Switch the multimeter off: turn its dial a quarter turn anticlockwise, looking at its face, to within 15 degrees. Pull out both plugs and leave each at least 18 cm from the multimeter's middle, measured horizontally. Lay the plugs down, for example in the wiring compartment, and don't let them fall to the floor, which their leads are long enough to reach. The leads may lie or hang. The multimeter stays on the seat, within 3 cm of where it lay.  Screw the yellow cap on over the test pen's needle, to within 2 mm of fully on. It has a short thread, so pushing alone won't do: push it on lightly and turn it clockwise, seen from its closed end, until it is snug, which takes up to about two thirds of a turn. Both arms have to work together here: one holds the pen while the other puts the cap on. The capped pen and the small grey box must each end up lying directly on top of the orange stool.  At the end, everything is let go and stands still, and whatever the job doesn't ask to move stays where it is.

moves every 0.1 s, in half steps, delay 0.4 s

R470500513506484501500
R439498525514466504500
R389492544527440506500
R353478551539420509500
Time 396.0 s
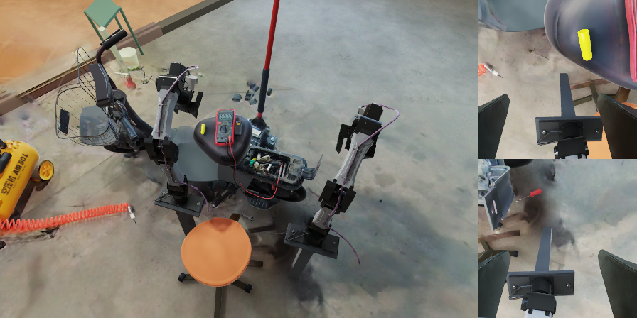C553 R612738436517589543594499466087 L443738492514587548595502469087

R330474554544408512500
R326476554542404515500
R326484554538404515500
R326488554536406514500
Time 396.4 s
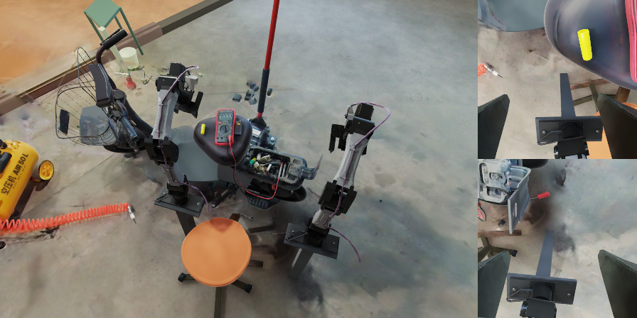C553 R603740442506587550599502484087 L443738492514587548595502469087

R327492555536408514500
R331498557534412513500
R334510559528416512500
R336514560526418511500
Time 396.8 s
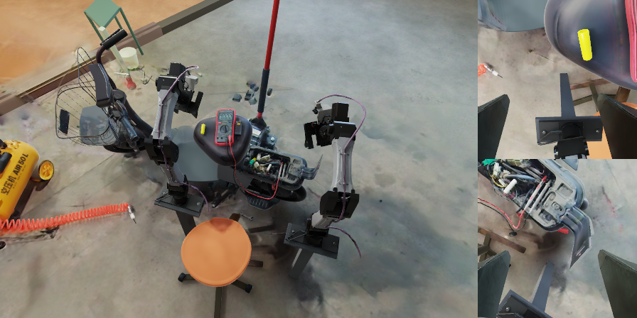C553 R575739453473573563594505534087 L443738492514587548595502469087

R340514562526422511500
R341506568529426510500
R343490571534428513500
R343484571536428514500
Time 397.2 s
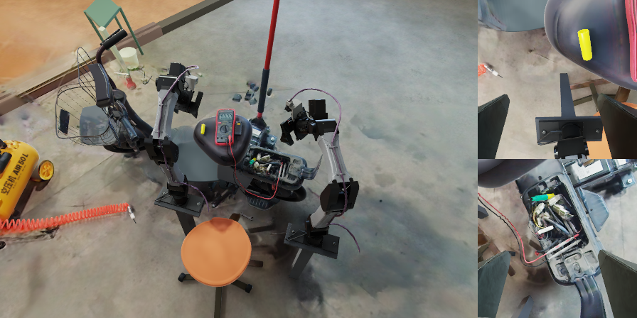C553 R548740465442559556569500572087 L443738492514587548595502469087

R353488567536432514500
R362494563534436513500
R404502539526454511500
R440508521520470509500
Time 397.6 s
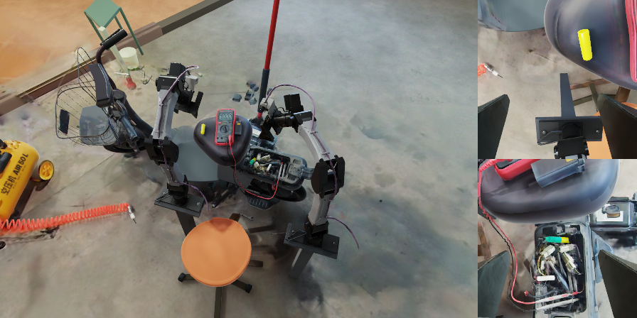C553 R523747478423553535539494592087 L443738492514587548595502469087

R469490505516484509500
R480476502513488510500
R484480495508490507500
R485482494506492506500
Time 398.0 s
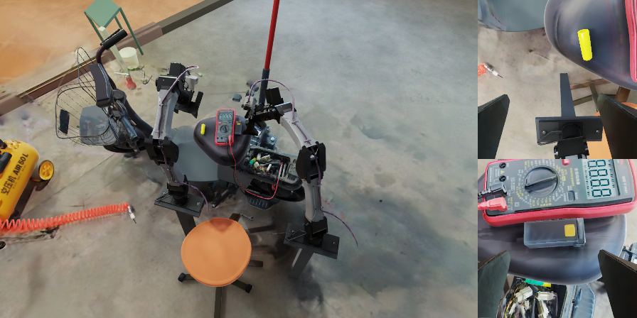C553 R505753488414547518513486598087 L443738492514587548595502469087

R487482495506494506500
R487482495504494505500
R490486494502494504500
R493488496
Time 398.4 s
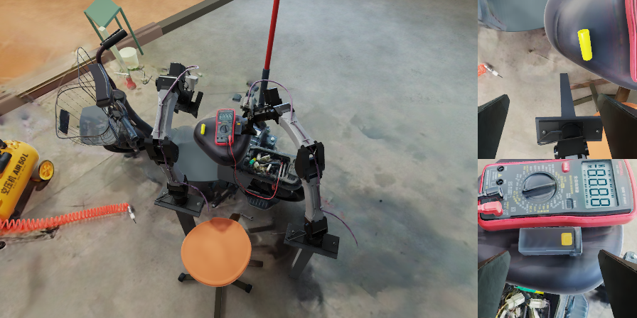C553 R503753489412545517510482598087 L443738492514587548595502469087

R497488498
R497494501
hold
hold
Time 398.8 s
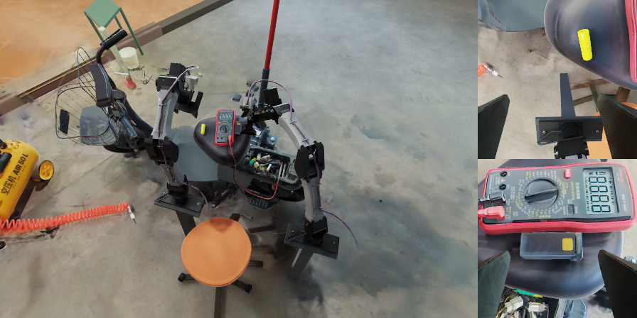C553 R502752489411543516508481598087 L443738492514587548595502469087

R502504501
R502506501
R502504501
hold
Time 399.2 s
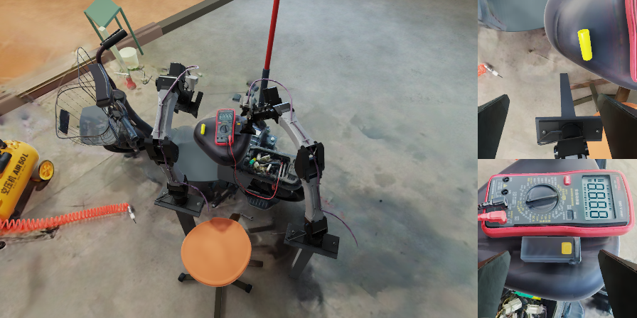C553 R502750489411542516508480598087 L443738492514587548595502469087

hold
R496514500501502498500
R492524498500502496500
R491538499
R496542500499502495500
R498542503499504495500
R502538504499504495500
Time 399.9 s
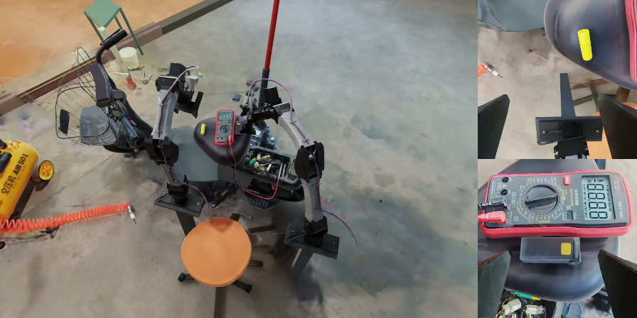C553 R501751489411542516507479598087 L443738492514587548595502469087

R501534503499504495500
R501532503499504495500
R502534504499504495500
R501538505499504495500
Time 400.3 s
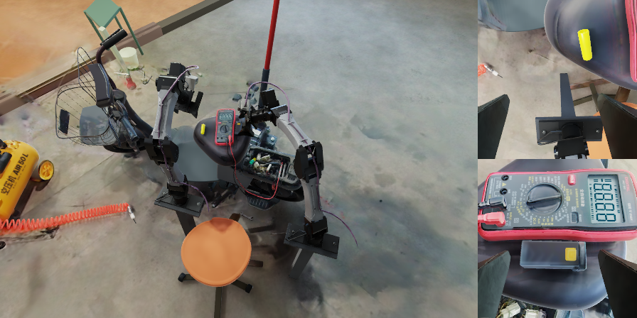C553 R499754489411543515506479598087 L443738492514587548595502469087

R502536504499504495500
R503530502496504495500
R503526502496504495500
R503524502498504496500
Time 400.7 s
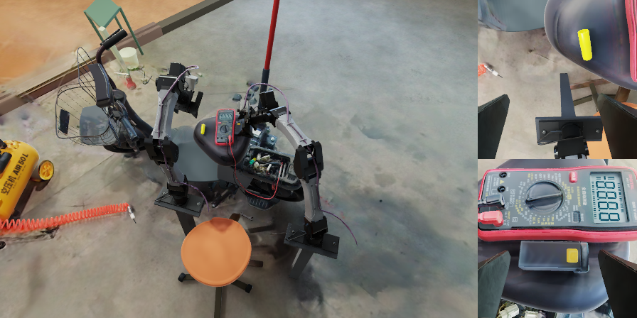C553 R499756489411543515506478597087 L443738492514587548595502469087

R503522502498504496500
R504522500498504496500
R504516500
R503508499
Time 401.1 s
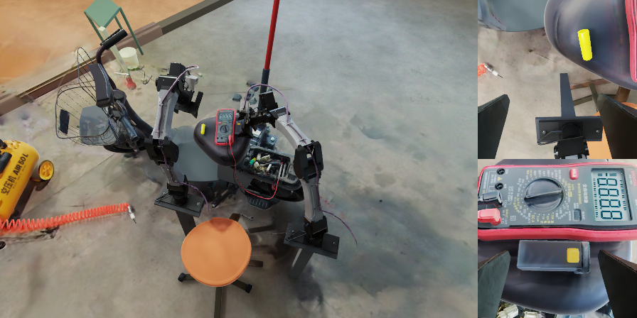C553 R499757489411543516507478597087 L443738492514587548595502469087

hold
hold
hold
hold
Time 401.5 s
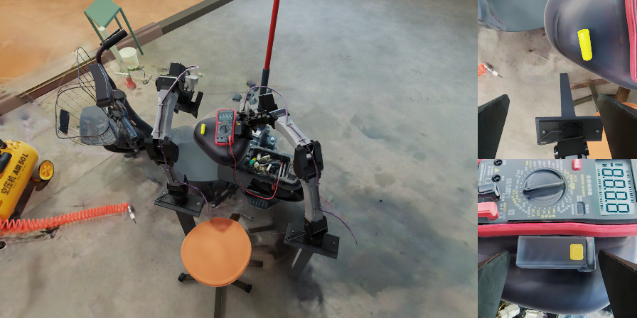C553 R499760490412544516507479598087 L443738492514587548595502469087

R501498498498500499465
R501498498498500499465
R502498497498500499481
R501498498498500499486
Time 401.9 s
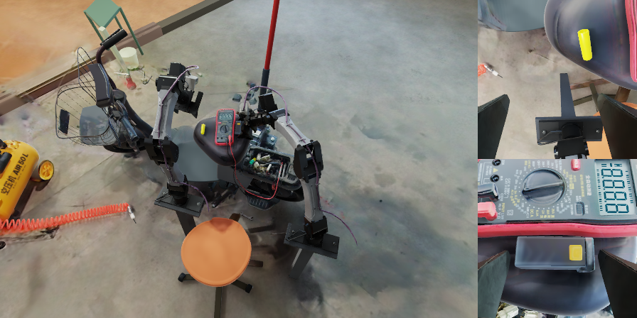C553 R499761490412544516507479597087 L443738492514587548595502469087

R501498498498500499486
R500496500500500500486
R500480496
R501464494
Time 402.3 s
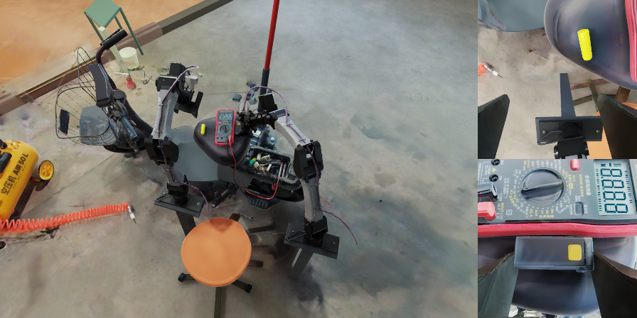C553 R499761490412544517507478597068 L443738492514587548595502469087

R503434483
R500408477507500504490
R496406440509500508490
R494408402514500512490
R496426359509500512490
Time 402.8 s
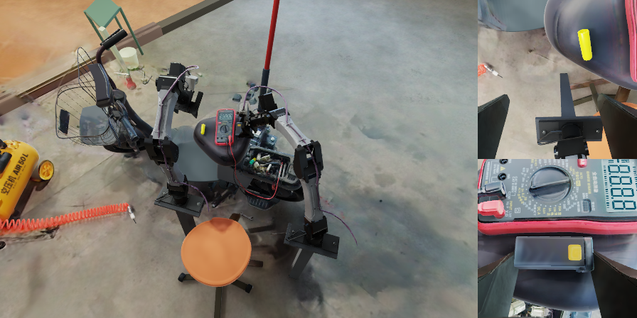C553 R500761488413547514507483598068 L443738492514587548595502469087

R499448342505500512490
R497476341499502509490
R497496346497504510490
R490516353495506509490
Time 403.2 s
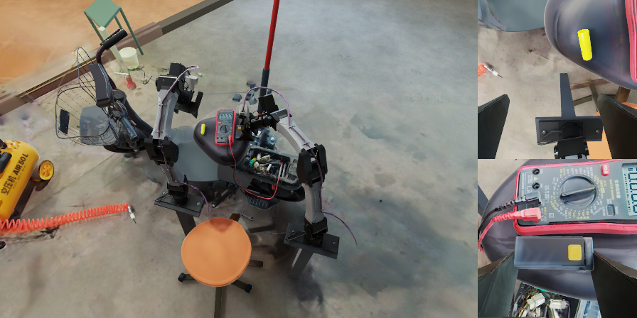C553 R500754476413548514508485599068 L443738492514587548595502469087

R487528359493508508490
R476548369492508507490 L520504498500516507500
R469562381491510508490 L542510494501530514500
R462582397489512507490 L572518491500554528488
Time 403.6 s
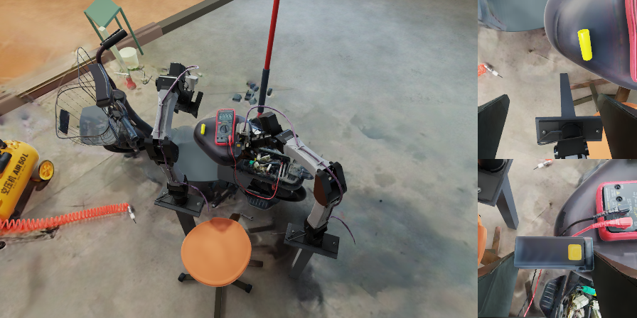C553 R498753448412545513507485599068 L443738492514587548595502469087

R460594410488514505490 L587526493501570538488
R455604421488514505490 L594532494503578543485
R452610431490516506490 L593532496505580547491
R449624436487516502490 L592530497507582548487
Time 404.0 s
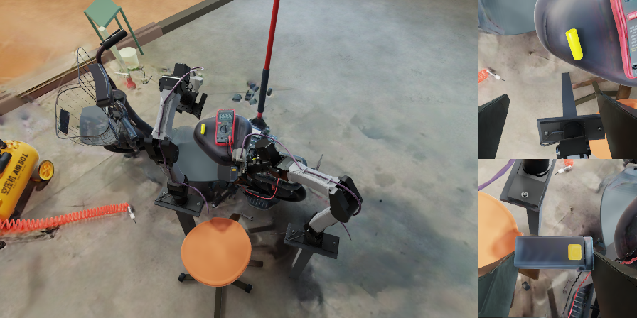C553 R493763423410542510506489599068 L449738490517587546591504458085

R454636436486516496490 L591526502509582549491
R453632438488514497490 L585528505505578544489
R453626441490514501490 L580528509500574539493
R467616458491514499490 L549530515493550528500
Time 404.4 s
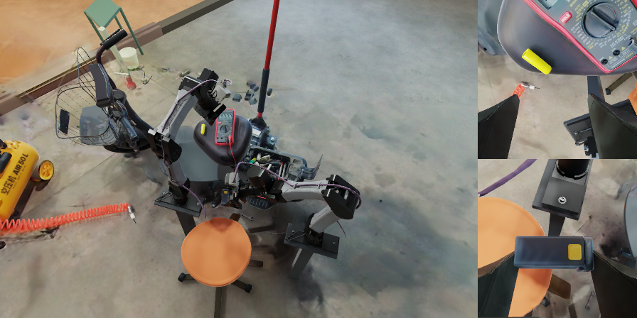C553 R483780406408538509507493600068 L468743488519591537561519423066

R480610475494512499490 L524530518489530519500
R491588495497512501490 L505514515495514509500
R497574501499508502490 L502498513499508502500
R500564504 L499490509
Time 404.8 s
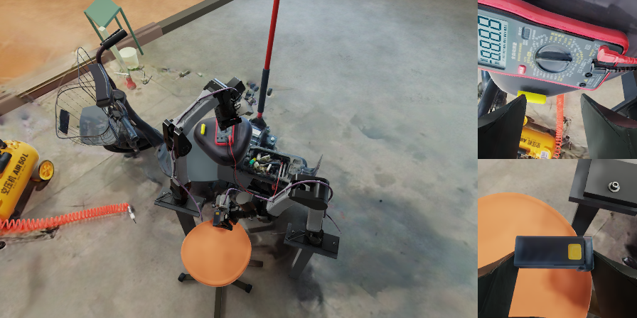C553 R474802393408538508509499600068 L483750487512596527520524405053

R500560504 L499490509
R500550504 L499492509
R495538504 L499492509
R489514503 L501494505
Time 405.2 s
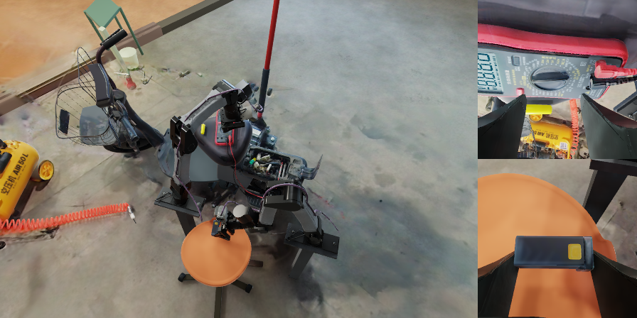C553 R472818390409539511513501599068 L486754488507597522509521403053

R485498505501502505490
R483486506502500508490
R483486506502500508490
R482486503502500508490
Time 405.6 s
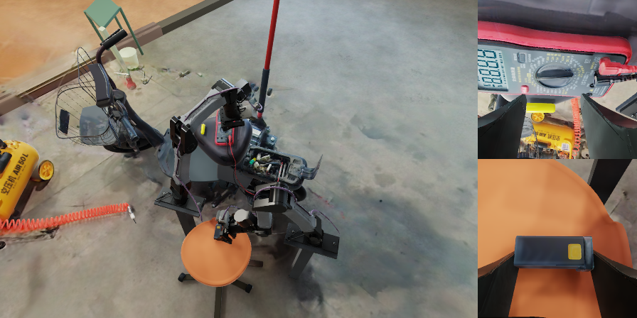C553 R474828390410542512513501599068 L485753489508597523509522403053

R484486504502500508490
R485488505503500506490
R491494504
R496498502
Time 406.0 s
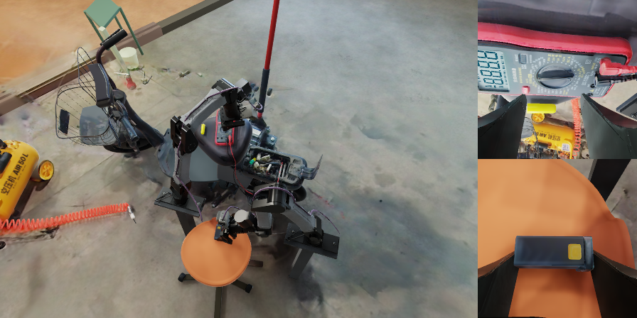C553 R474828390410542512514501599068 L486753489508597522508522403053

hold
hold
hold
R499500502500500500520 L501512503503498499500
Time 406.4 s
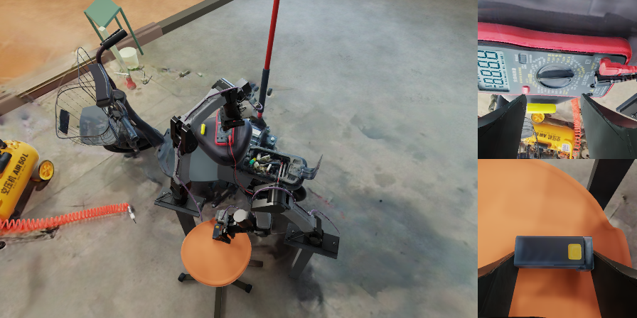C553 R472827390409539512514501599068 L486753489508597522508522403053

R499500502500500500520 L500524504
R500488500500500500515 L500536504
R502478501 L493536500503496499500
R502464501 L490518497
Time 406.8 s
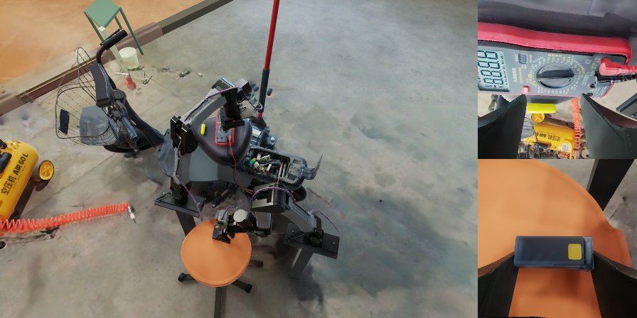C553 R472827390409539512514501599070 L486753489508597523509522403053

R497448501 L486502492
R495440501501500505500 L486498492
R500452500 L490498494
R504464500 L490498494
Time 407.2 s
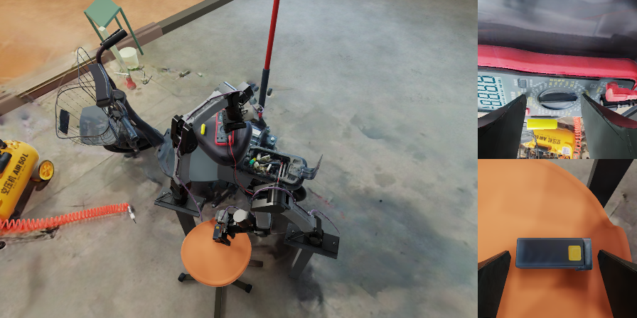C553 R473828390409541512514501599086 L488759491509597523509522403053

R504468500 L490498494
R505468499 L490498497
R507466500 L494496499
R505464499 L497496501
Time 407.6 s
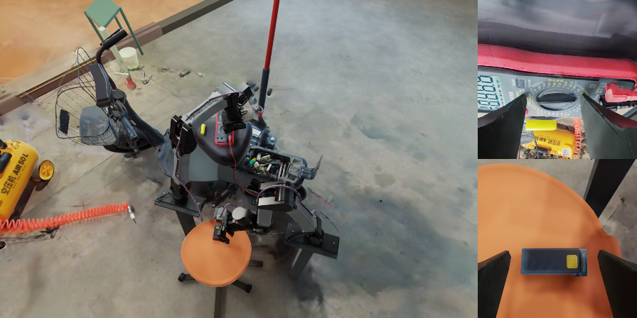C553 R471822391409540512514501599086 L487760490509597523509523403053

R507472500
R507480500
R508486498
R510488499
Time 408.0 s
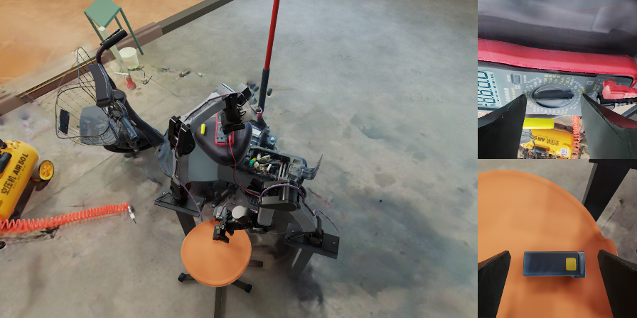C553 R471819391409540512514501599086 L486760490509597524510523403053

R508486498
R508486498
R507490500
R507496500
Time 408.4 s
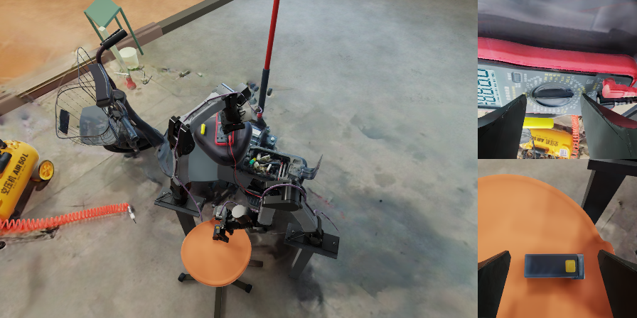C553 R471818391409539512514501599086 L486759490510597524510523403053

R505502499
hold
hold
hold
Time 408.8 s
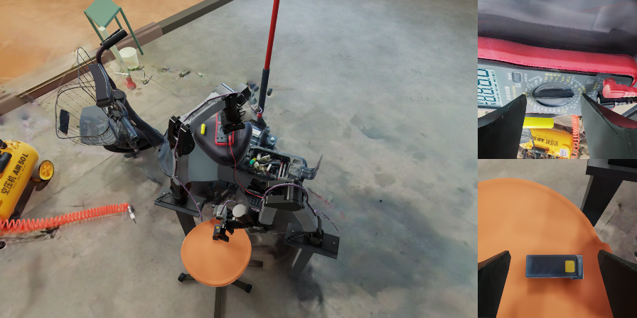C553 R471816391409538512514501599086 L486759490509597524510523403053

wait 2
R504470505500504500500 L500500500500502500478
R508440509500506500500 L500500500500502500478
R522390534502522504500 L501510503500502500488
R536362558504538505500 L501520505499500502495
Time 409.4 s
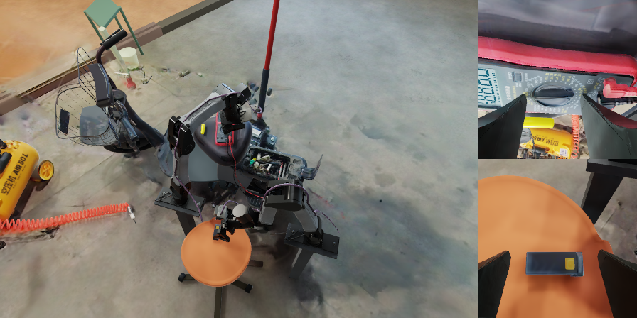C553 R472816391409539512514501599086 L486759490509597524510523403053

R548352576506552506500 L501518505497484498495
R551350587506560506500 L500518507494466494495
R547348599508564507500 L499516509491440488505
R539332605510566510500 L499516509489420482500
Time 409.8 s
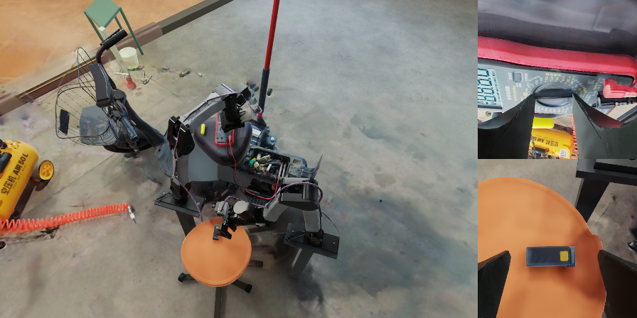C553 R476806392411543517518499598086 L486759490510596525511524403036

R534332617510568510494 L498516511486406480500
R533340627510570510494 L500516512484400479500
R525358644510572510485 L501516510484396479500
R520374653509570508488 L499516509484396479500
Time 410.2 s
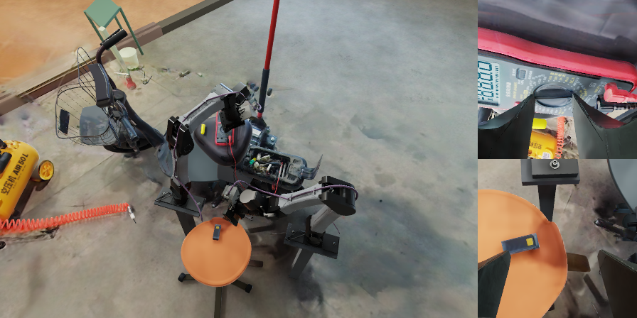C553 R487785403422547541543493590086 L486759490511596526527523406036

R505406667509568505476 L500518507484396479500
R492438673507564500482 L499518506482396478500
R483462677505558499471 L500518504482398478500
R479470677505556499480 L499518502483398477500
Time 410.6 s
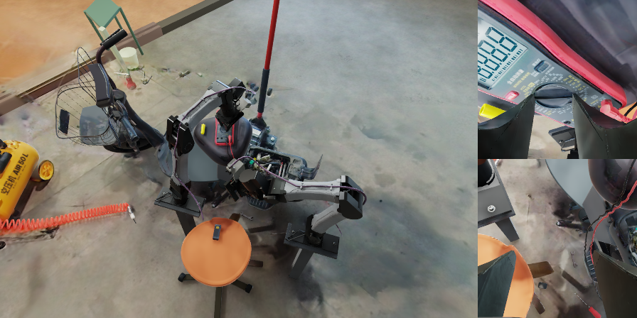C553 R494761422440543567570489570073 L484759491510596527570513429036

R480484664505548499477 L500518500484410479500
R480496650506542501487 L502518501486420480500
R488518609504528500493 L504524500488448489500
R493532577502518501500 L508532502490468494500
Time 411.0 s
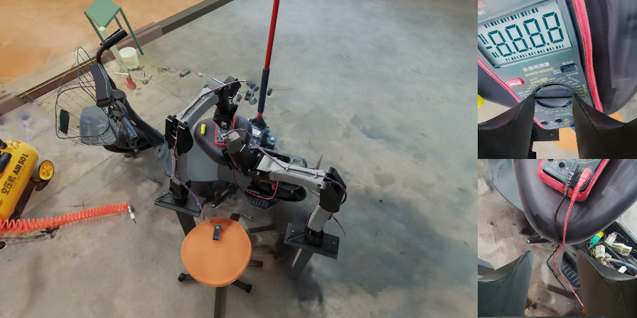C553 R493750449466541584589485543038 L483760490508596527596500472036

R495526545501510503500 L509538505490484497500
R491510532502506504500 L510546506491492499500
R490502525503506506500 L512552507490496501500
R491502523502506504500 L511560509487496502500
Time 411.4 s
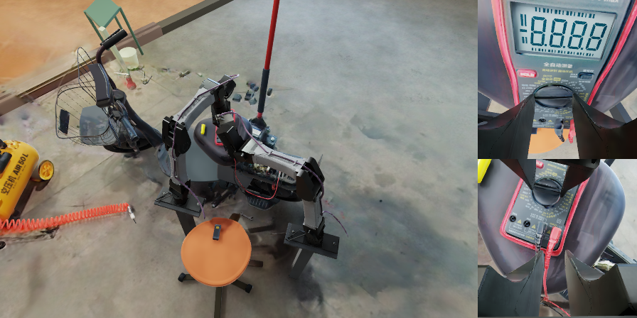C553 R490751470483540590595482526020 L483760490507596527599491508036

R492504521502506504500 L511558509486498504500
R492504521502504504500 L511556509485498505500
R496506519 L511556509485498505500
R498506511 L511556509485498505500
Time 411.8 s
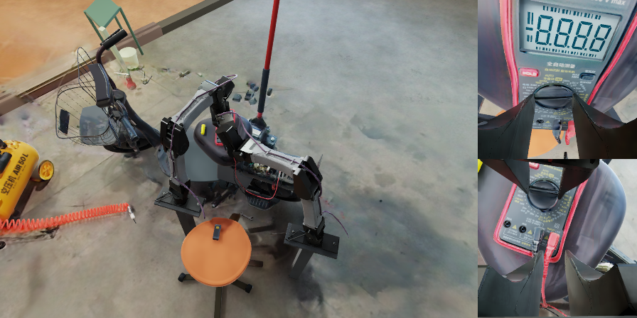C553 R490752472484540590595482525020 L483760490508595529599488511036

R499502506 L511556509485498505500
R496498502 L512556507483498506500
R497496501 L511556509483498506500
L511556509484498507500
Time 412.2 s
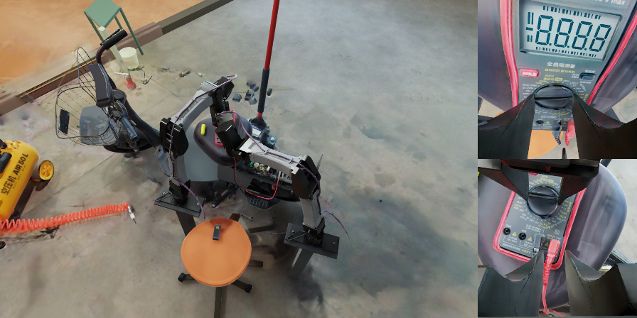C553 R490753474485539591596483523020 L483760490509595530599487511036

L511556509484498507500
L511556509484498507500
R501506503499502502500 L511556509484498507500
R504510505502502504500 L511556509484498507500
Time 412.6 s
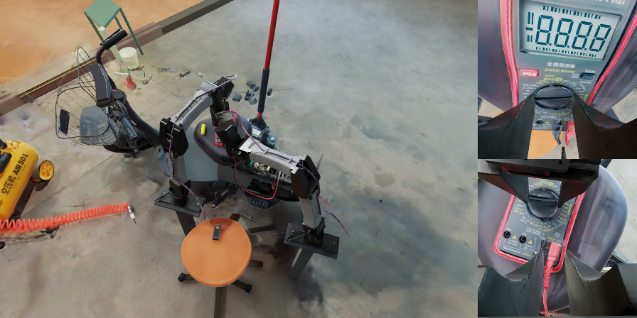C553 R490753474485539591596484523020 L483760490509595530599487511036

R505516507 L511556509484498507500
R510530503 L511556509484498507500
R515544497495500493500 L511556509484498507500
R514542496495500493500 L511556509484498507500
R514542496495500493500 L511556509484498507500
R511542497495498493500 L511556509484498507500
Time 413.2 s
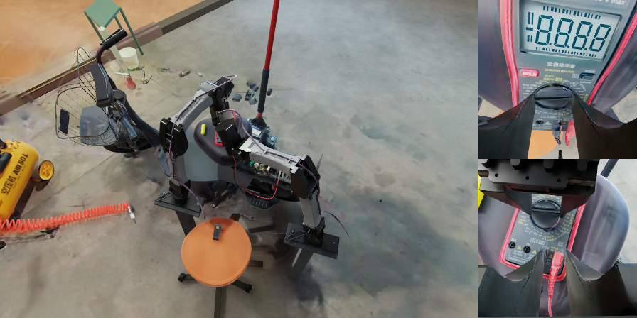C553 R488751476484535592597488521020 L483760490509595530599487511036

R512540495495498493500 L511556509484498507500
R510534494493498492500 L511556509484498507500
R508530493493498492500 L511556509484498507500
R508528493495498493500 L511556509484498507500
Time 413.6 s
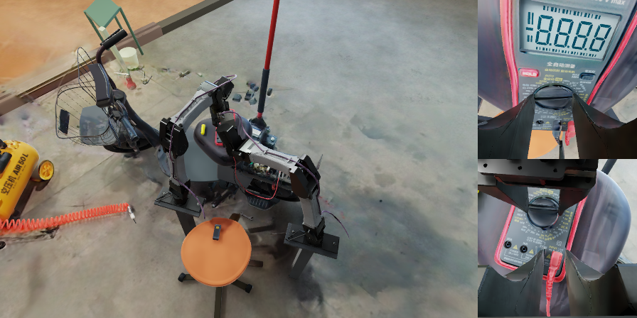C553 R489754477485535593597488521020 L483760490509595530599487511036

R508528493495498493500 L511556509484498507500
R508528493493498492500 L511556509484498507500
R508526493495498493500 L511556509484498507500
R506524494495498493500 L511556509484498507500
R502512497 L511556509484498507500
L511556509484498507500
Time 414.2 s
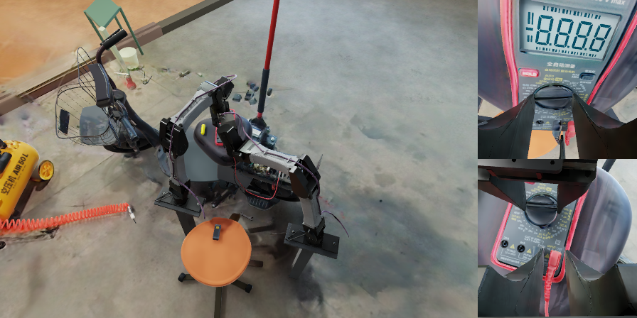C553 R490755477485535593597488520020 L483760490509595530599487511036

L511556509484498507500
L511556509484498507500
R498498499500498500480 L511556509484498507500
R498498499499498502480 L511556509484498507500
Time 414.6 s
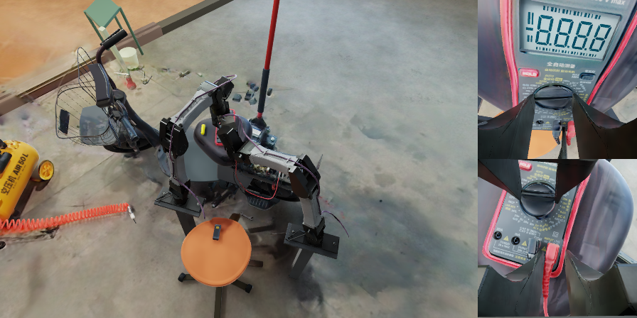C553 R491758476486537592597485521020 L483760490509595530599487511036

R500498500500500500491 L511556509484498507500
R500496500502500501491 L511556509484498507500
R500496500502500501491 L511556509484498507500
R500490500 L511556509484498507500
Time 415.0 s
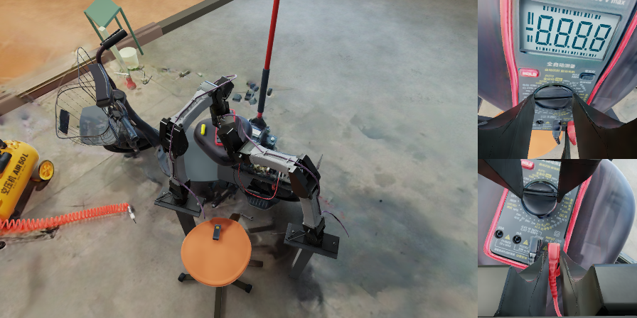C553 R490758476485538592596485522010 L483760490509595530599487511036

R497482501 L511556509484498507500
R496468500 L511556509484498507500
R493454500 L511556509484498507500
R490440497 L511556509484498507500
R490426494504502505491 L511556509484498507500
R493412489508504507492 L511556509484498507500
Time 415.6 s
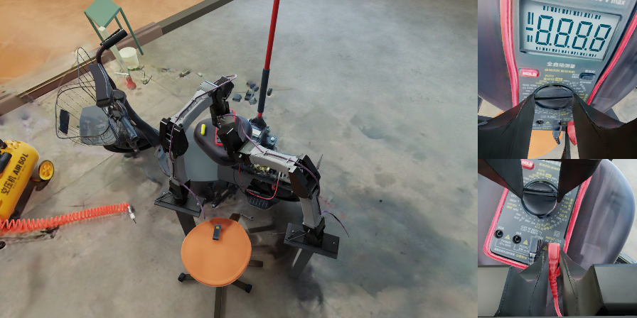C553 R490758476485538591596485522010 L483760490509595530599487511036

R494400483510504510492 L511556509484498507500
R543426465510504510492 L511556509484498507500
R592446449511504513492 L511556509484498507500
R634464439509506512492 L511556509484498507500
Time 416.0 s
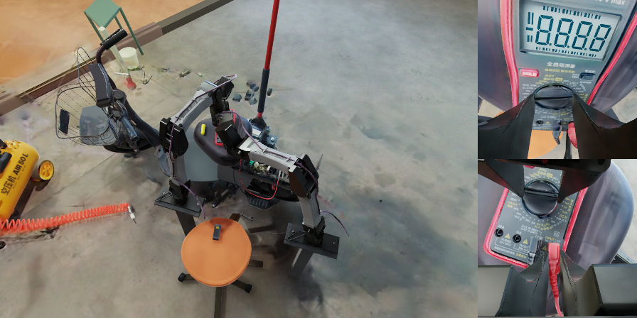C553 R491756476486542589595482524010 L483760490509595530599487511036

R648470444506506513492 L511556509484498507500
R645508466495514513492 L511556509484498507500
R632544479485520514492 L511556509484498507500
R611582499474530517492 L511556509484498507500
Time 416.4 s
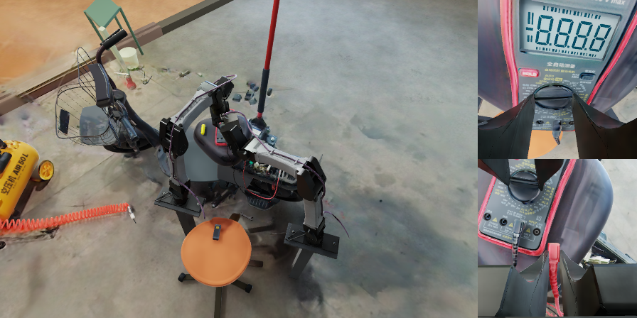C553 R499753470487542590596482523009 L483760490509595530599487511036

R596604509465536521492 L511556509484498507500
R578614524464540526492 L511556509484498507500
R568624534464542526492 L511556509484498507500
R554642543466536522492 L511556509484498507500
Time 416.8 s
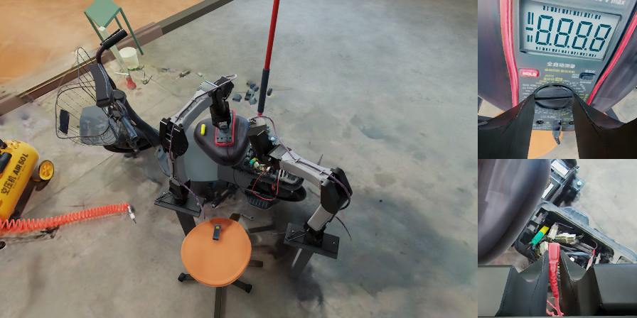C553 R525757465495546589598485513009 L483760490509595530599487511036

R546644548470530520492 L511556509484498507500
R532634557484518516492 L511556509484498507500
R521626563493510512492 L511556509484498507500
R510610547496502507492 L511556509484498507500
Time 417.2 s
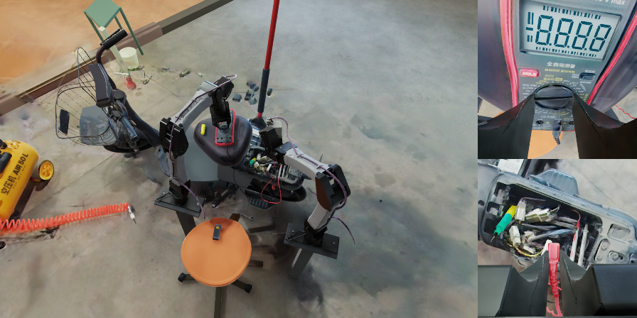C553 R542776470510563577599493492009 L483760490509595530599487511036

R507596532 L511556509484498507500
R502568517 L511556509484498507500
R500550512 L511556509484498507500
R500528504 L511556509484498507500
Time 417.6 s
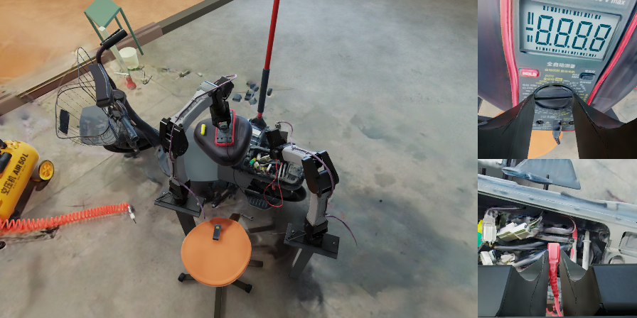C553 R549799481514570570598499481009 L483760490509595530599487511036

R500516500 L511556509484498507500
R500508500 L511556509484498507500
R500508500 L511556509484498507500
R500508500 L511556509484498507500
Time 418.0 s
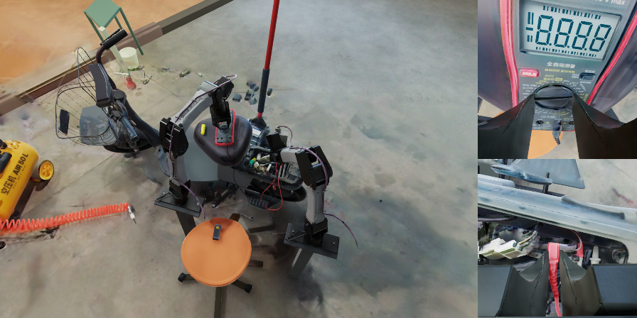C553 R550810484513571569598500481009 L483760490509595530599487511036

R500508500 L511556509484498507500
R500506500 L511556509484498507500
R500506500 L511556509484498507500
R500504500 L511556509484498507500
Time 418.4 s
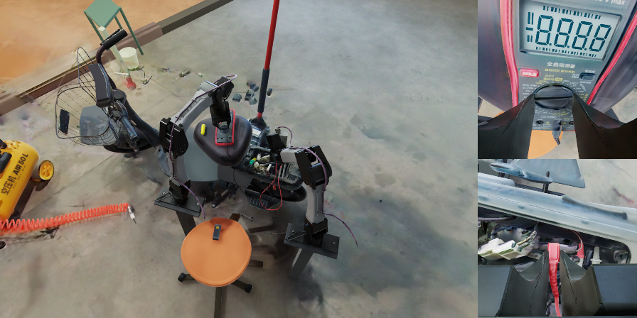C553 R550810484513571569598500482009 L483760490509595530599487511036

L511556509484498507500
L511556509484498507500
L511556509484498507500
L511556509484498507500
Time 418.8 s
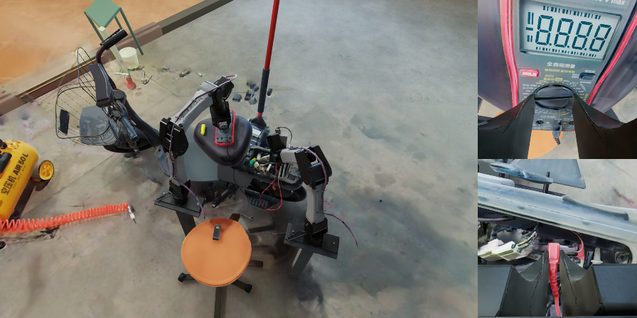C553 R550811485513571569598500482009 L483760490509595530599487511036

R500500500500500500518 L511556509484498507500
R500500500500500500518 L511556509484498507500
R500500500500500500513 L511556509484498507500
L511556509484498507500
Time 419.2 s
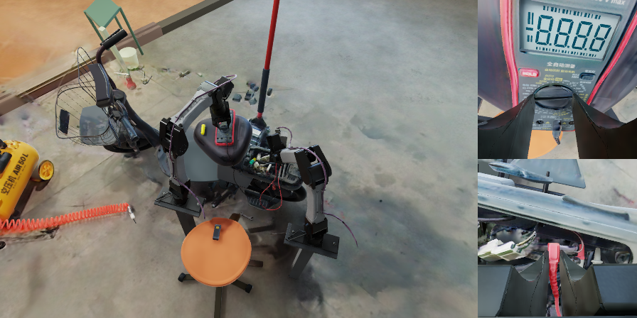C553 R550811485513571569598500482009 L483760490509595530599487511036

L511556509484498507500
L511556509484498507500
R496466491 L511556509484498507500
R494436483 L511556509484498507500
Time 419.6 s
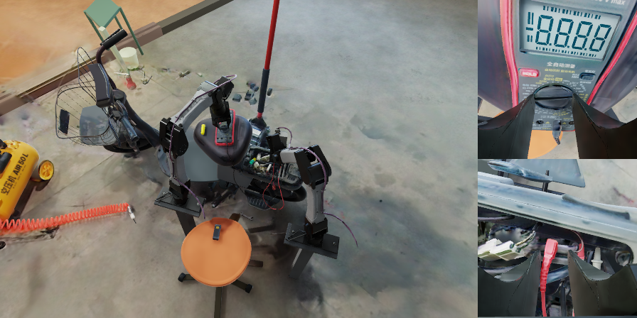C553 R550812484513571569598499482026 L483760490509595530599487511036

R473382471507498500500 L511556509484498507500
R452330470520494502500 L511556509484498507500
R422304471534488501500 L511556509484498507500
R406296478545484503500 L511556509484498507500
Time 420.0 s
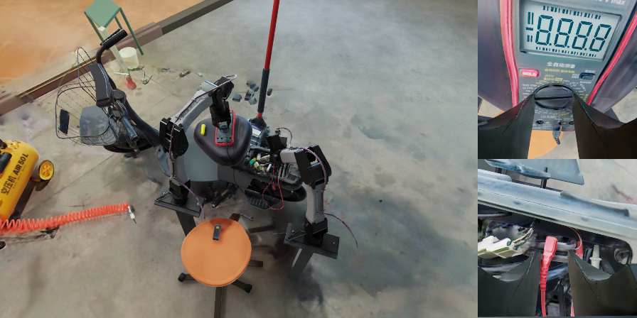C553 R550812483514573566598498482026 L483760490509595530599487511036

R406302471546484501500 L511556509484498507500
R412310465542486499500 L511556509484498507500
R410314464540488498500 L511556509484498507500
R406314467542488499500 L511556509484498507500
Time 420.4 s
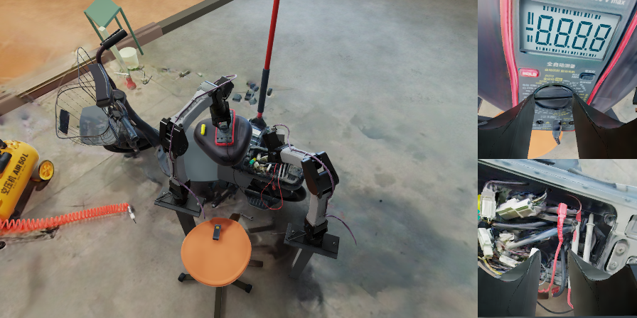C553 R544795474511572568599495489026 L483760490509595530599487511036

R390328478542488499505 L511556509484498507500
R381342487540488498505 L511556509484498507500
R366386513534492497509 L511556509484498507500
R357440531527494493507 L511556509484498507500
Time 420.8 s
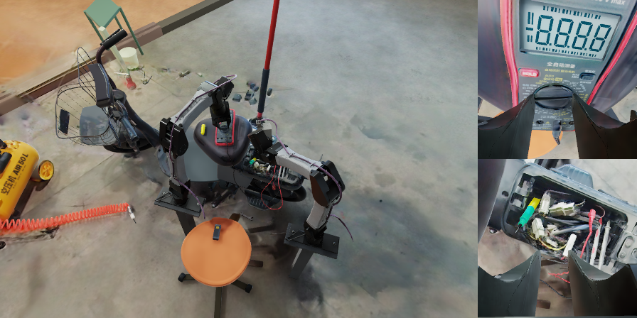C553 R527771467503560580600493502026 L483760490509595530599487511036

R372486546518498492509 L511556509484498507500
R383498550517498494505 L511556509484498507500
R430496545514500499500 L511556509484498507500
R466492536512502503500 L511556509484498507500
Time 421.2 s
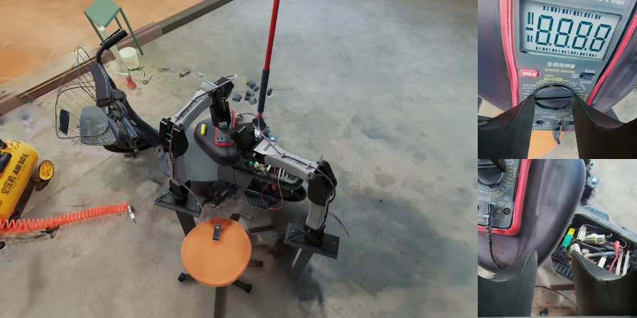C553 R503751466494544589599493511035 L483760490509595530599487511036

R490480517510502503500 L511556509484498507500
R495470509507502504500 L511556509484498507500
R499470506507502504500 L511556509484498507500
R499472506507502504500 L511556509484498507500
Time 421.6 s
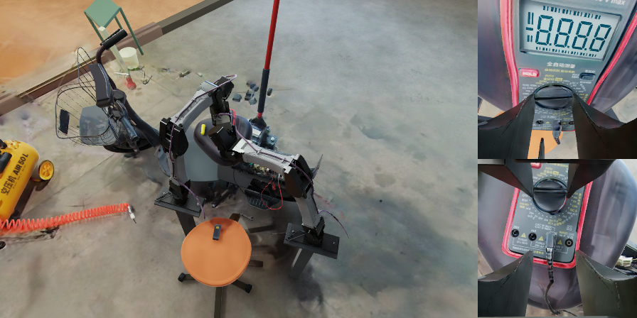C553 R486757474493541591598487513041 L483760490509595530599487511036

R499472506505504503500 L511556509484498507500
R500474504505504503500 L511556509484498507500
R500474504505504503500 L511556509484498507500
R501484503 L511556509484498507500
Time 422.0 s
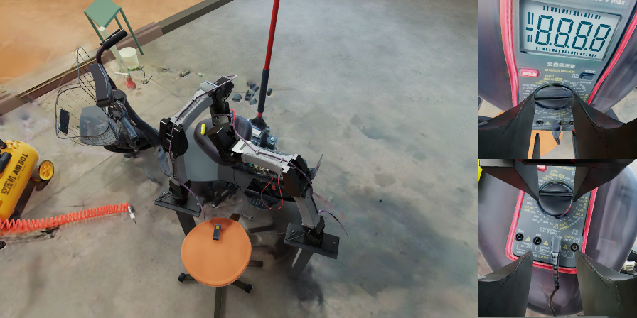C553 R485758475492539592598487514041 L483760490509595530599487511036

R500490500 L511556509484498507500
R500496500 L511556509484498507500
L511556509484498507500
L511556509484498507500
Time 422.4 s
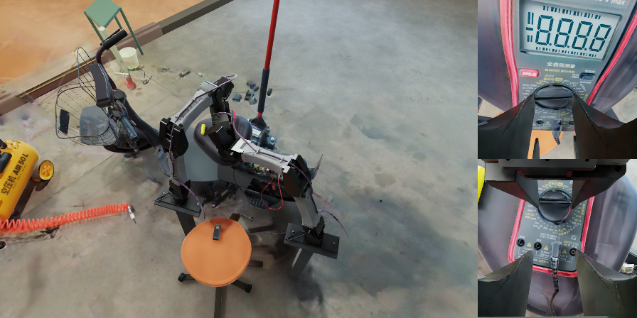C553 R485755475493538592598488513041 L483760490509595530599487511036

L511556509484498507500
L511556509484498507500
L511556509484498507500
R498504499 L511556509484498507500
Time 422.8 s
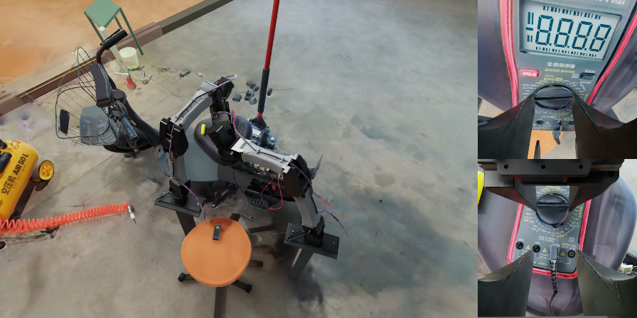C553 R485754476494537593599488512041 L483760490509595530599487511036

R499510502 L511556509484498507500
R499516502499498502500 L511556509484498507500
R501522503 L511556509484498507500
R503530502 L511556509484498507500
R507538500 L511556509484498507500
R508538502497498498500 L511556509484498507500
R508534502 L511556509484498507500
R509530501 L511556509484498507500
R510524499 L511556509484498507500
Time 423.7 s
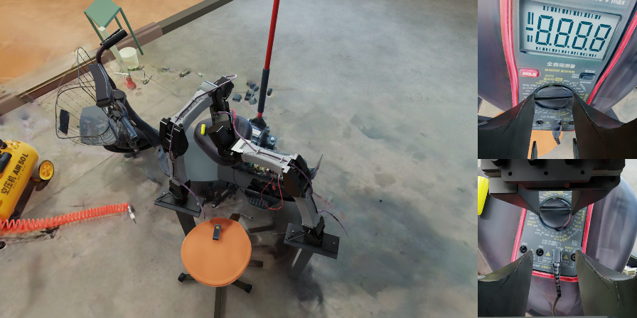C553 R484754476493535593599490511041 L483760490509595530599487511036

R507524500 L511556509484498507500
R507516500 L511556509484498507500
R503504499 L511556509484498507500
L511556509484498507500
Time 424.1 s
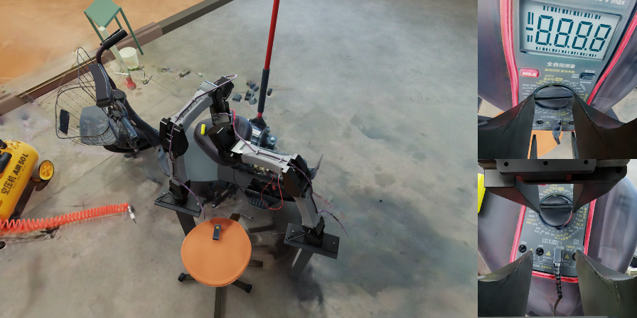C553 R484756477493535593599490511041 L483760490509595530599487511036

L511556509484498507500
R503500499500498500460 L511556509484498507500
R501500498500498500460 L511556509484498507500
R502502497500500500481 L511556509484498507500
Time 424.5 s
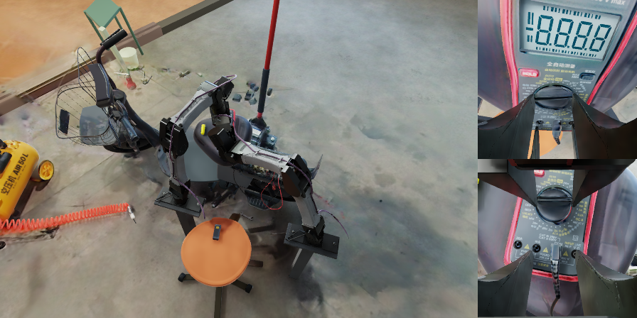C553 R485759477493536593599489512041 L483760490509595530599487511036

R501500498499500502492 L511556509484498507500
R499500497499500502492 L511556509484498507500
R499500497499500502492 L511556509484498507500
R499492497 L511556509484498507500
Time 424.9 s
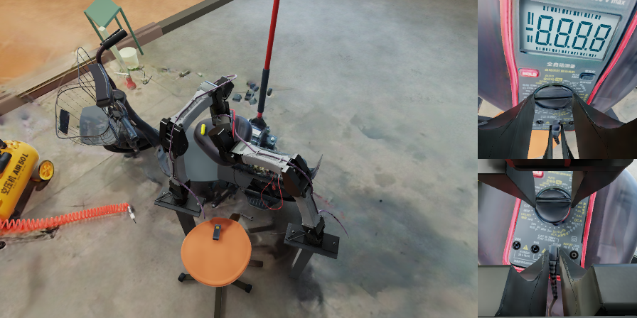C553 R485759477493536593599489512010 L483760490509595530599487511036

R497484498 L511556509484498507500
R495470497 L511556509484498507500
R492456498 L511556509484498507500
R489440496 L511556509484498507500
R489428496506502501492 L511556509484498507500
R491416488508504502492 L511556509484498507500
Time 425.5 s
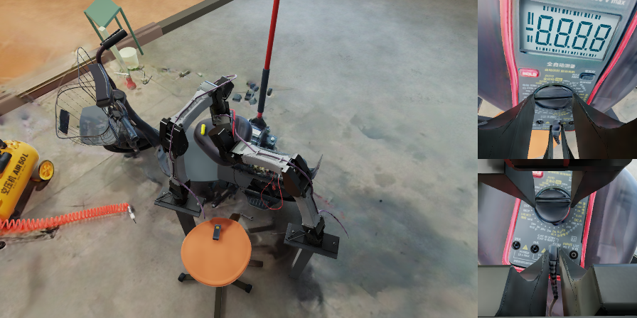C553 R486759477493537593599489512009 L483760490509595530599487511036

R491416483510504503492 L511556509484498507500
R534440469511504504492 L510546506484498507500
R581460456510504506492 L510534503484498507500
R628478447507506504492 L509522501484498507500
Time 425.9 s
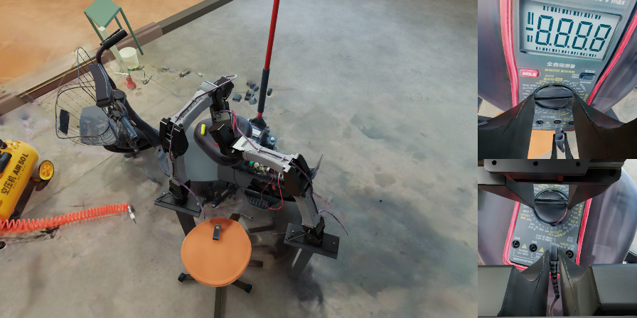C553 R486755476492541591598488514009 L483760490509595530598487511036

R641478447506508506492 L508512498485498505500
R642510474495516509492 L508504498488498505500
R632544491486520508492 L506496497489498503500
R610584513472526512492 L508498498492500502517
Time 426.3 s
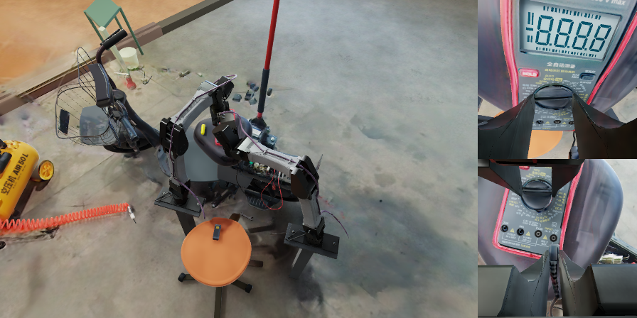C553 R494753470492541591598487515009 L483760490509595529599487512036

R594606522464528514492 L510500499495500501517
R575614534464530518492 L512496503496500500511
R563624543464532518492 L512494503
R553644552464526514492 L503478499507502500500
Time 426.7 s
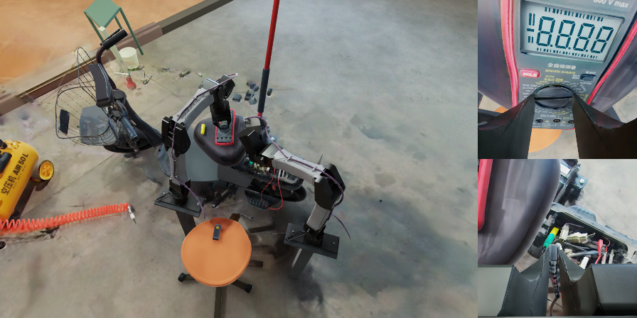C553 R519757466499546589599490506009 L482760489506596526599490513039

R546650556468522512492 L496466495516504500500
R532640565481512510492 L474468497541508501494
R520632569492504507492 L457472498566512501494
R511614553 L435484488577514507492
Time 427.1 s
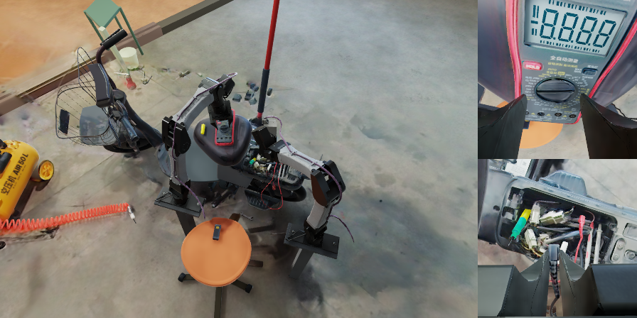C553 R535775472511563577599496489009 L482758489506597525599491514052

R508602535493498496492 L425494489580514514495
R504576521496496495492 L421504493581512519492
R503556518499498495492 L421510493584510523495
R504536509499498495492 L418512494584510526492
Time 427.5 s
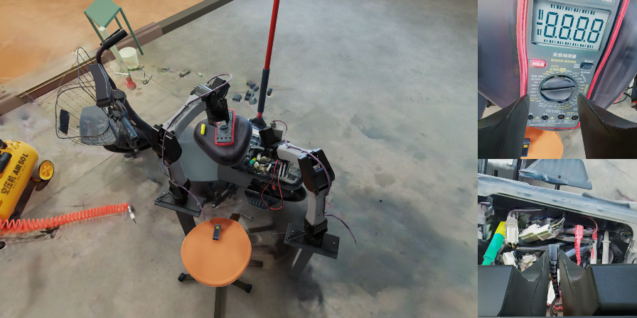C553 R542798483513570570598502480009 L479754490513586550598481508046

R503524506499498495492 L416512493583508527494
R504518505499500495492 L424528495577508531492
R504518505499500495492 L431548499572506532495
R504518505499500495492 L460564505542506531500
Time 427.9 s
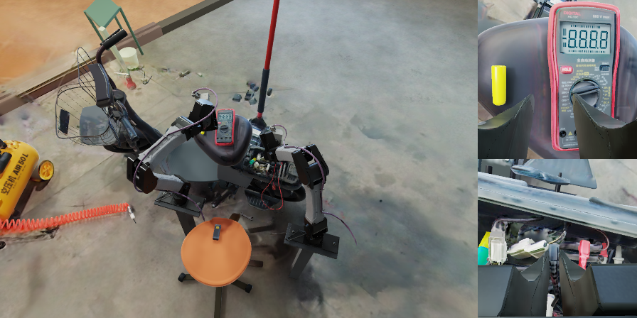C553 R543809486512571569598502481009 L469751490519547586597477491037

R504518505499500495492 L493576508513510530500
R502514504499500495492 L515550506499512522500
R502508504 L516526505496510514500
R502500504 L512512503497508510500
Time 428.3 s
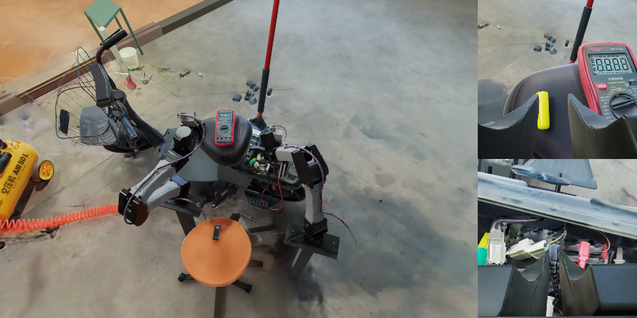C553 R543809486512571569598502482009 L456751490517498599597485483028

R502500504 L512512503497506510500
R502498504 L511512504496506507500
R502498504 L510512503496506507500
R502498504 L511510502497504505500
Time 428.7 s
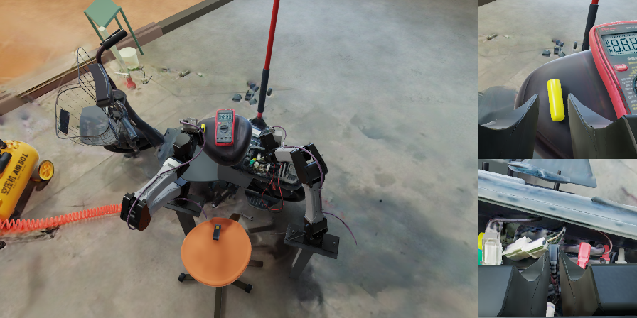C553 R543811486512572569598501482009 L455757491519496598598493481028

R501498503 L506504501
R501496503
R501496503
R501496503
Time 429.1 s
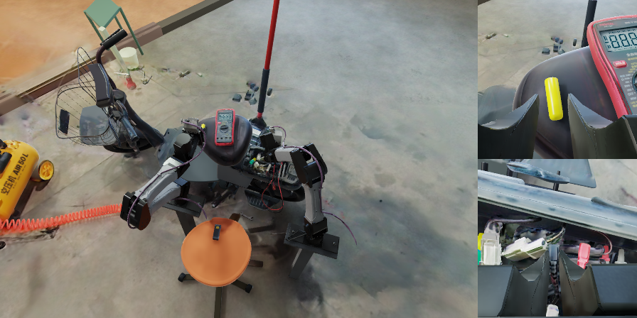C553 R543812486512572569598500482009 L456758491520498598598496479028

R499496502
R499496502
R498496503
R496496502
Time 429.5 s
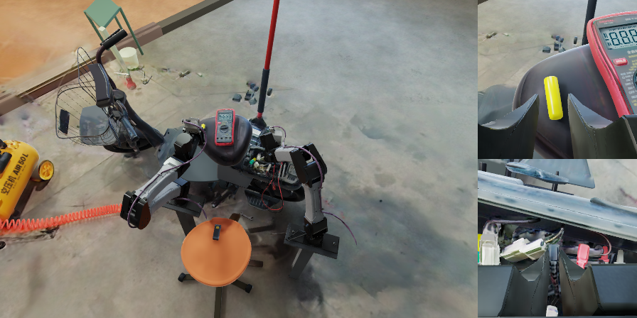C553 R543812486513571569598500482009 L456759491521498598598497479028

R497496501
R497496501
R497496501
R497496501
R497496501
R497496501
R497496501
R497496501
R497496501
R497498501
R497498501499500502519
R497498501499500502519
R497498501502500501515
hold
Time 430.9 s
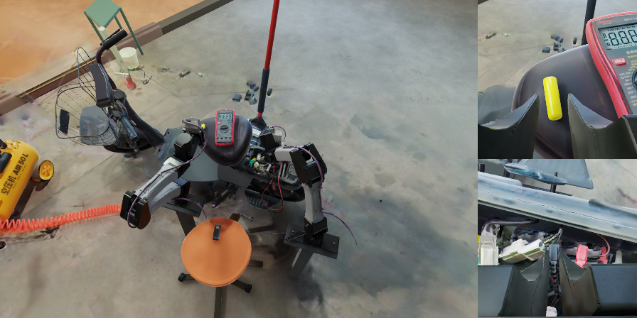C553 R543812487514571569598499482009 L456759491521498598598497479028

hold
hold
R497470494499500502500
R493442484
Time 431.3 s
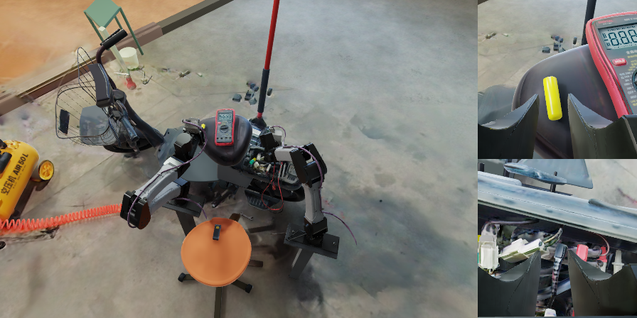C553 R543812487514572568598499482026 L456759491521498598598497479028

R469426482480514527500
R440412488469528554500
R413424503463540576500
R404456502455546587500
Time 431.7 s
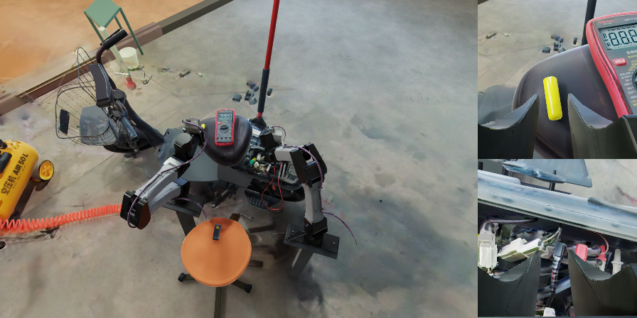C553 R544812485515573567598497481027 L456759491521498598598497479028

R408498495442548589500
R408524484432546590500
R418534485446534570500
R433532492464524551500
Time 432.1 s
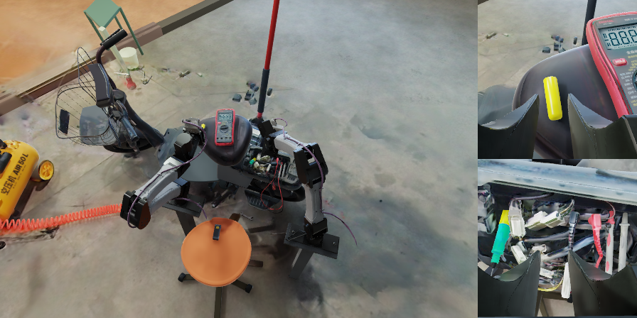C553 R537799482507587550594511469027 L456759491521498598598497479028

R454518492478514531500
R473508494486508520500
R484500500493504512500
R488500500495502509500
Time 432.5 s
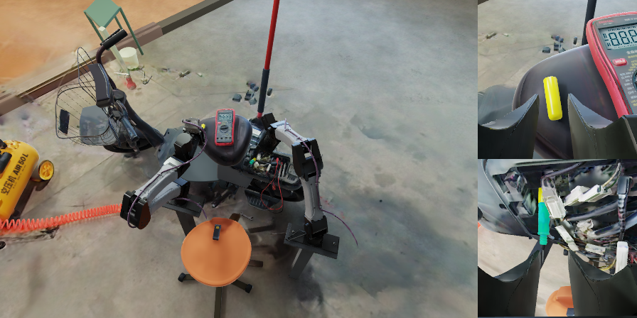C553 R527803482482595526577530444027 L456759491521498598598497479028

R493502500496500507500
R494504499497500505500
R497506498
R498504499
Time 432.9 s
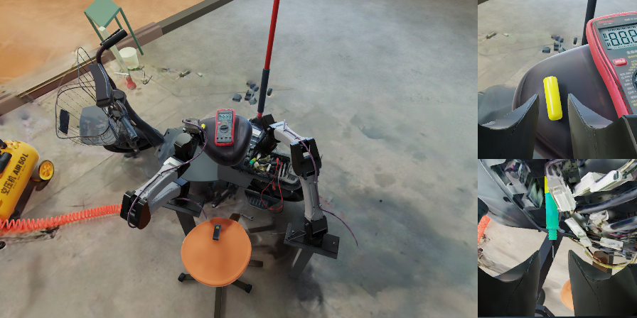C553 R523804481476595521572532438027 L456759491521498598598497479028

hold
hold
hold
hold
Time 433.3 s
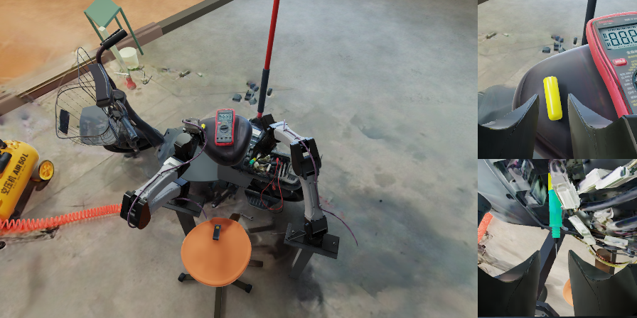C553 R522804481473594520571533438027 L456759491521498598598497479028

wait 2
R497506501 L501506503
R493514500500496500500 L501514505
R488524500 L503530511498500503500
R484530500 L503548511496500507500
R485524498498494499500 L502548508493500508500
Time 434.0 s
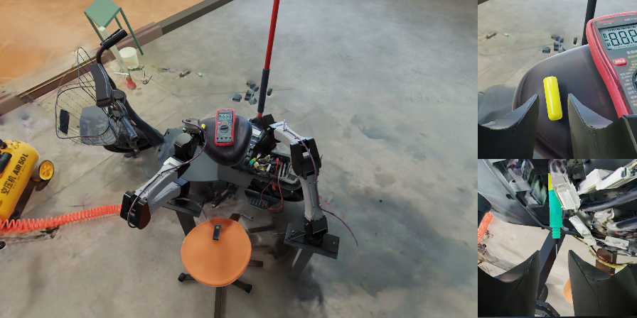C553 R522804482473594520571534438027 L456758491521498598598497479028

R486522496 L501540505495500509500
R487516499 L500528504497500505500
R485514498 L498528503497500505500
R485514498 L498528503496500507500
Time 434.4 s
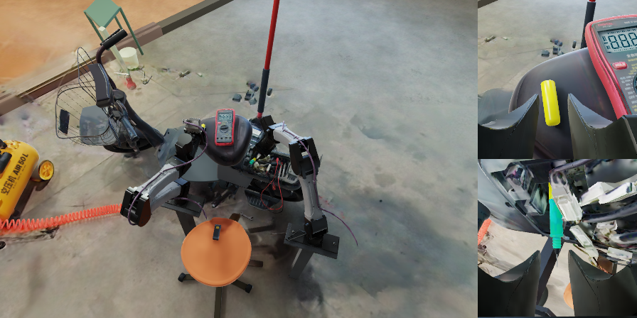C553 R522808483473594520571534438027 L457760493521497598598496479028

R487510495 L499522502497500505500
R486514492 L498520499497500505500
R485514494 L497518498
R486516492 L497516498
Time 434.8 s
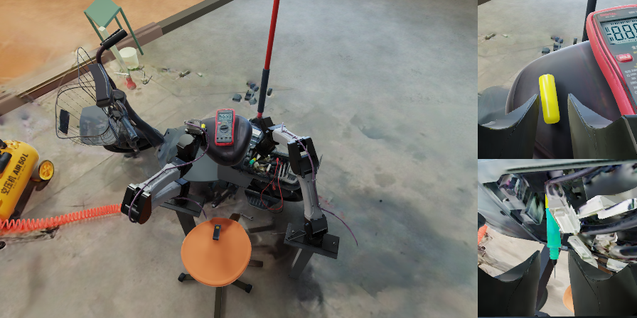C553 R521811484473594520571533438027 L458763494521497598598497479028

R485514489 L496514500
R486508488 L496514500
R486508488 L498510499
R486508488 L498506499
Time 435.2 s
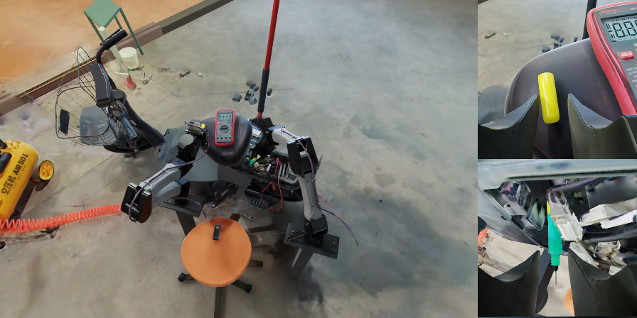C553 R521813484473594520571534438027 L458764494521498598598497479028

R486508488
R491506488
R496506491
R500504496
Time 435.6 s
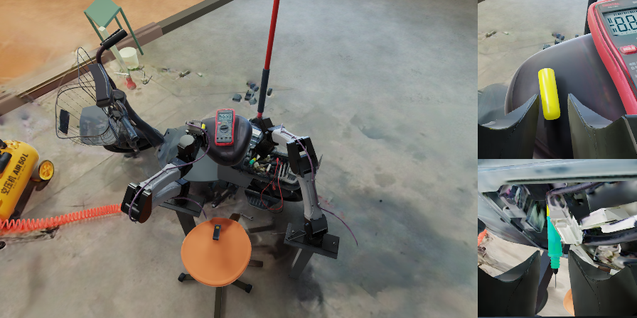C553 R521813484472594520571534438027 L458765494521499598598498479028

R502504497
R502504497
R504502498
R502502497
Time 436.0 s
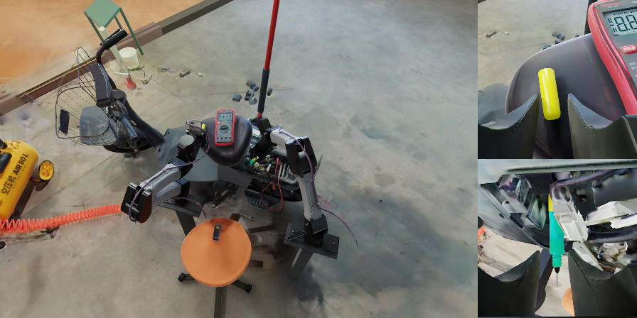C553 R519814483472594519572534439027 L458765494521499598598499479028

R502502497
R504502498
R502502497
R502502497
R502502497
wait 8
R500502500
R499508502
R496514502
R495522504
R494526506
R495528504
R500524504
R502520504
R502514504
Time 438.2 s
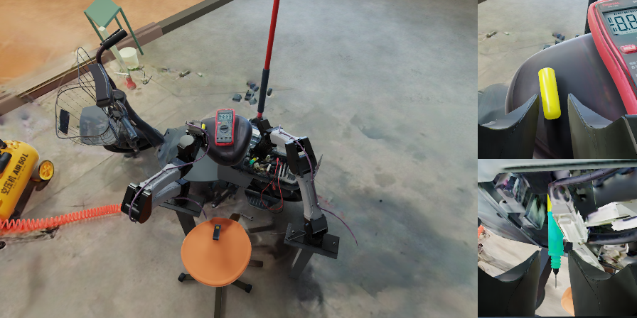C553 R518815483471594519572534440027 L458765494521499598598499479028

R502514504
R502514504499502497473 L500502500500500500473
R502512504499502497473 L500502500500500500473
R502506504501502498485 L497500501500498500486
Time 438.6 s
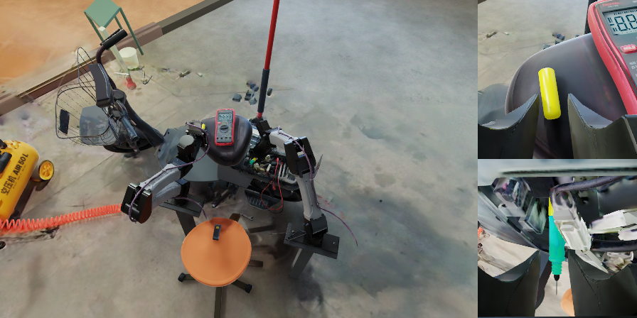C553 R518816483471594519572535440027 L458765494521499598598499479028

R502506504501502498485 L497500501500500500486
R502506504499502497485 L499500502500500500486
R499502502 L499488497
R496498502 L499476495
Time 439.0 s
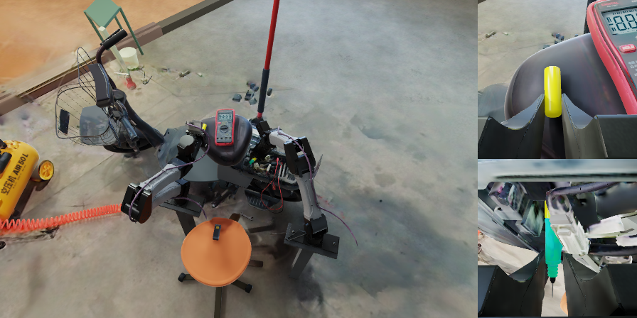C553 R518817483471594519572534440016 L458765494521499598598499479015

R491494499 L499450490
R487488499 L500430488
R487488499 L502426492506500497490
R485486498 L501412494513500494490
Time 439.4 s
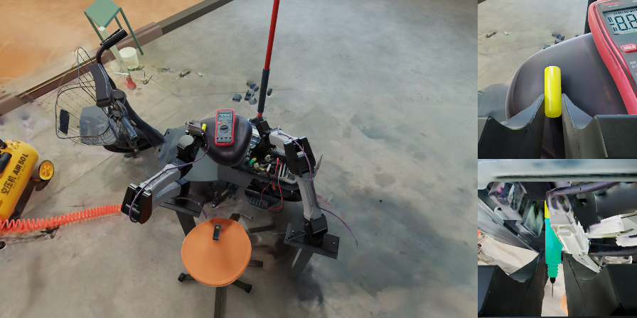C553 R518817483471594519572534440016 L457765494521499598598499479015

R485484498 L504408493514500492490
R483484497 L507408492514502492490
R483482497 L506412494514502492490
R483482497 L506422494514502492490
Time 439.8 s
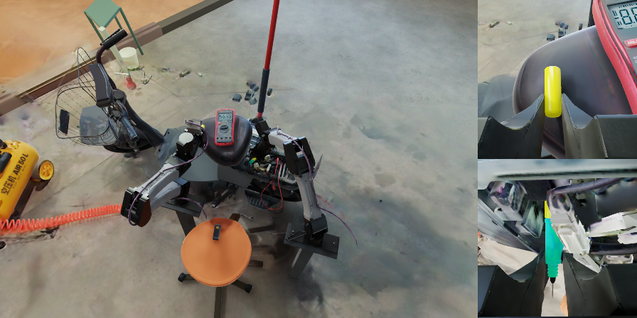C553 R517817483473594519573533439016 L456764492520506598598501480015

R483482497 L506426494514502492490
R483482497 L505428491513502494490
R483482497 L504426493511502493490
R482482499501498505490 L504424493514502492490
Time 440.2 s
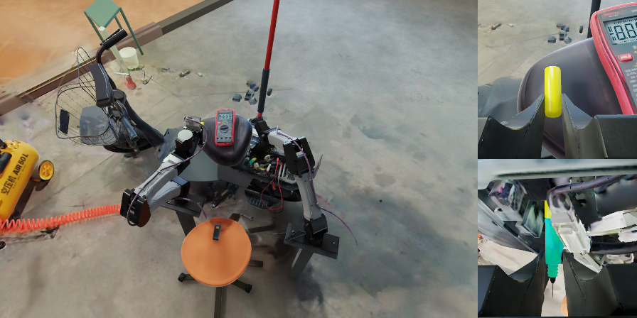C553 R517817483474595519573532439016 L456759491519505598598501481015

R486484501501498505490 L506428494514502492490
R490486501500498507490 L506438494511502493490
R490486501501498505490 L506442494511502493490
R490488501501498505490 L505444496511502493490
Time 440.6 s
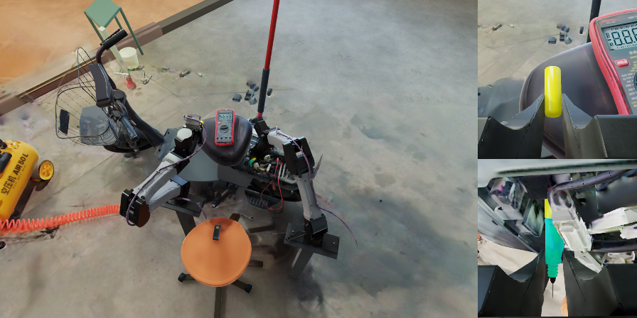C553 R517817483475595519573531439016 L455756491519505598598501481015

R490488501501498505490 L505446496511504493490
R490488501 L506446494511504493490
R491488499 L507444495511504493490
R493488500 L506454497511502493490
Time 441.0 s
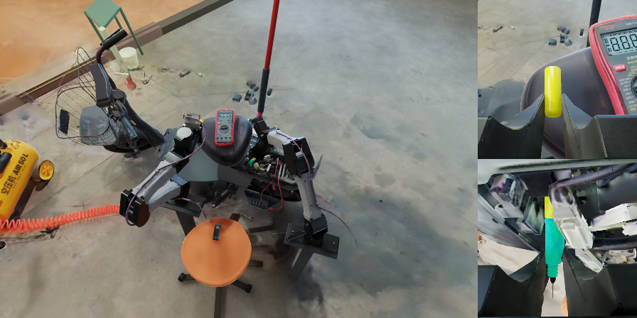C553 R517817483475595519573531439016 L455754491519504598598501481015

R491488499 L506476497506502497490
R491488499 L503490499
R493488500 L498492499
R493488500 L497492501
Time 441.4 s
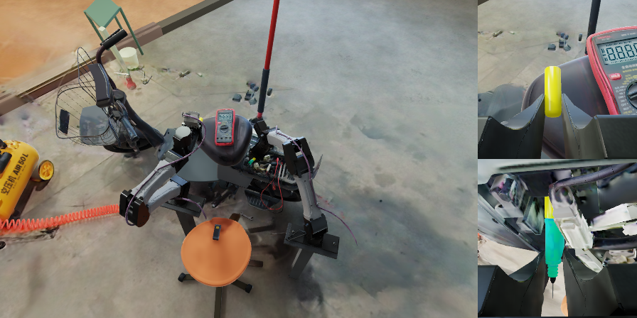C553 R517817483475595519573531439016 L456749490519501598598500481015

R493490500 L497496501
R493490500
R493490500
R493490500
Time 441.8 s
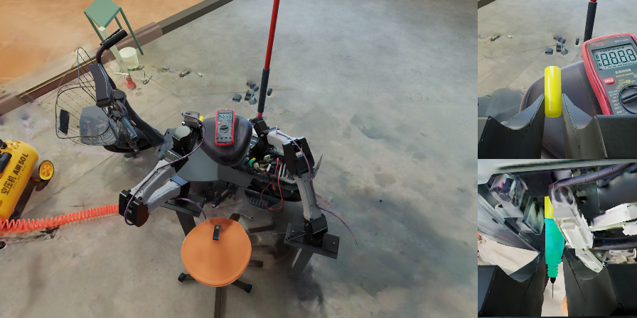C553 R517817483475595519573531439016 L456748490520500598598500480015

R493490500
R491484495 L524498498484500491490
R489480491 L551494495471502483490
R485472482500500507490 L594486485452496475490
R483464474502502508490 L620482477443488471490
R480456463502502508490 L628470466452478470490
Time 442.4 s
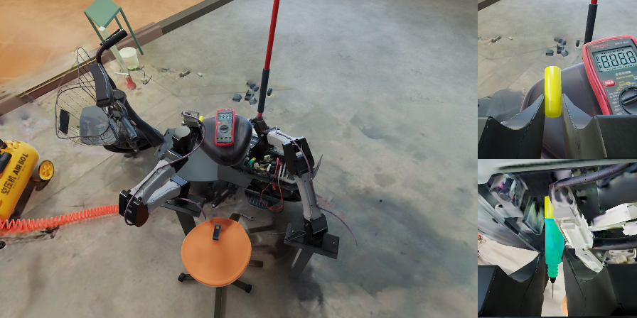C553 R517817483475595519573531439016 L457747490520500598598500480015

R479454460503504506490 L622458460466468471490
R486452460507506508490 L613452448485466473490
R495450460508510507490 L609444443499466474490
R505456464508512507490 L585448449510470475490
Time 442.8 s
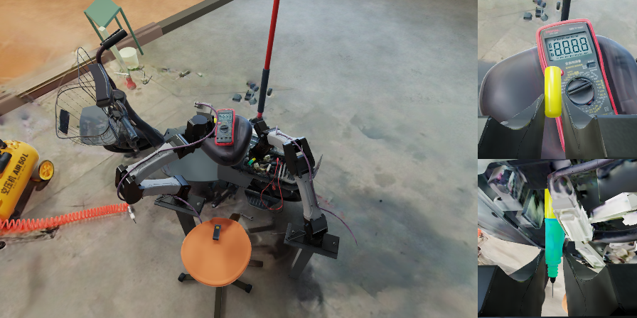C553 R516816481473595518572532438017 L475746485526526593596492475015

R514466471508514502490 L567456460514474476490
R527490485503514495490 L532472481512478479490
R537510496502514489490 L511482497509482484490
R539518504502512485490 L496494507505486491490
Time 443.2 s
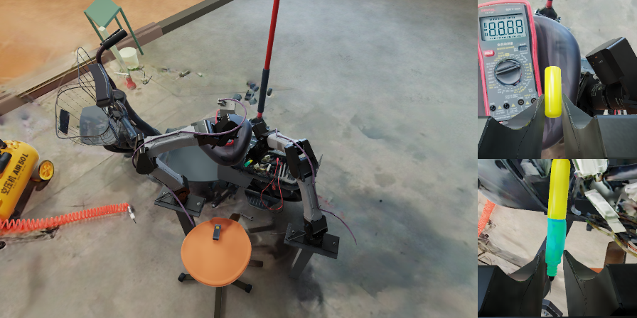C553 R510808473465592519569539439017 L497740473521538590598487482015

R541518505503512483490 L495500504504492498490
R540516507505512484490 L496506502502494501490
R540516507505512484490 L496508502
R536514509505510484490 L499506502
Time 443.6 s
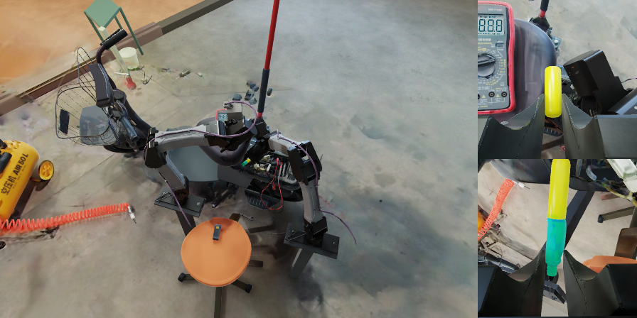C553 R508803470460589520566544438017 L504735469517533593597479489015

R530508515505508487490
R523506513506506490490
R518504508504504493490
R515504506503504495490
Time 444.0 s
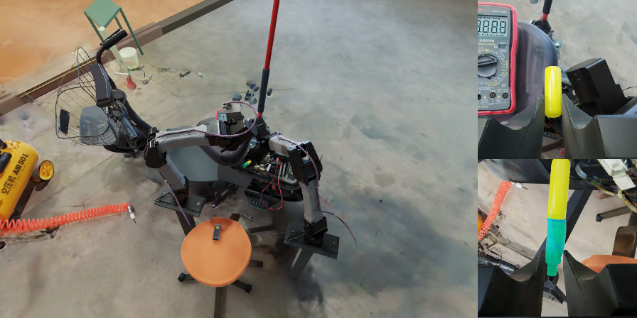C553 R509804469461590520566542437017 L503735470515532594597478492015

R509502505
R504502505
hold
hold
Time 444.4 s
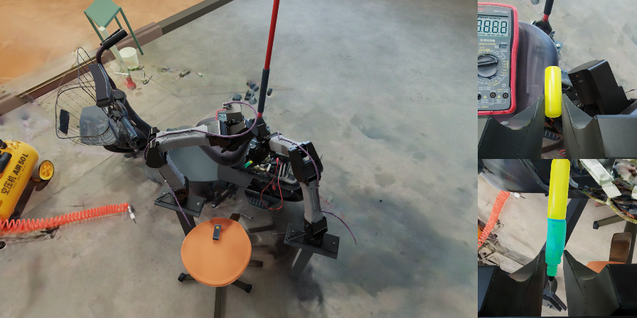C553 R511805469466591522566540437017 L503736470514531594597479492015

hold
hold
hold
L518518480498510508490
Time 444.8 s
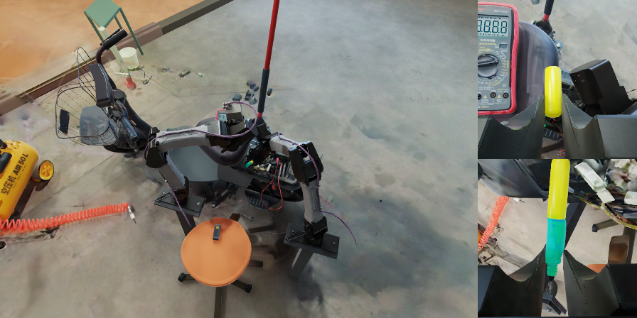C553 R512805470467592524566540436017 L503736470514531594597479492015

L535534460494520518490
L552564426490534533490
L562586404484544544490
L560596384481550549490
L550600377482550552490
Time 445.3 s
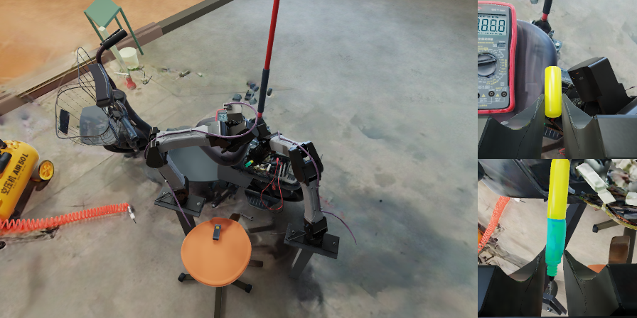C553 R512805470467591524566540436017 L504736469515531594597479491015

L535598370483550553490
L524598366483550553490
L506596365487548555490
L493596364489548556490
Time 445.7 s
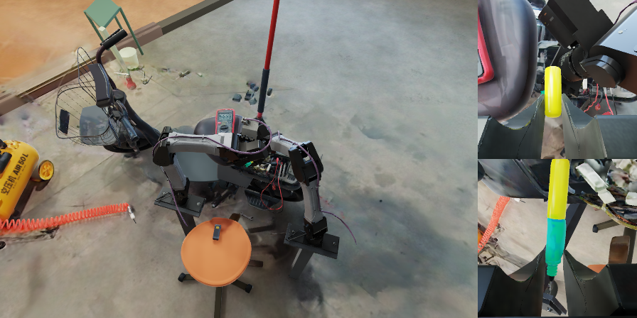C553 R512805470467591524566540436017 L513749452527542586595504468015

R499482478 L476596366492548558490
R495464456 L463594368493546561490
R501446415497498498490 L444590373498546563490
R504434385496496495490 L433588376500544564490
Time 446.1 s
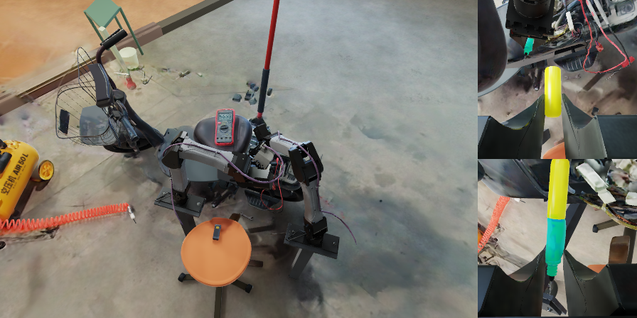C553 R512805470467591524566540436017 L517764430535556575577529443015

R519462363491490488490 L432574398500536556490
R539492361488488481490 L438560420501528547490
R558520360482488476490 L459536455499516530490
R562530360481486473490 L480520479497506517490
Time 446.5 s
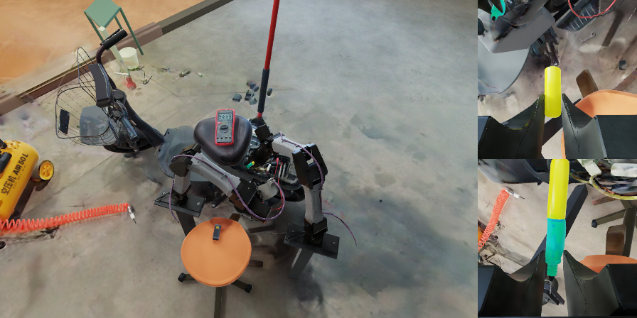C553 R514799463467592523565539436017 L510778409533566567546551427015

R557528362483484474490 L490508494497500510490
R551526363484482475490 L494506499496500507490
R507530388486482476490 L494508499497500505490
R464534415486484476490 L494508499497500505490
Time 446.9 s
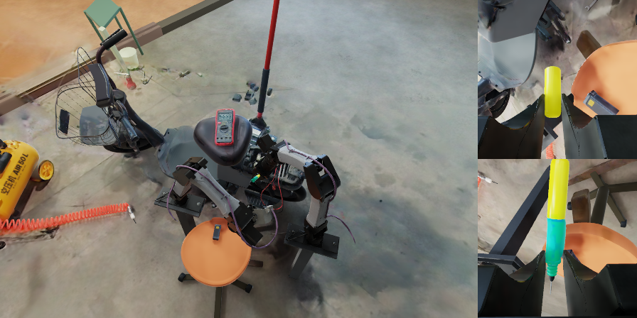C553 R519795442472595515571531436017 L502786397528571564522561424015

R436532442489490480490 L495508501
R429528464490496481490 L496506502
R441506482496502486490 L498504503
R456492484499504490490 L498504503
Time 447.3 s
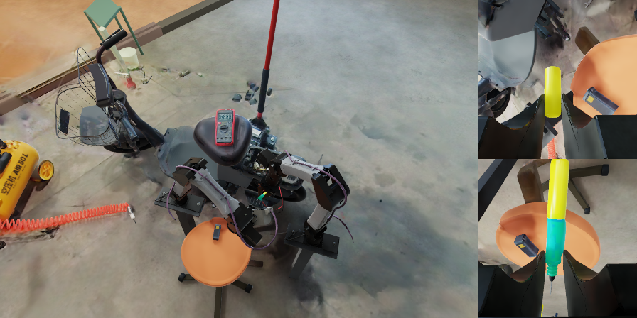C553 R524798418483598503580516442017 L501786396528572563520560423015

R476490486500504493490 L498504503
R481492489501502494490 L497502505
R490498494501502494490 L497502505
R492500498501500494490 L500502504
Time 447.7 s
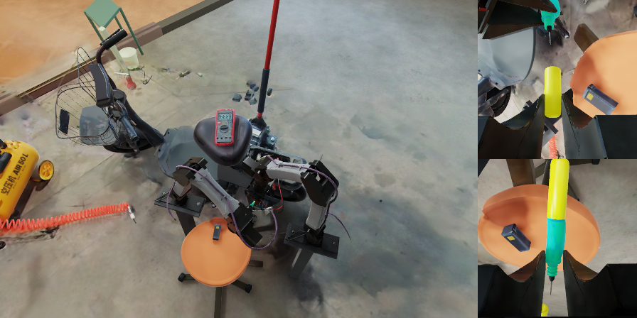C553 R514801411489599497584508446017 L501787396527573563519560422015

R495502501
R495502501
R494502499
R496502500501498494490
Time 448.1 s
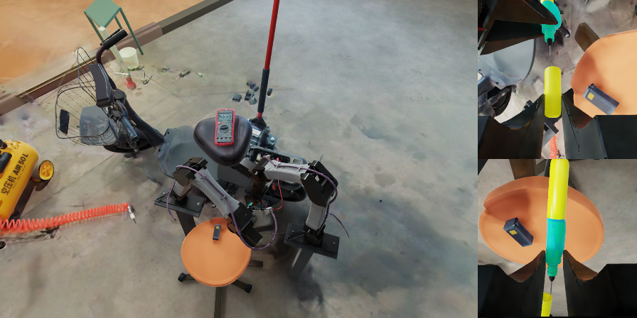C553 R512799409490599497583507444017 L500787396526573563518560422015

R496504500
R499506502
R500504500
hold
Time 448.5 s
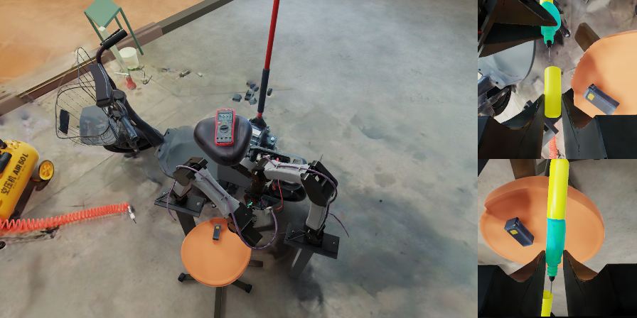C553 R512799409490599497583507444017 L500787396526573563519560422015

hold
hold
hold
R498502496497502501490
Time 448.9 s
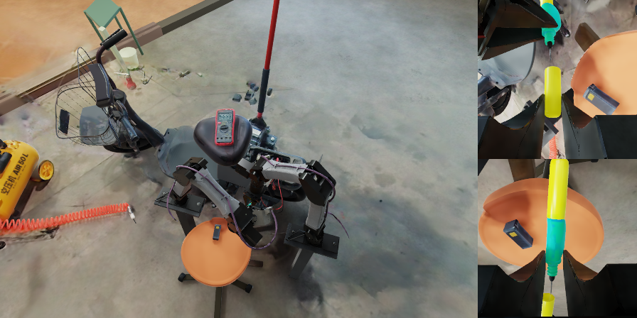C553 R512799409492600497583505445017 L500787396526573563519560422015

R494504494495504501490
R488502489492504502490
R482496483489504503490
R479486476491504504490
R478480474493502505490
R478476474494502506490
R477474475495502504490
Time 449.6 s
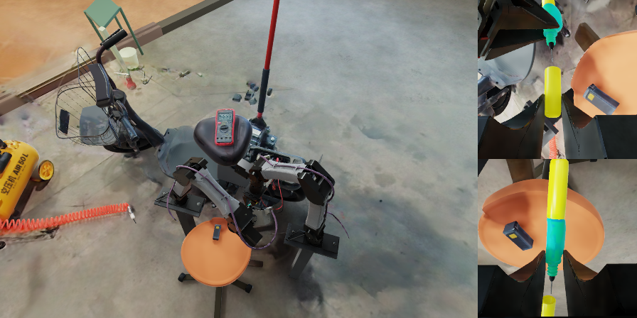C553 R511800409493600496582503444016 L500787396526573563519560422015

R477472475497502505490
R477472475497502505490
R482476478497502505490
R483476481496504507490
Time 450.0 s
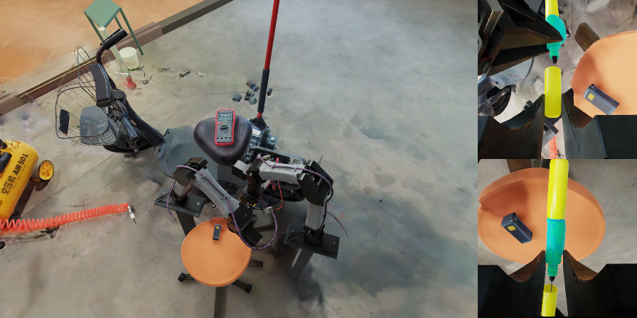C553 R509798405494600494582502443016 L500787396526573563519560422015

R486480485496502507490
R491484488496500507490
R493488492496500507490
R493488492496500507490
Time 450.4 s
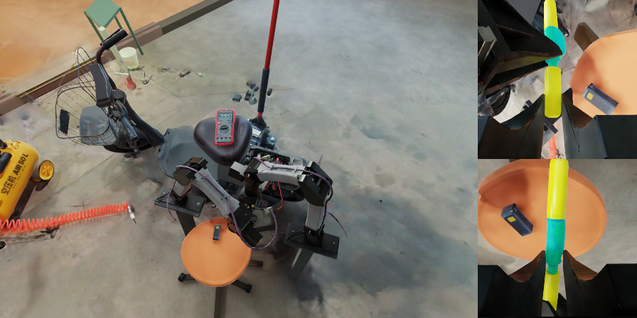C553 R506795403494600495582502443016 L500788396526574563519560422015

R493488492496500507490
R493488492496500507490
R493488492496500507490
R493488492497500505490
R495488493497500505490
R495490493497500505490
R495490493497500505490
R495490493497500505490 L503498499511514513490
R495490493497500505490 L501500498522528526490
R495492493 L502502497538550547490
R498498492 L505510496547566562490
R500500493 L504512498554574570490
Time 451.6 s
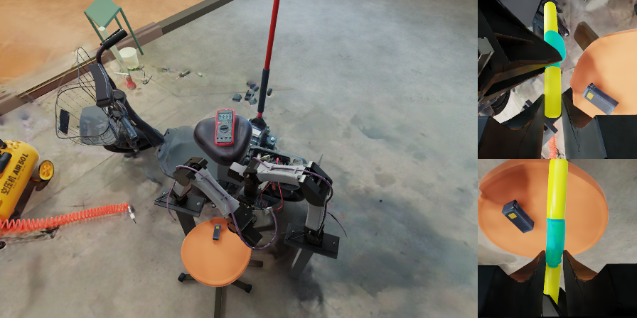C553 R505794402494600495581502442016 L500787396526574563518560422015

R500500493 L504512498556576576490
R500500493 L503512499556578579490
R500500493 L503512499557578581490
R500502496 L501512503559578582490
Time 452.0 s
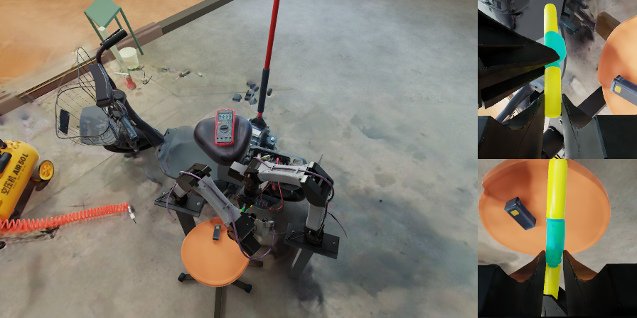C553 R505793402493600495581503441016 L500786396527567569486574434015

L499514506565580584490
L499512509567582585490
L499512509567580587490
R501504498501494498490 L498508511567578587490
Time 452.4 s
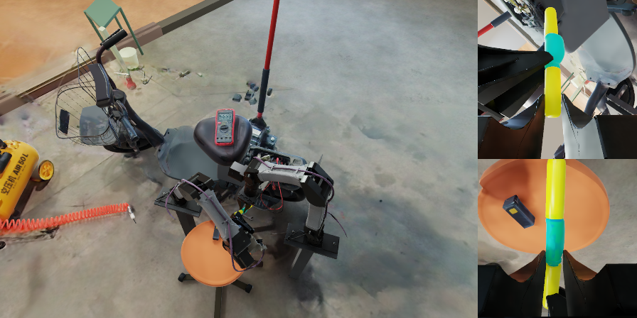C553 R505793401492599493581502441016 L501786394534558574439574470015

R501504498500494500490 L497506510566576586490
R499502495500494500490 L497502510565576588490
R500502493499494502490 L495500509565574588490
R498502492499494502490 L497500510568576590490
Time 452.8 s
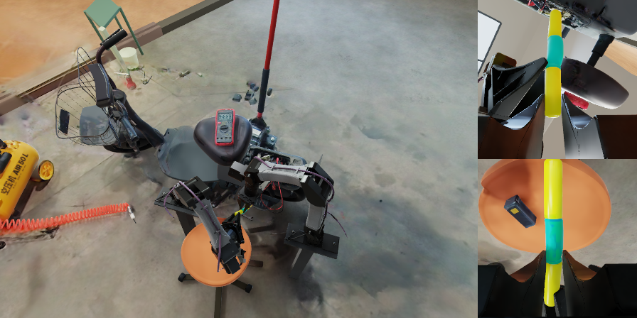C553 R505793402492599493580502440016 L501787394547548575415547524015

R500502493497494501490 L500500500500500500490
R498504492497492501490 L500500500500500500490
R500508493498494499490 L500504500492494491490
R497510498 L498506508
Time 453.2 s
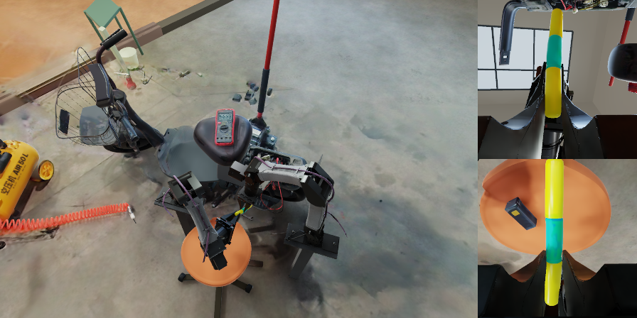C553 R505793402492600494580502440015 L501788394559546567424504565015

R497510498 L496504507
R495510497 L496504507
R495510497 L496504507
R495510497 L496504507
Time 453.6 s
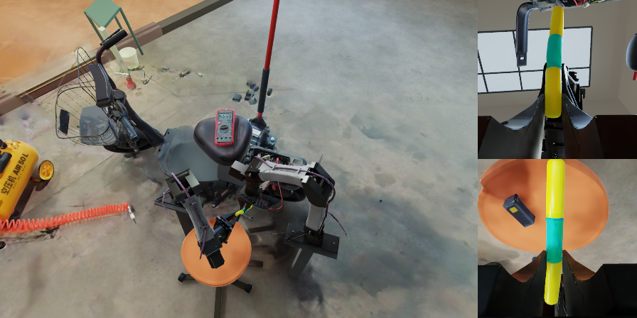C553 R506792401492599493580502441015 L502788393561545565428498569015

R495510497 L496504507
R495510497 L496504507
R495510497 L496504507
R495510497 L496504507
R495510497 L496504507
R495510497 L496504507
R495510497 L496504507
R495510497 L496504507498496503522
R495510497 L496504507498496503522
R497510498 L496504507496496502517
R512516519509500492490 L494504503
R515518527513502489490 L494504503
R515518527511502488490 L495502501
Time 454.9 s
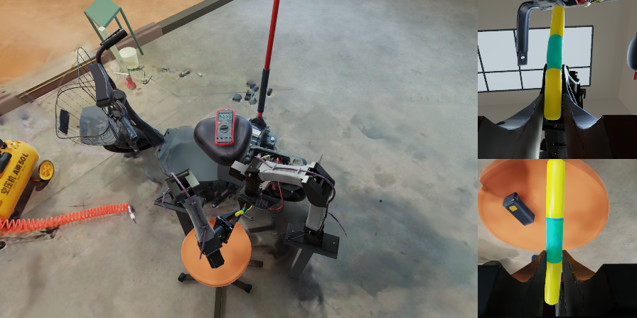C553 R505791400490599491581503442015 L502788393562544565428498569027

R514518524510504490490 L477488480
R511516520509502492490 L459474458495498501500
R510514515507502492490 L458456425459494495500
R511512509502502492490 L461450404424488488500
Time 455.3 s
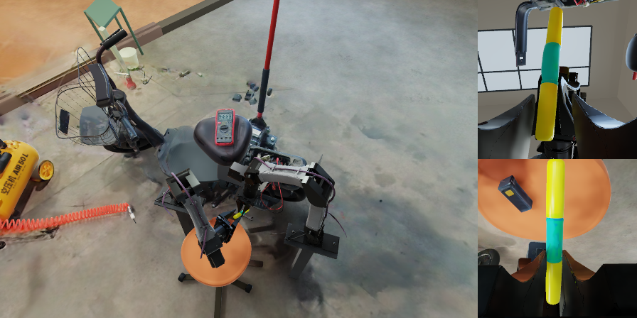C553 R503791398488598488582503443015 L502788394561544566427498569036

R499516497505486499490 L467434405402486490500
R487520486511468504490 L470424409397486494500
R474532469522442510490 L467416409396492500500
R471546451526422511490 L465412408397498503500
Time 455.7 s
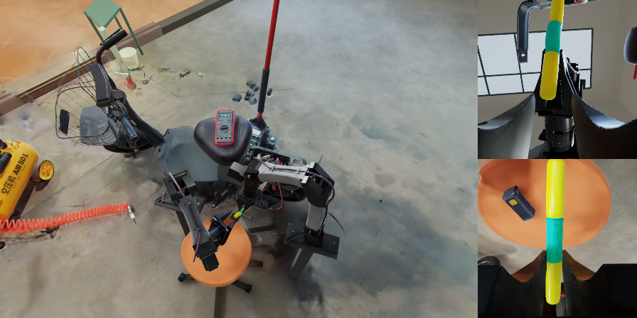C553 R504792400490599492582504443015 L497783387561549563428502569036

R473552443532410509490 L457394411398506506500
R477552443534406508490 L453378413398510508500
R480548442537404508490 L447362423400516509500
R482548443540402507490 L444352433403520509500
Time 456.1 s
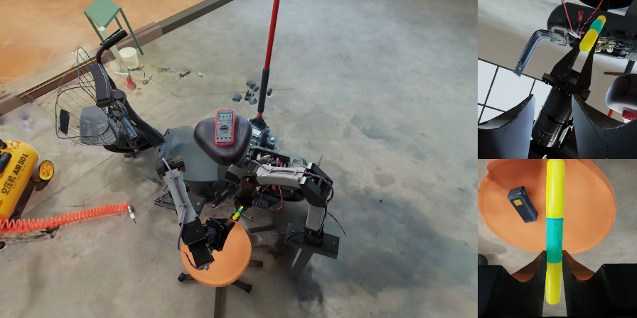C553 R500795399485599500590513459015 L494769374562572531426541553036

R485546443543404506490 L437346450408524507500
R486544444544404507490 L433344459413528507500
R487540442547406506490 L440368472429526507500
R487538442549406507490 L446390481443524506500
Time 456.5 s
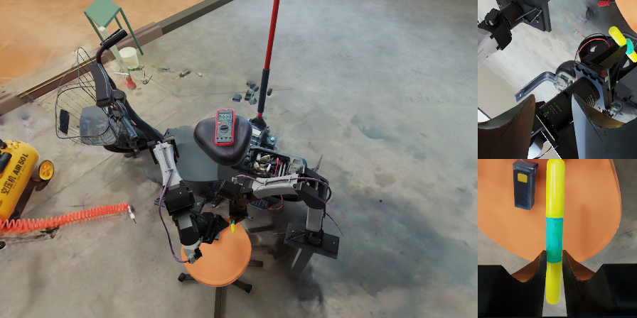C553 R492802390474596509596526508015 L488748363563576485428564528036

R489540438553408508490 L461438480465518508500
R490544437555408509490 L475472476482512508500
R498554443546428504490 L484490475492508507500
R503560455537446500490 L488492477493506505500
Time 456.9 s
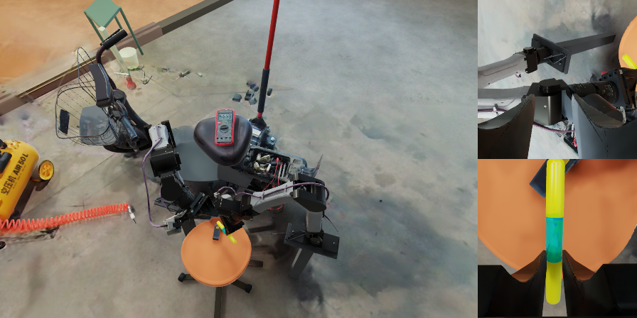C553 R486808380459590514577526558015 L481723360560560447431572505036

R506562469523468497490 L490492478493506505500
R507560476514482496490 L490492478494506506500
R508550482506492497490 L491494483495504504500
R508540482504496498490 L494498490
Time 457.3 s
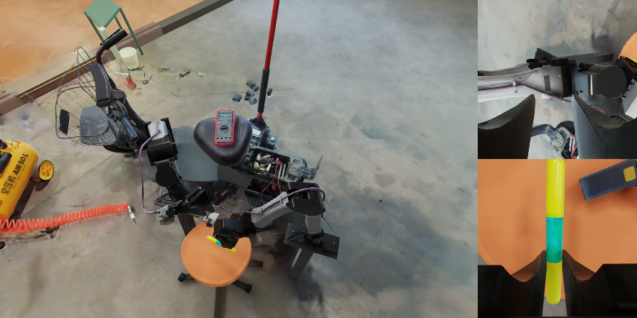C553 R482814370444582515543513590015 L478718360557556440431572502036

R509524484 L498500496
R507512488
R506506490
R506504490
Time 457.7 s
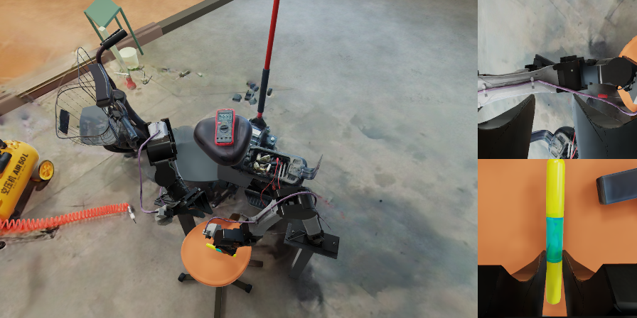C553 R481823367444581516534505594015 L477718358554555437429571501036

R506504490
R506504490
R506504490
R504502493
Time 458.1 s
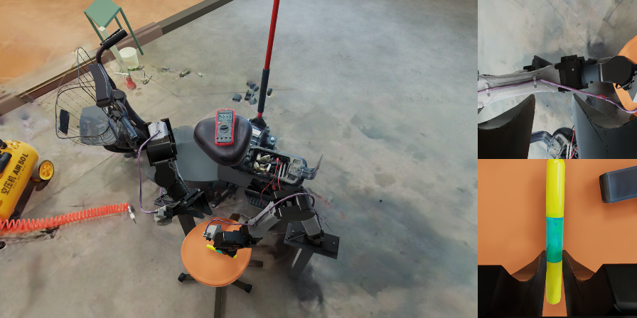C553 R482825366444581517534504594015 L477718358554556437429570501036

R501502494
R499500497
hold
hold
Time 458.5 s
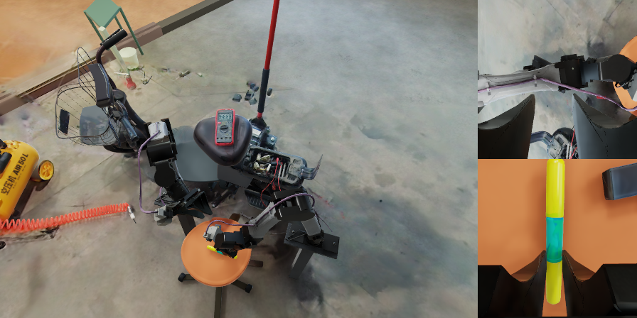C553 R482825366444581516533504594015 L477718358554555437429570501036

hold
R501500498498500499531
R501500498498498499531
R501500498498498499524
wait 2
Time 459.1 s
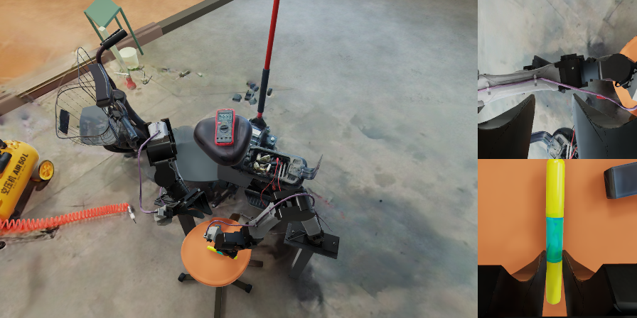C553 R482825365444581516533504594018 L477718358554555437429570501036

hold
hold
R499482502
R499466502
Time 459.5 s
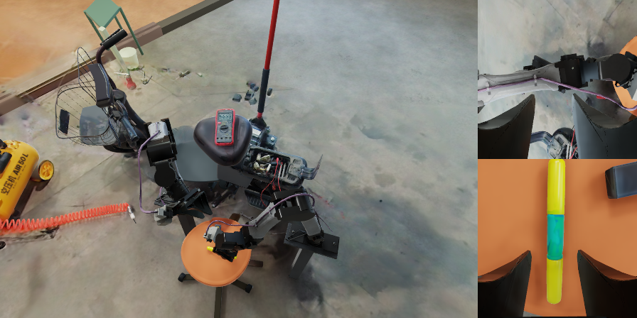C553 R482825365444581516533505594045 L477718358554555437429570501036

R498432499
R489396496498500511500
R483370490499500518500
R483366486498500520500
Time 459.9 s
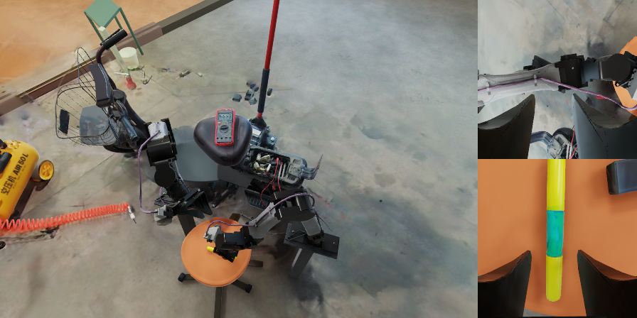C553 R484826365447583515533504594045 L477718358554555437429570501036

R487386486499500518500
R485404489499502518500
R482430494498504515500
R479448497499504513500
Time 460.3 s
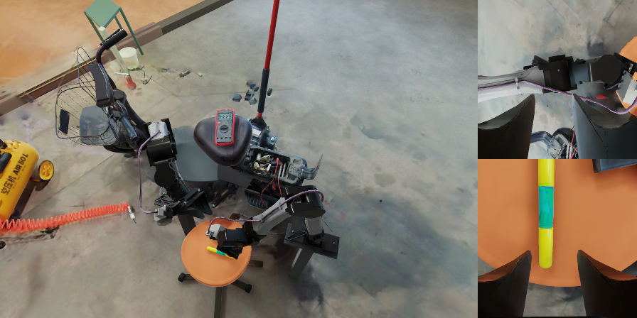C553 R489816365450585516532501595045 L477718358554555437429570501036

R476458498499504513500
R478460499500504512500
R476460498500504512500
R476460498501502514500
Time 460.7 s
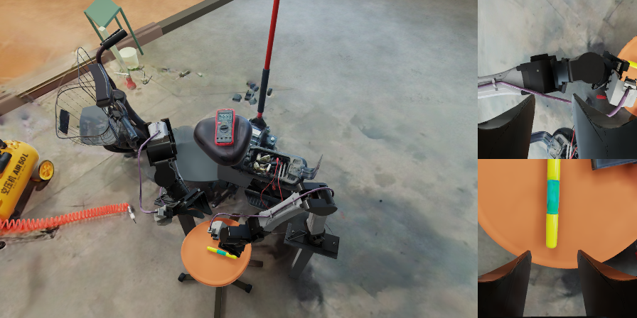C553 R491807364449585514531503595045 L477718358554555437429570501036

R479466500502502513500
R487478502502502508500
R492490502
R497498501
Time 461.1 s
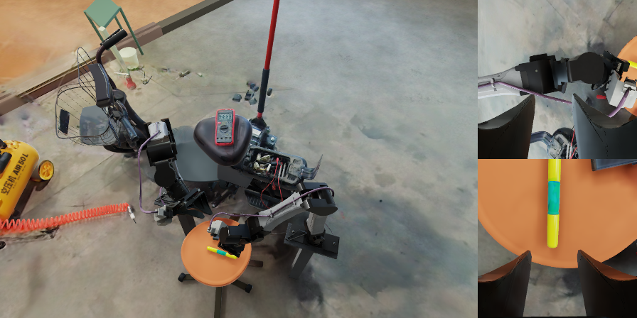C553 R490806364448584514532504595045 L477718358554555437429570501036

hold
hold
hold
hold
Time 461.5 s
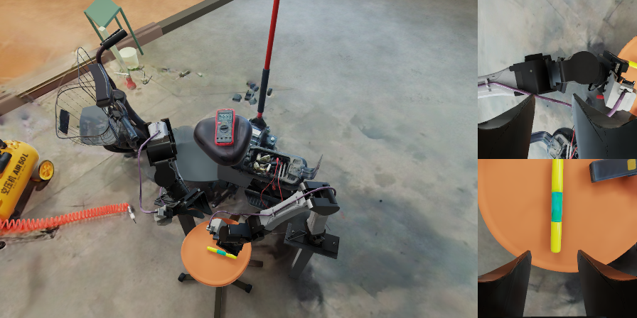C553 R488803364445582516533504594045 L477718358554555437429570501036

hold
hold
hold
hold
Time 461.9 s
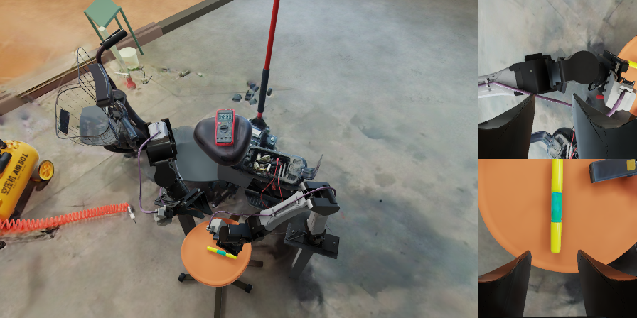C553 R488802364444582516533504594045 L477718358554555437429570501036

hold
hold
hold
hold
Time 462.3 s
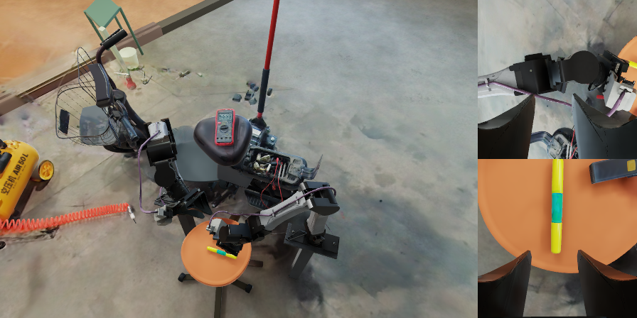C553 R488802364444581516533504594045 L477718358554555437429570501036

done
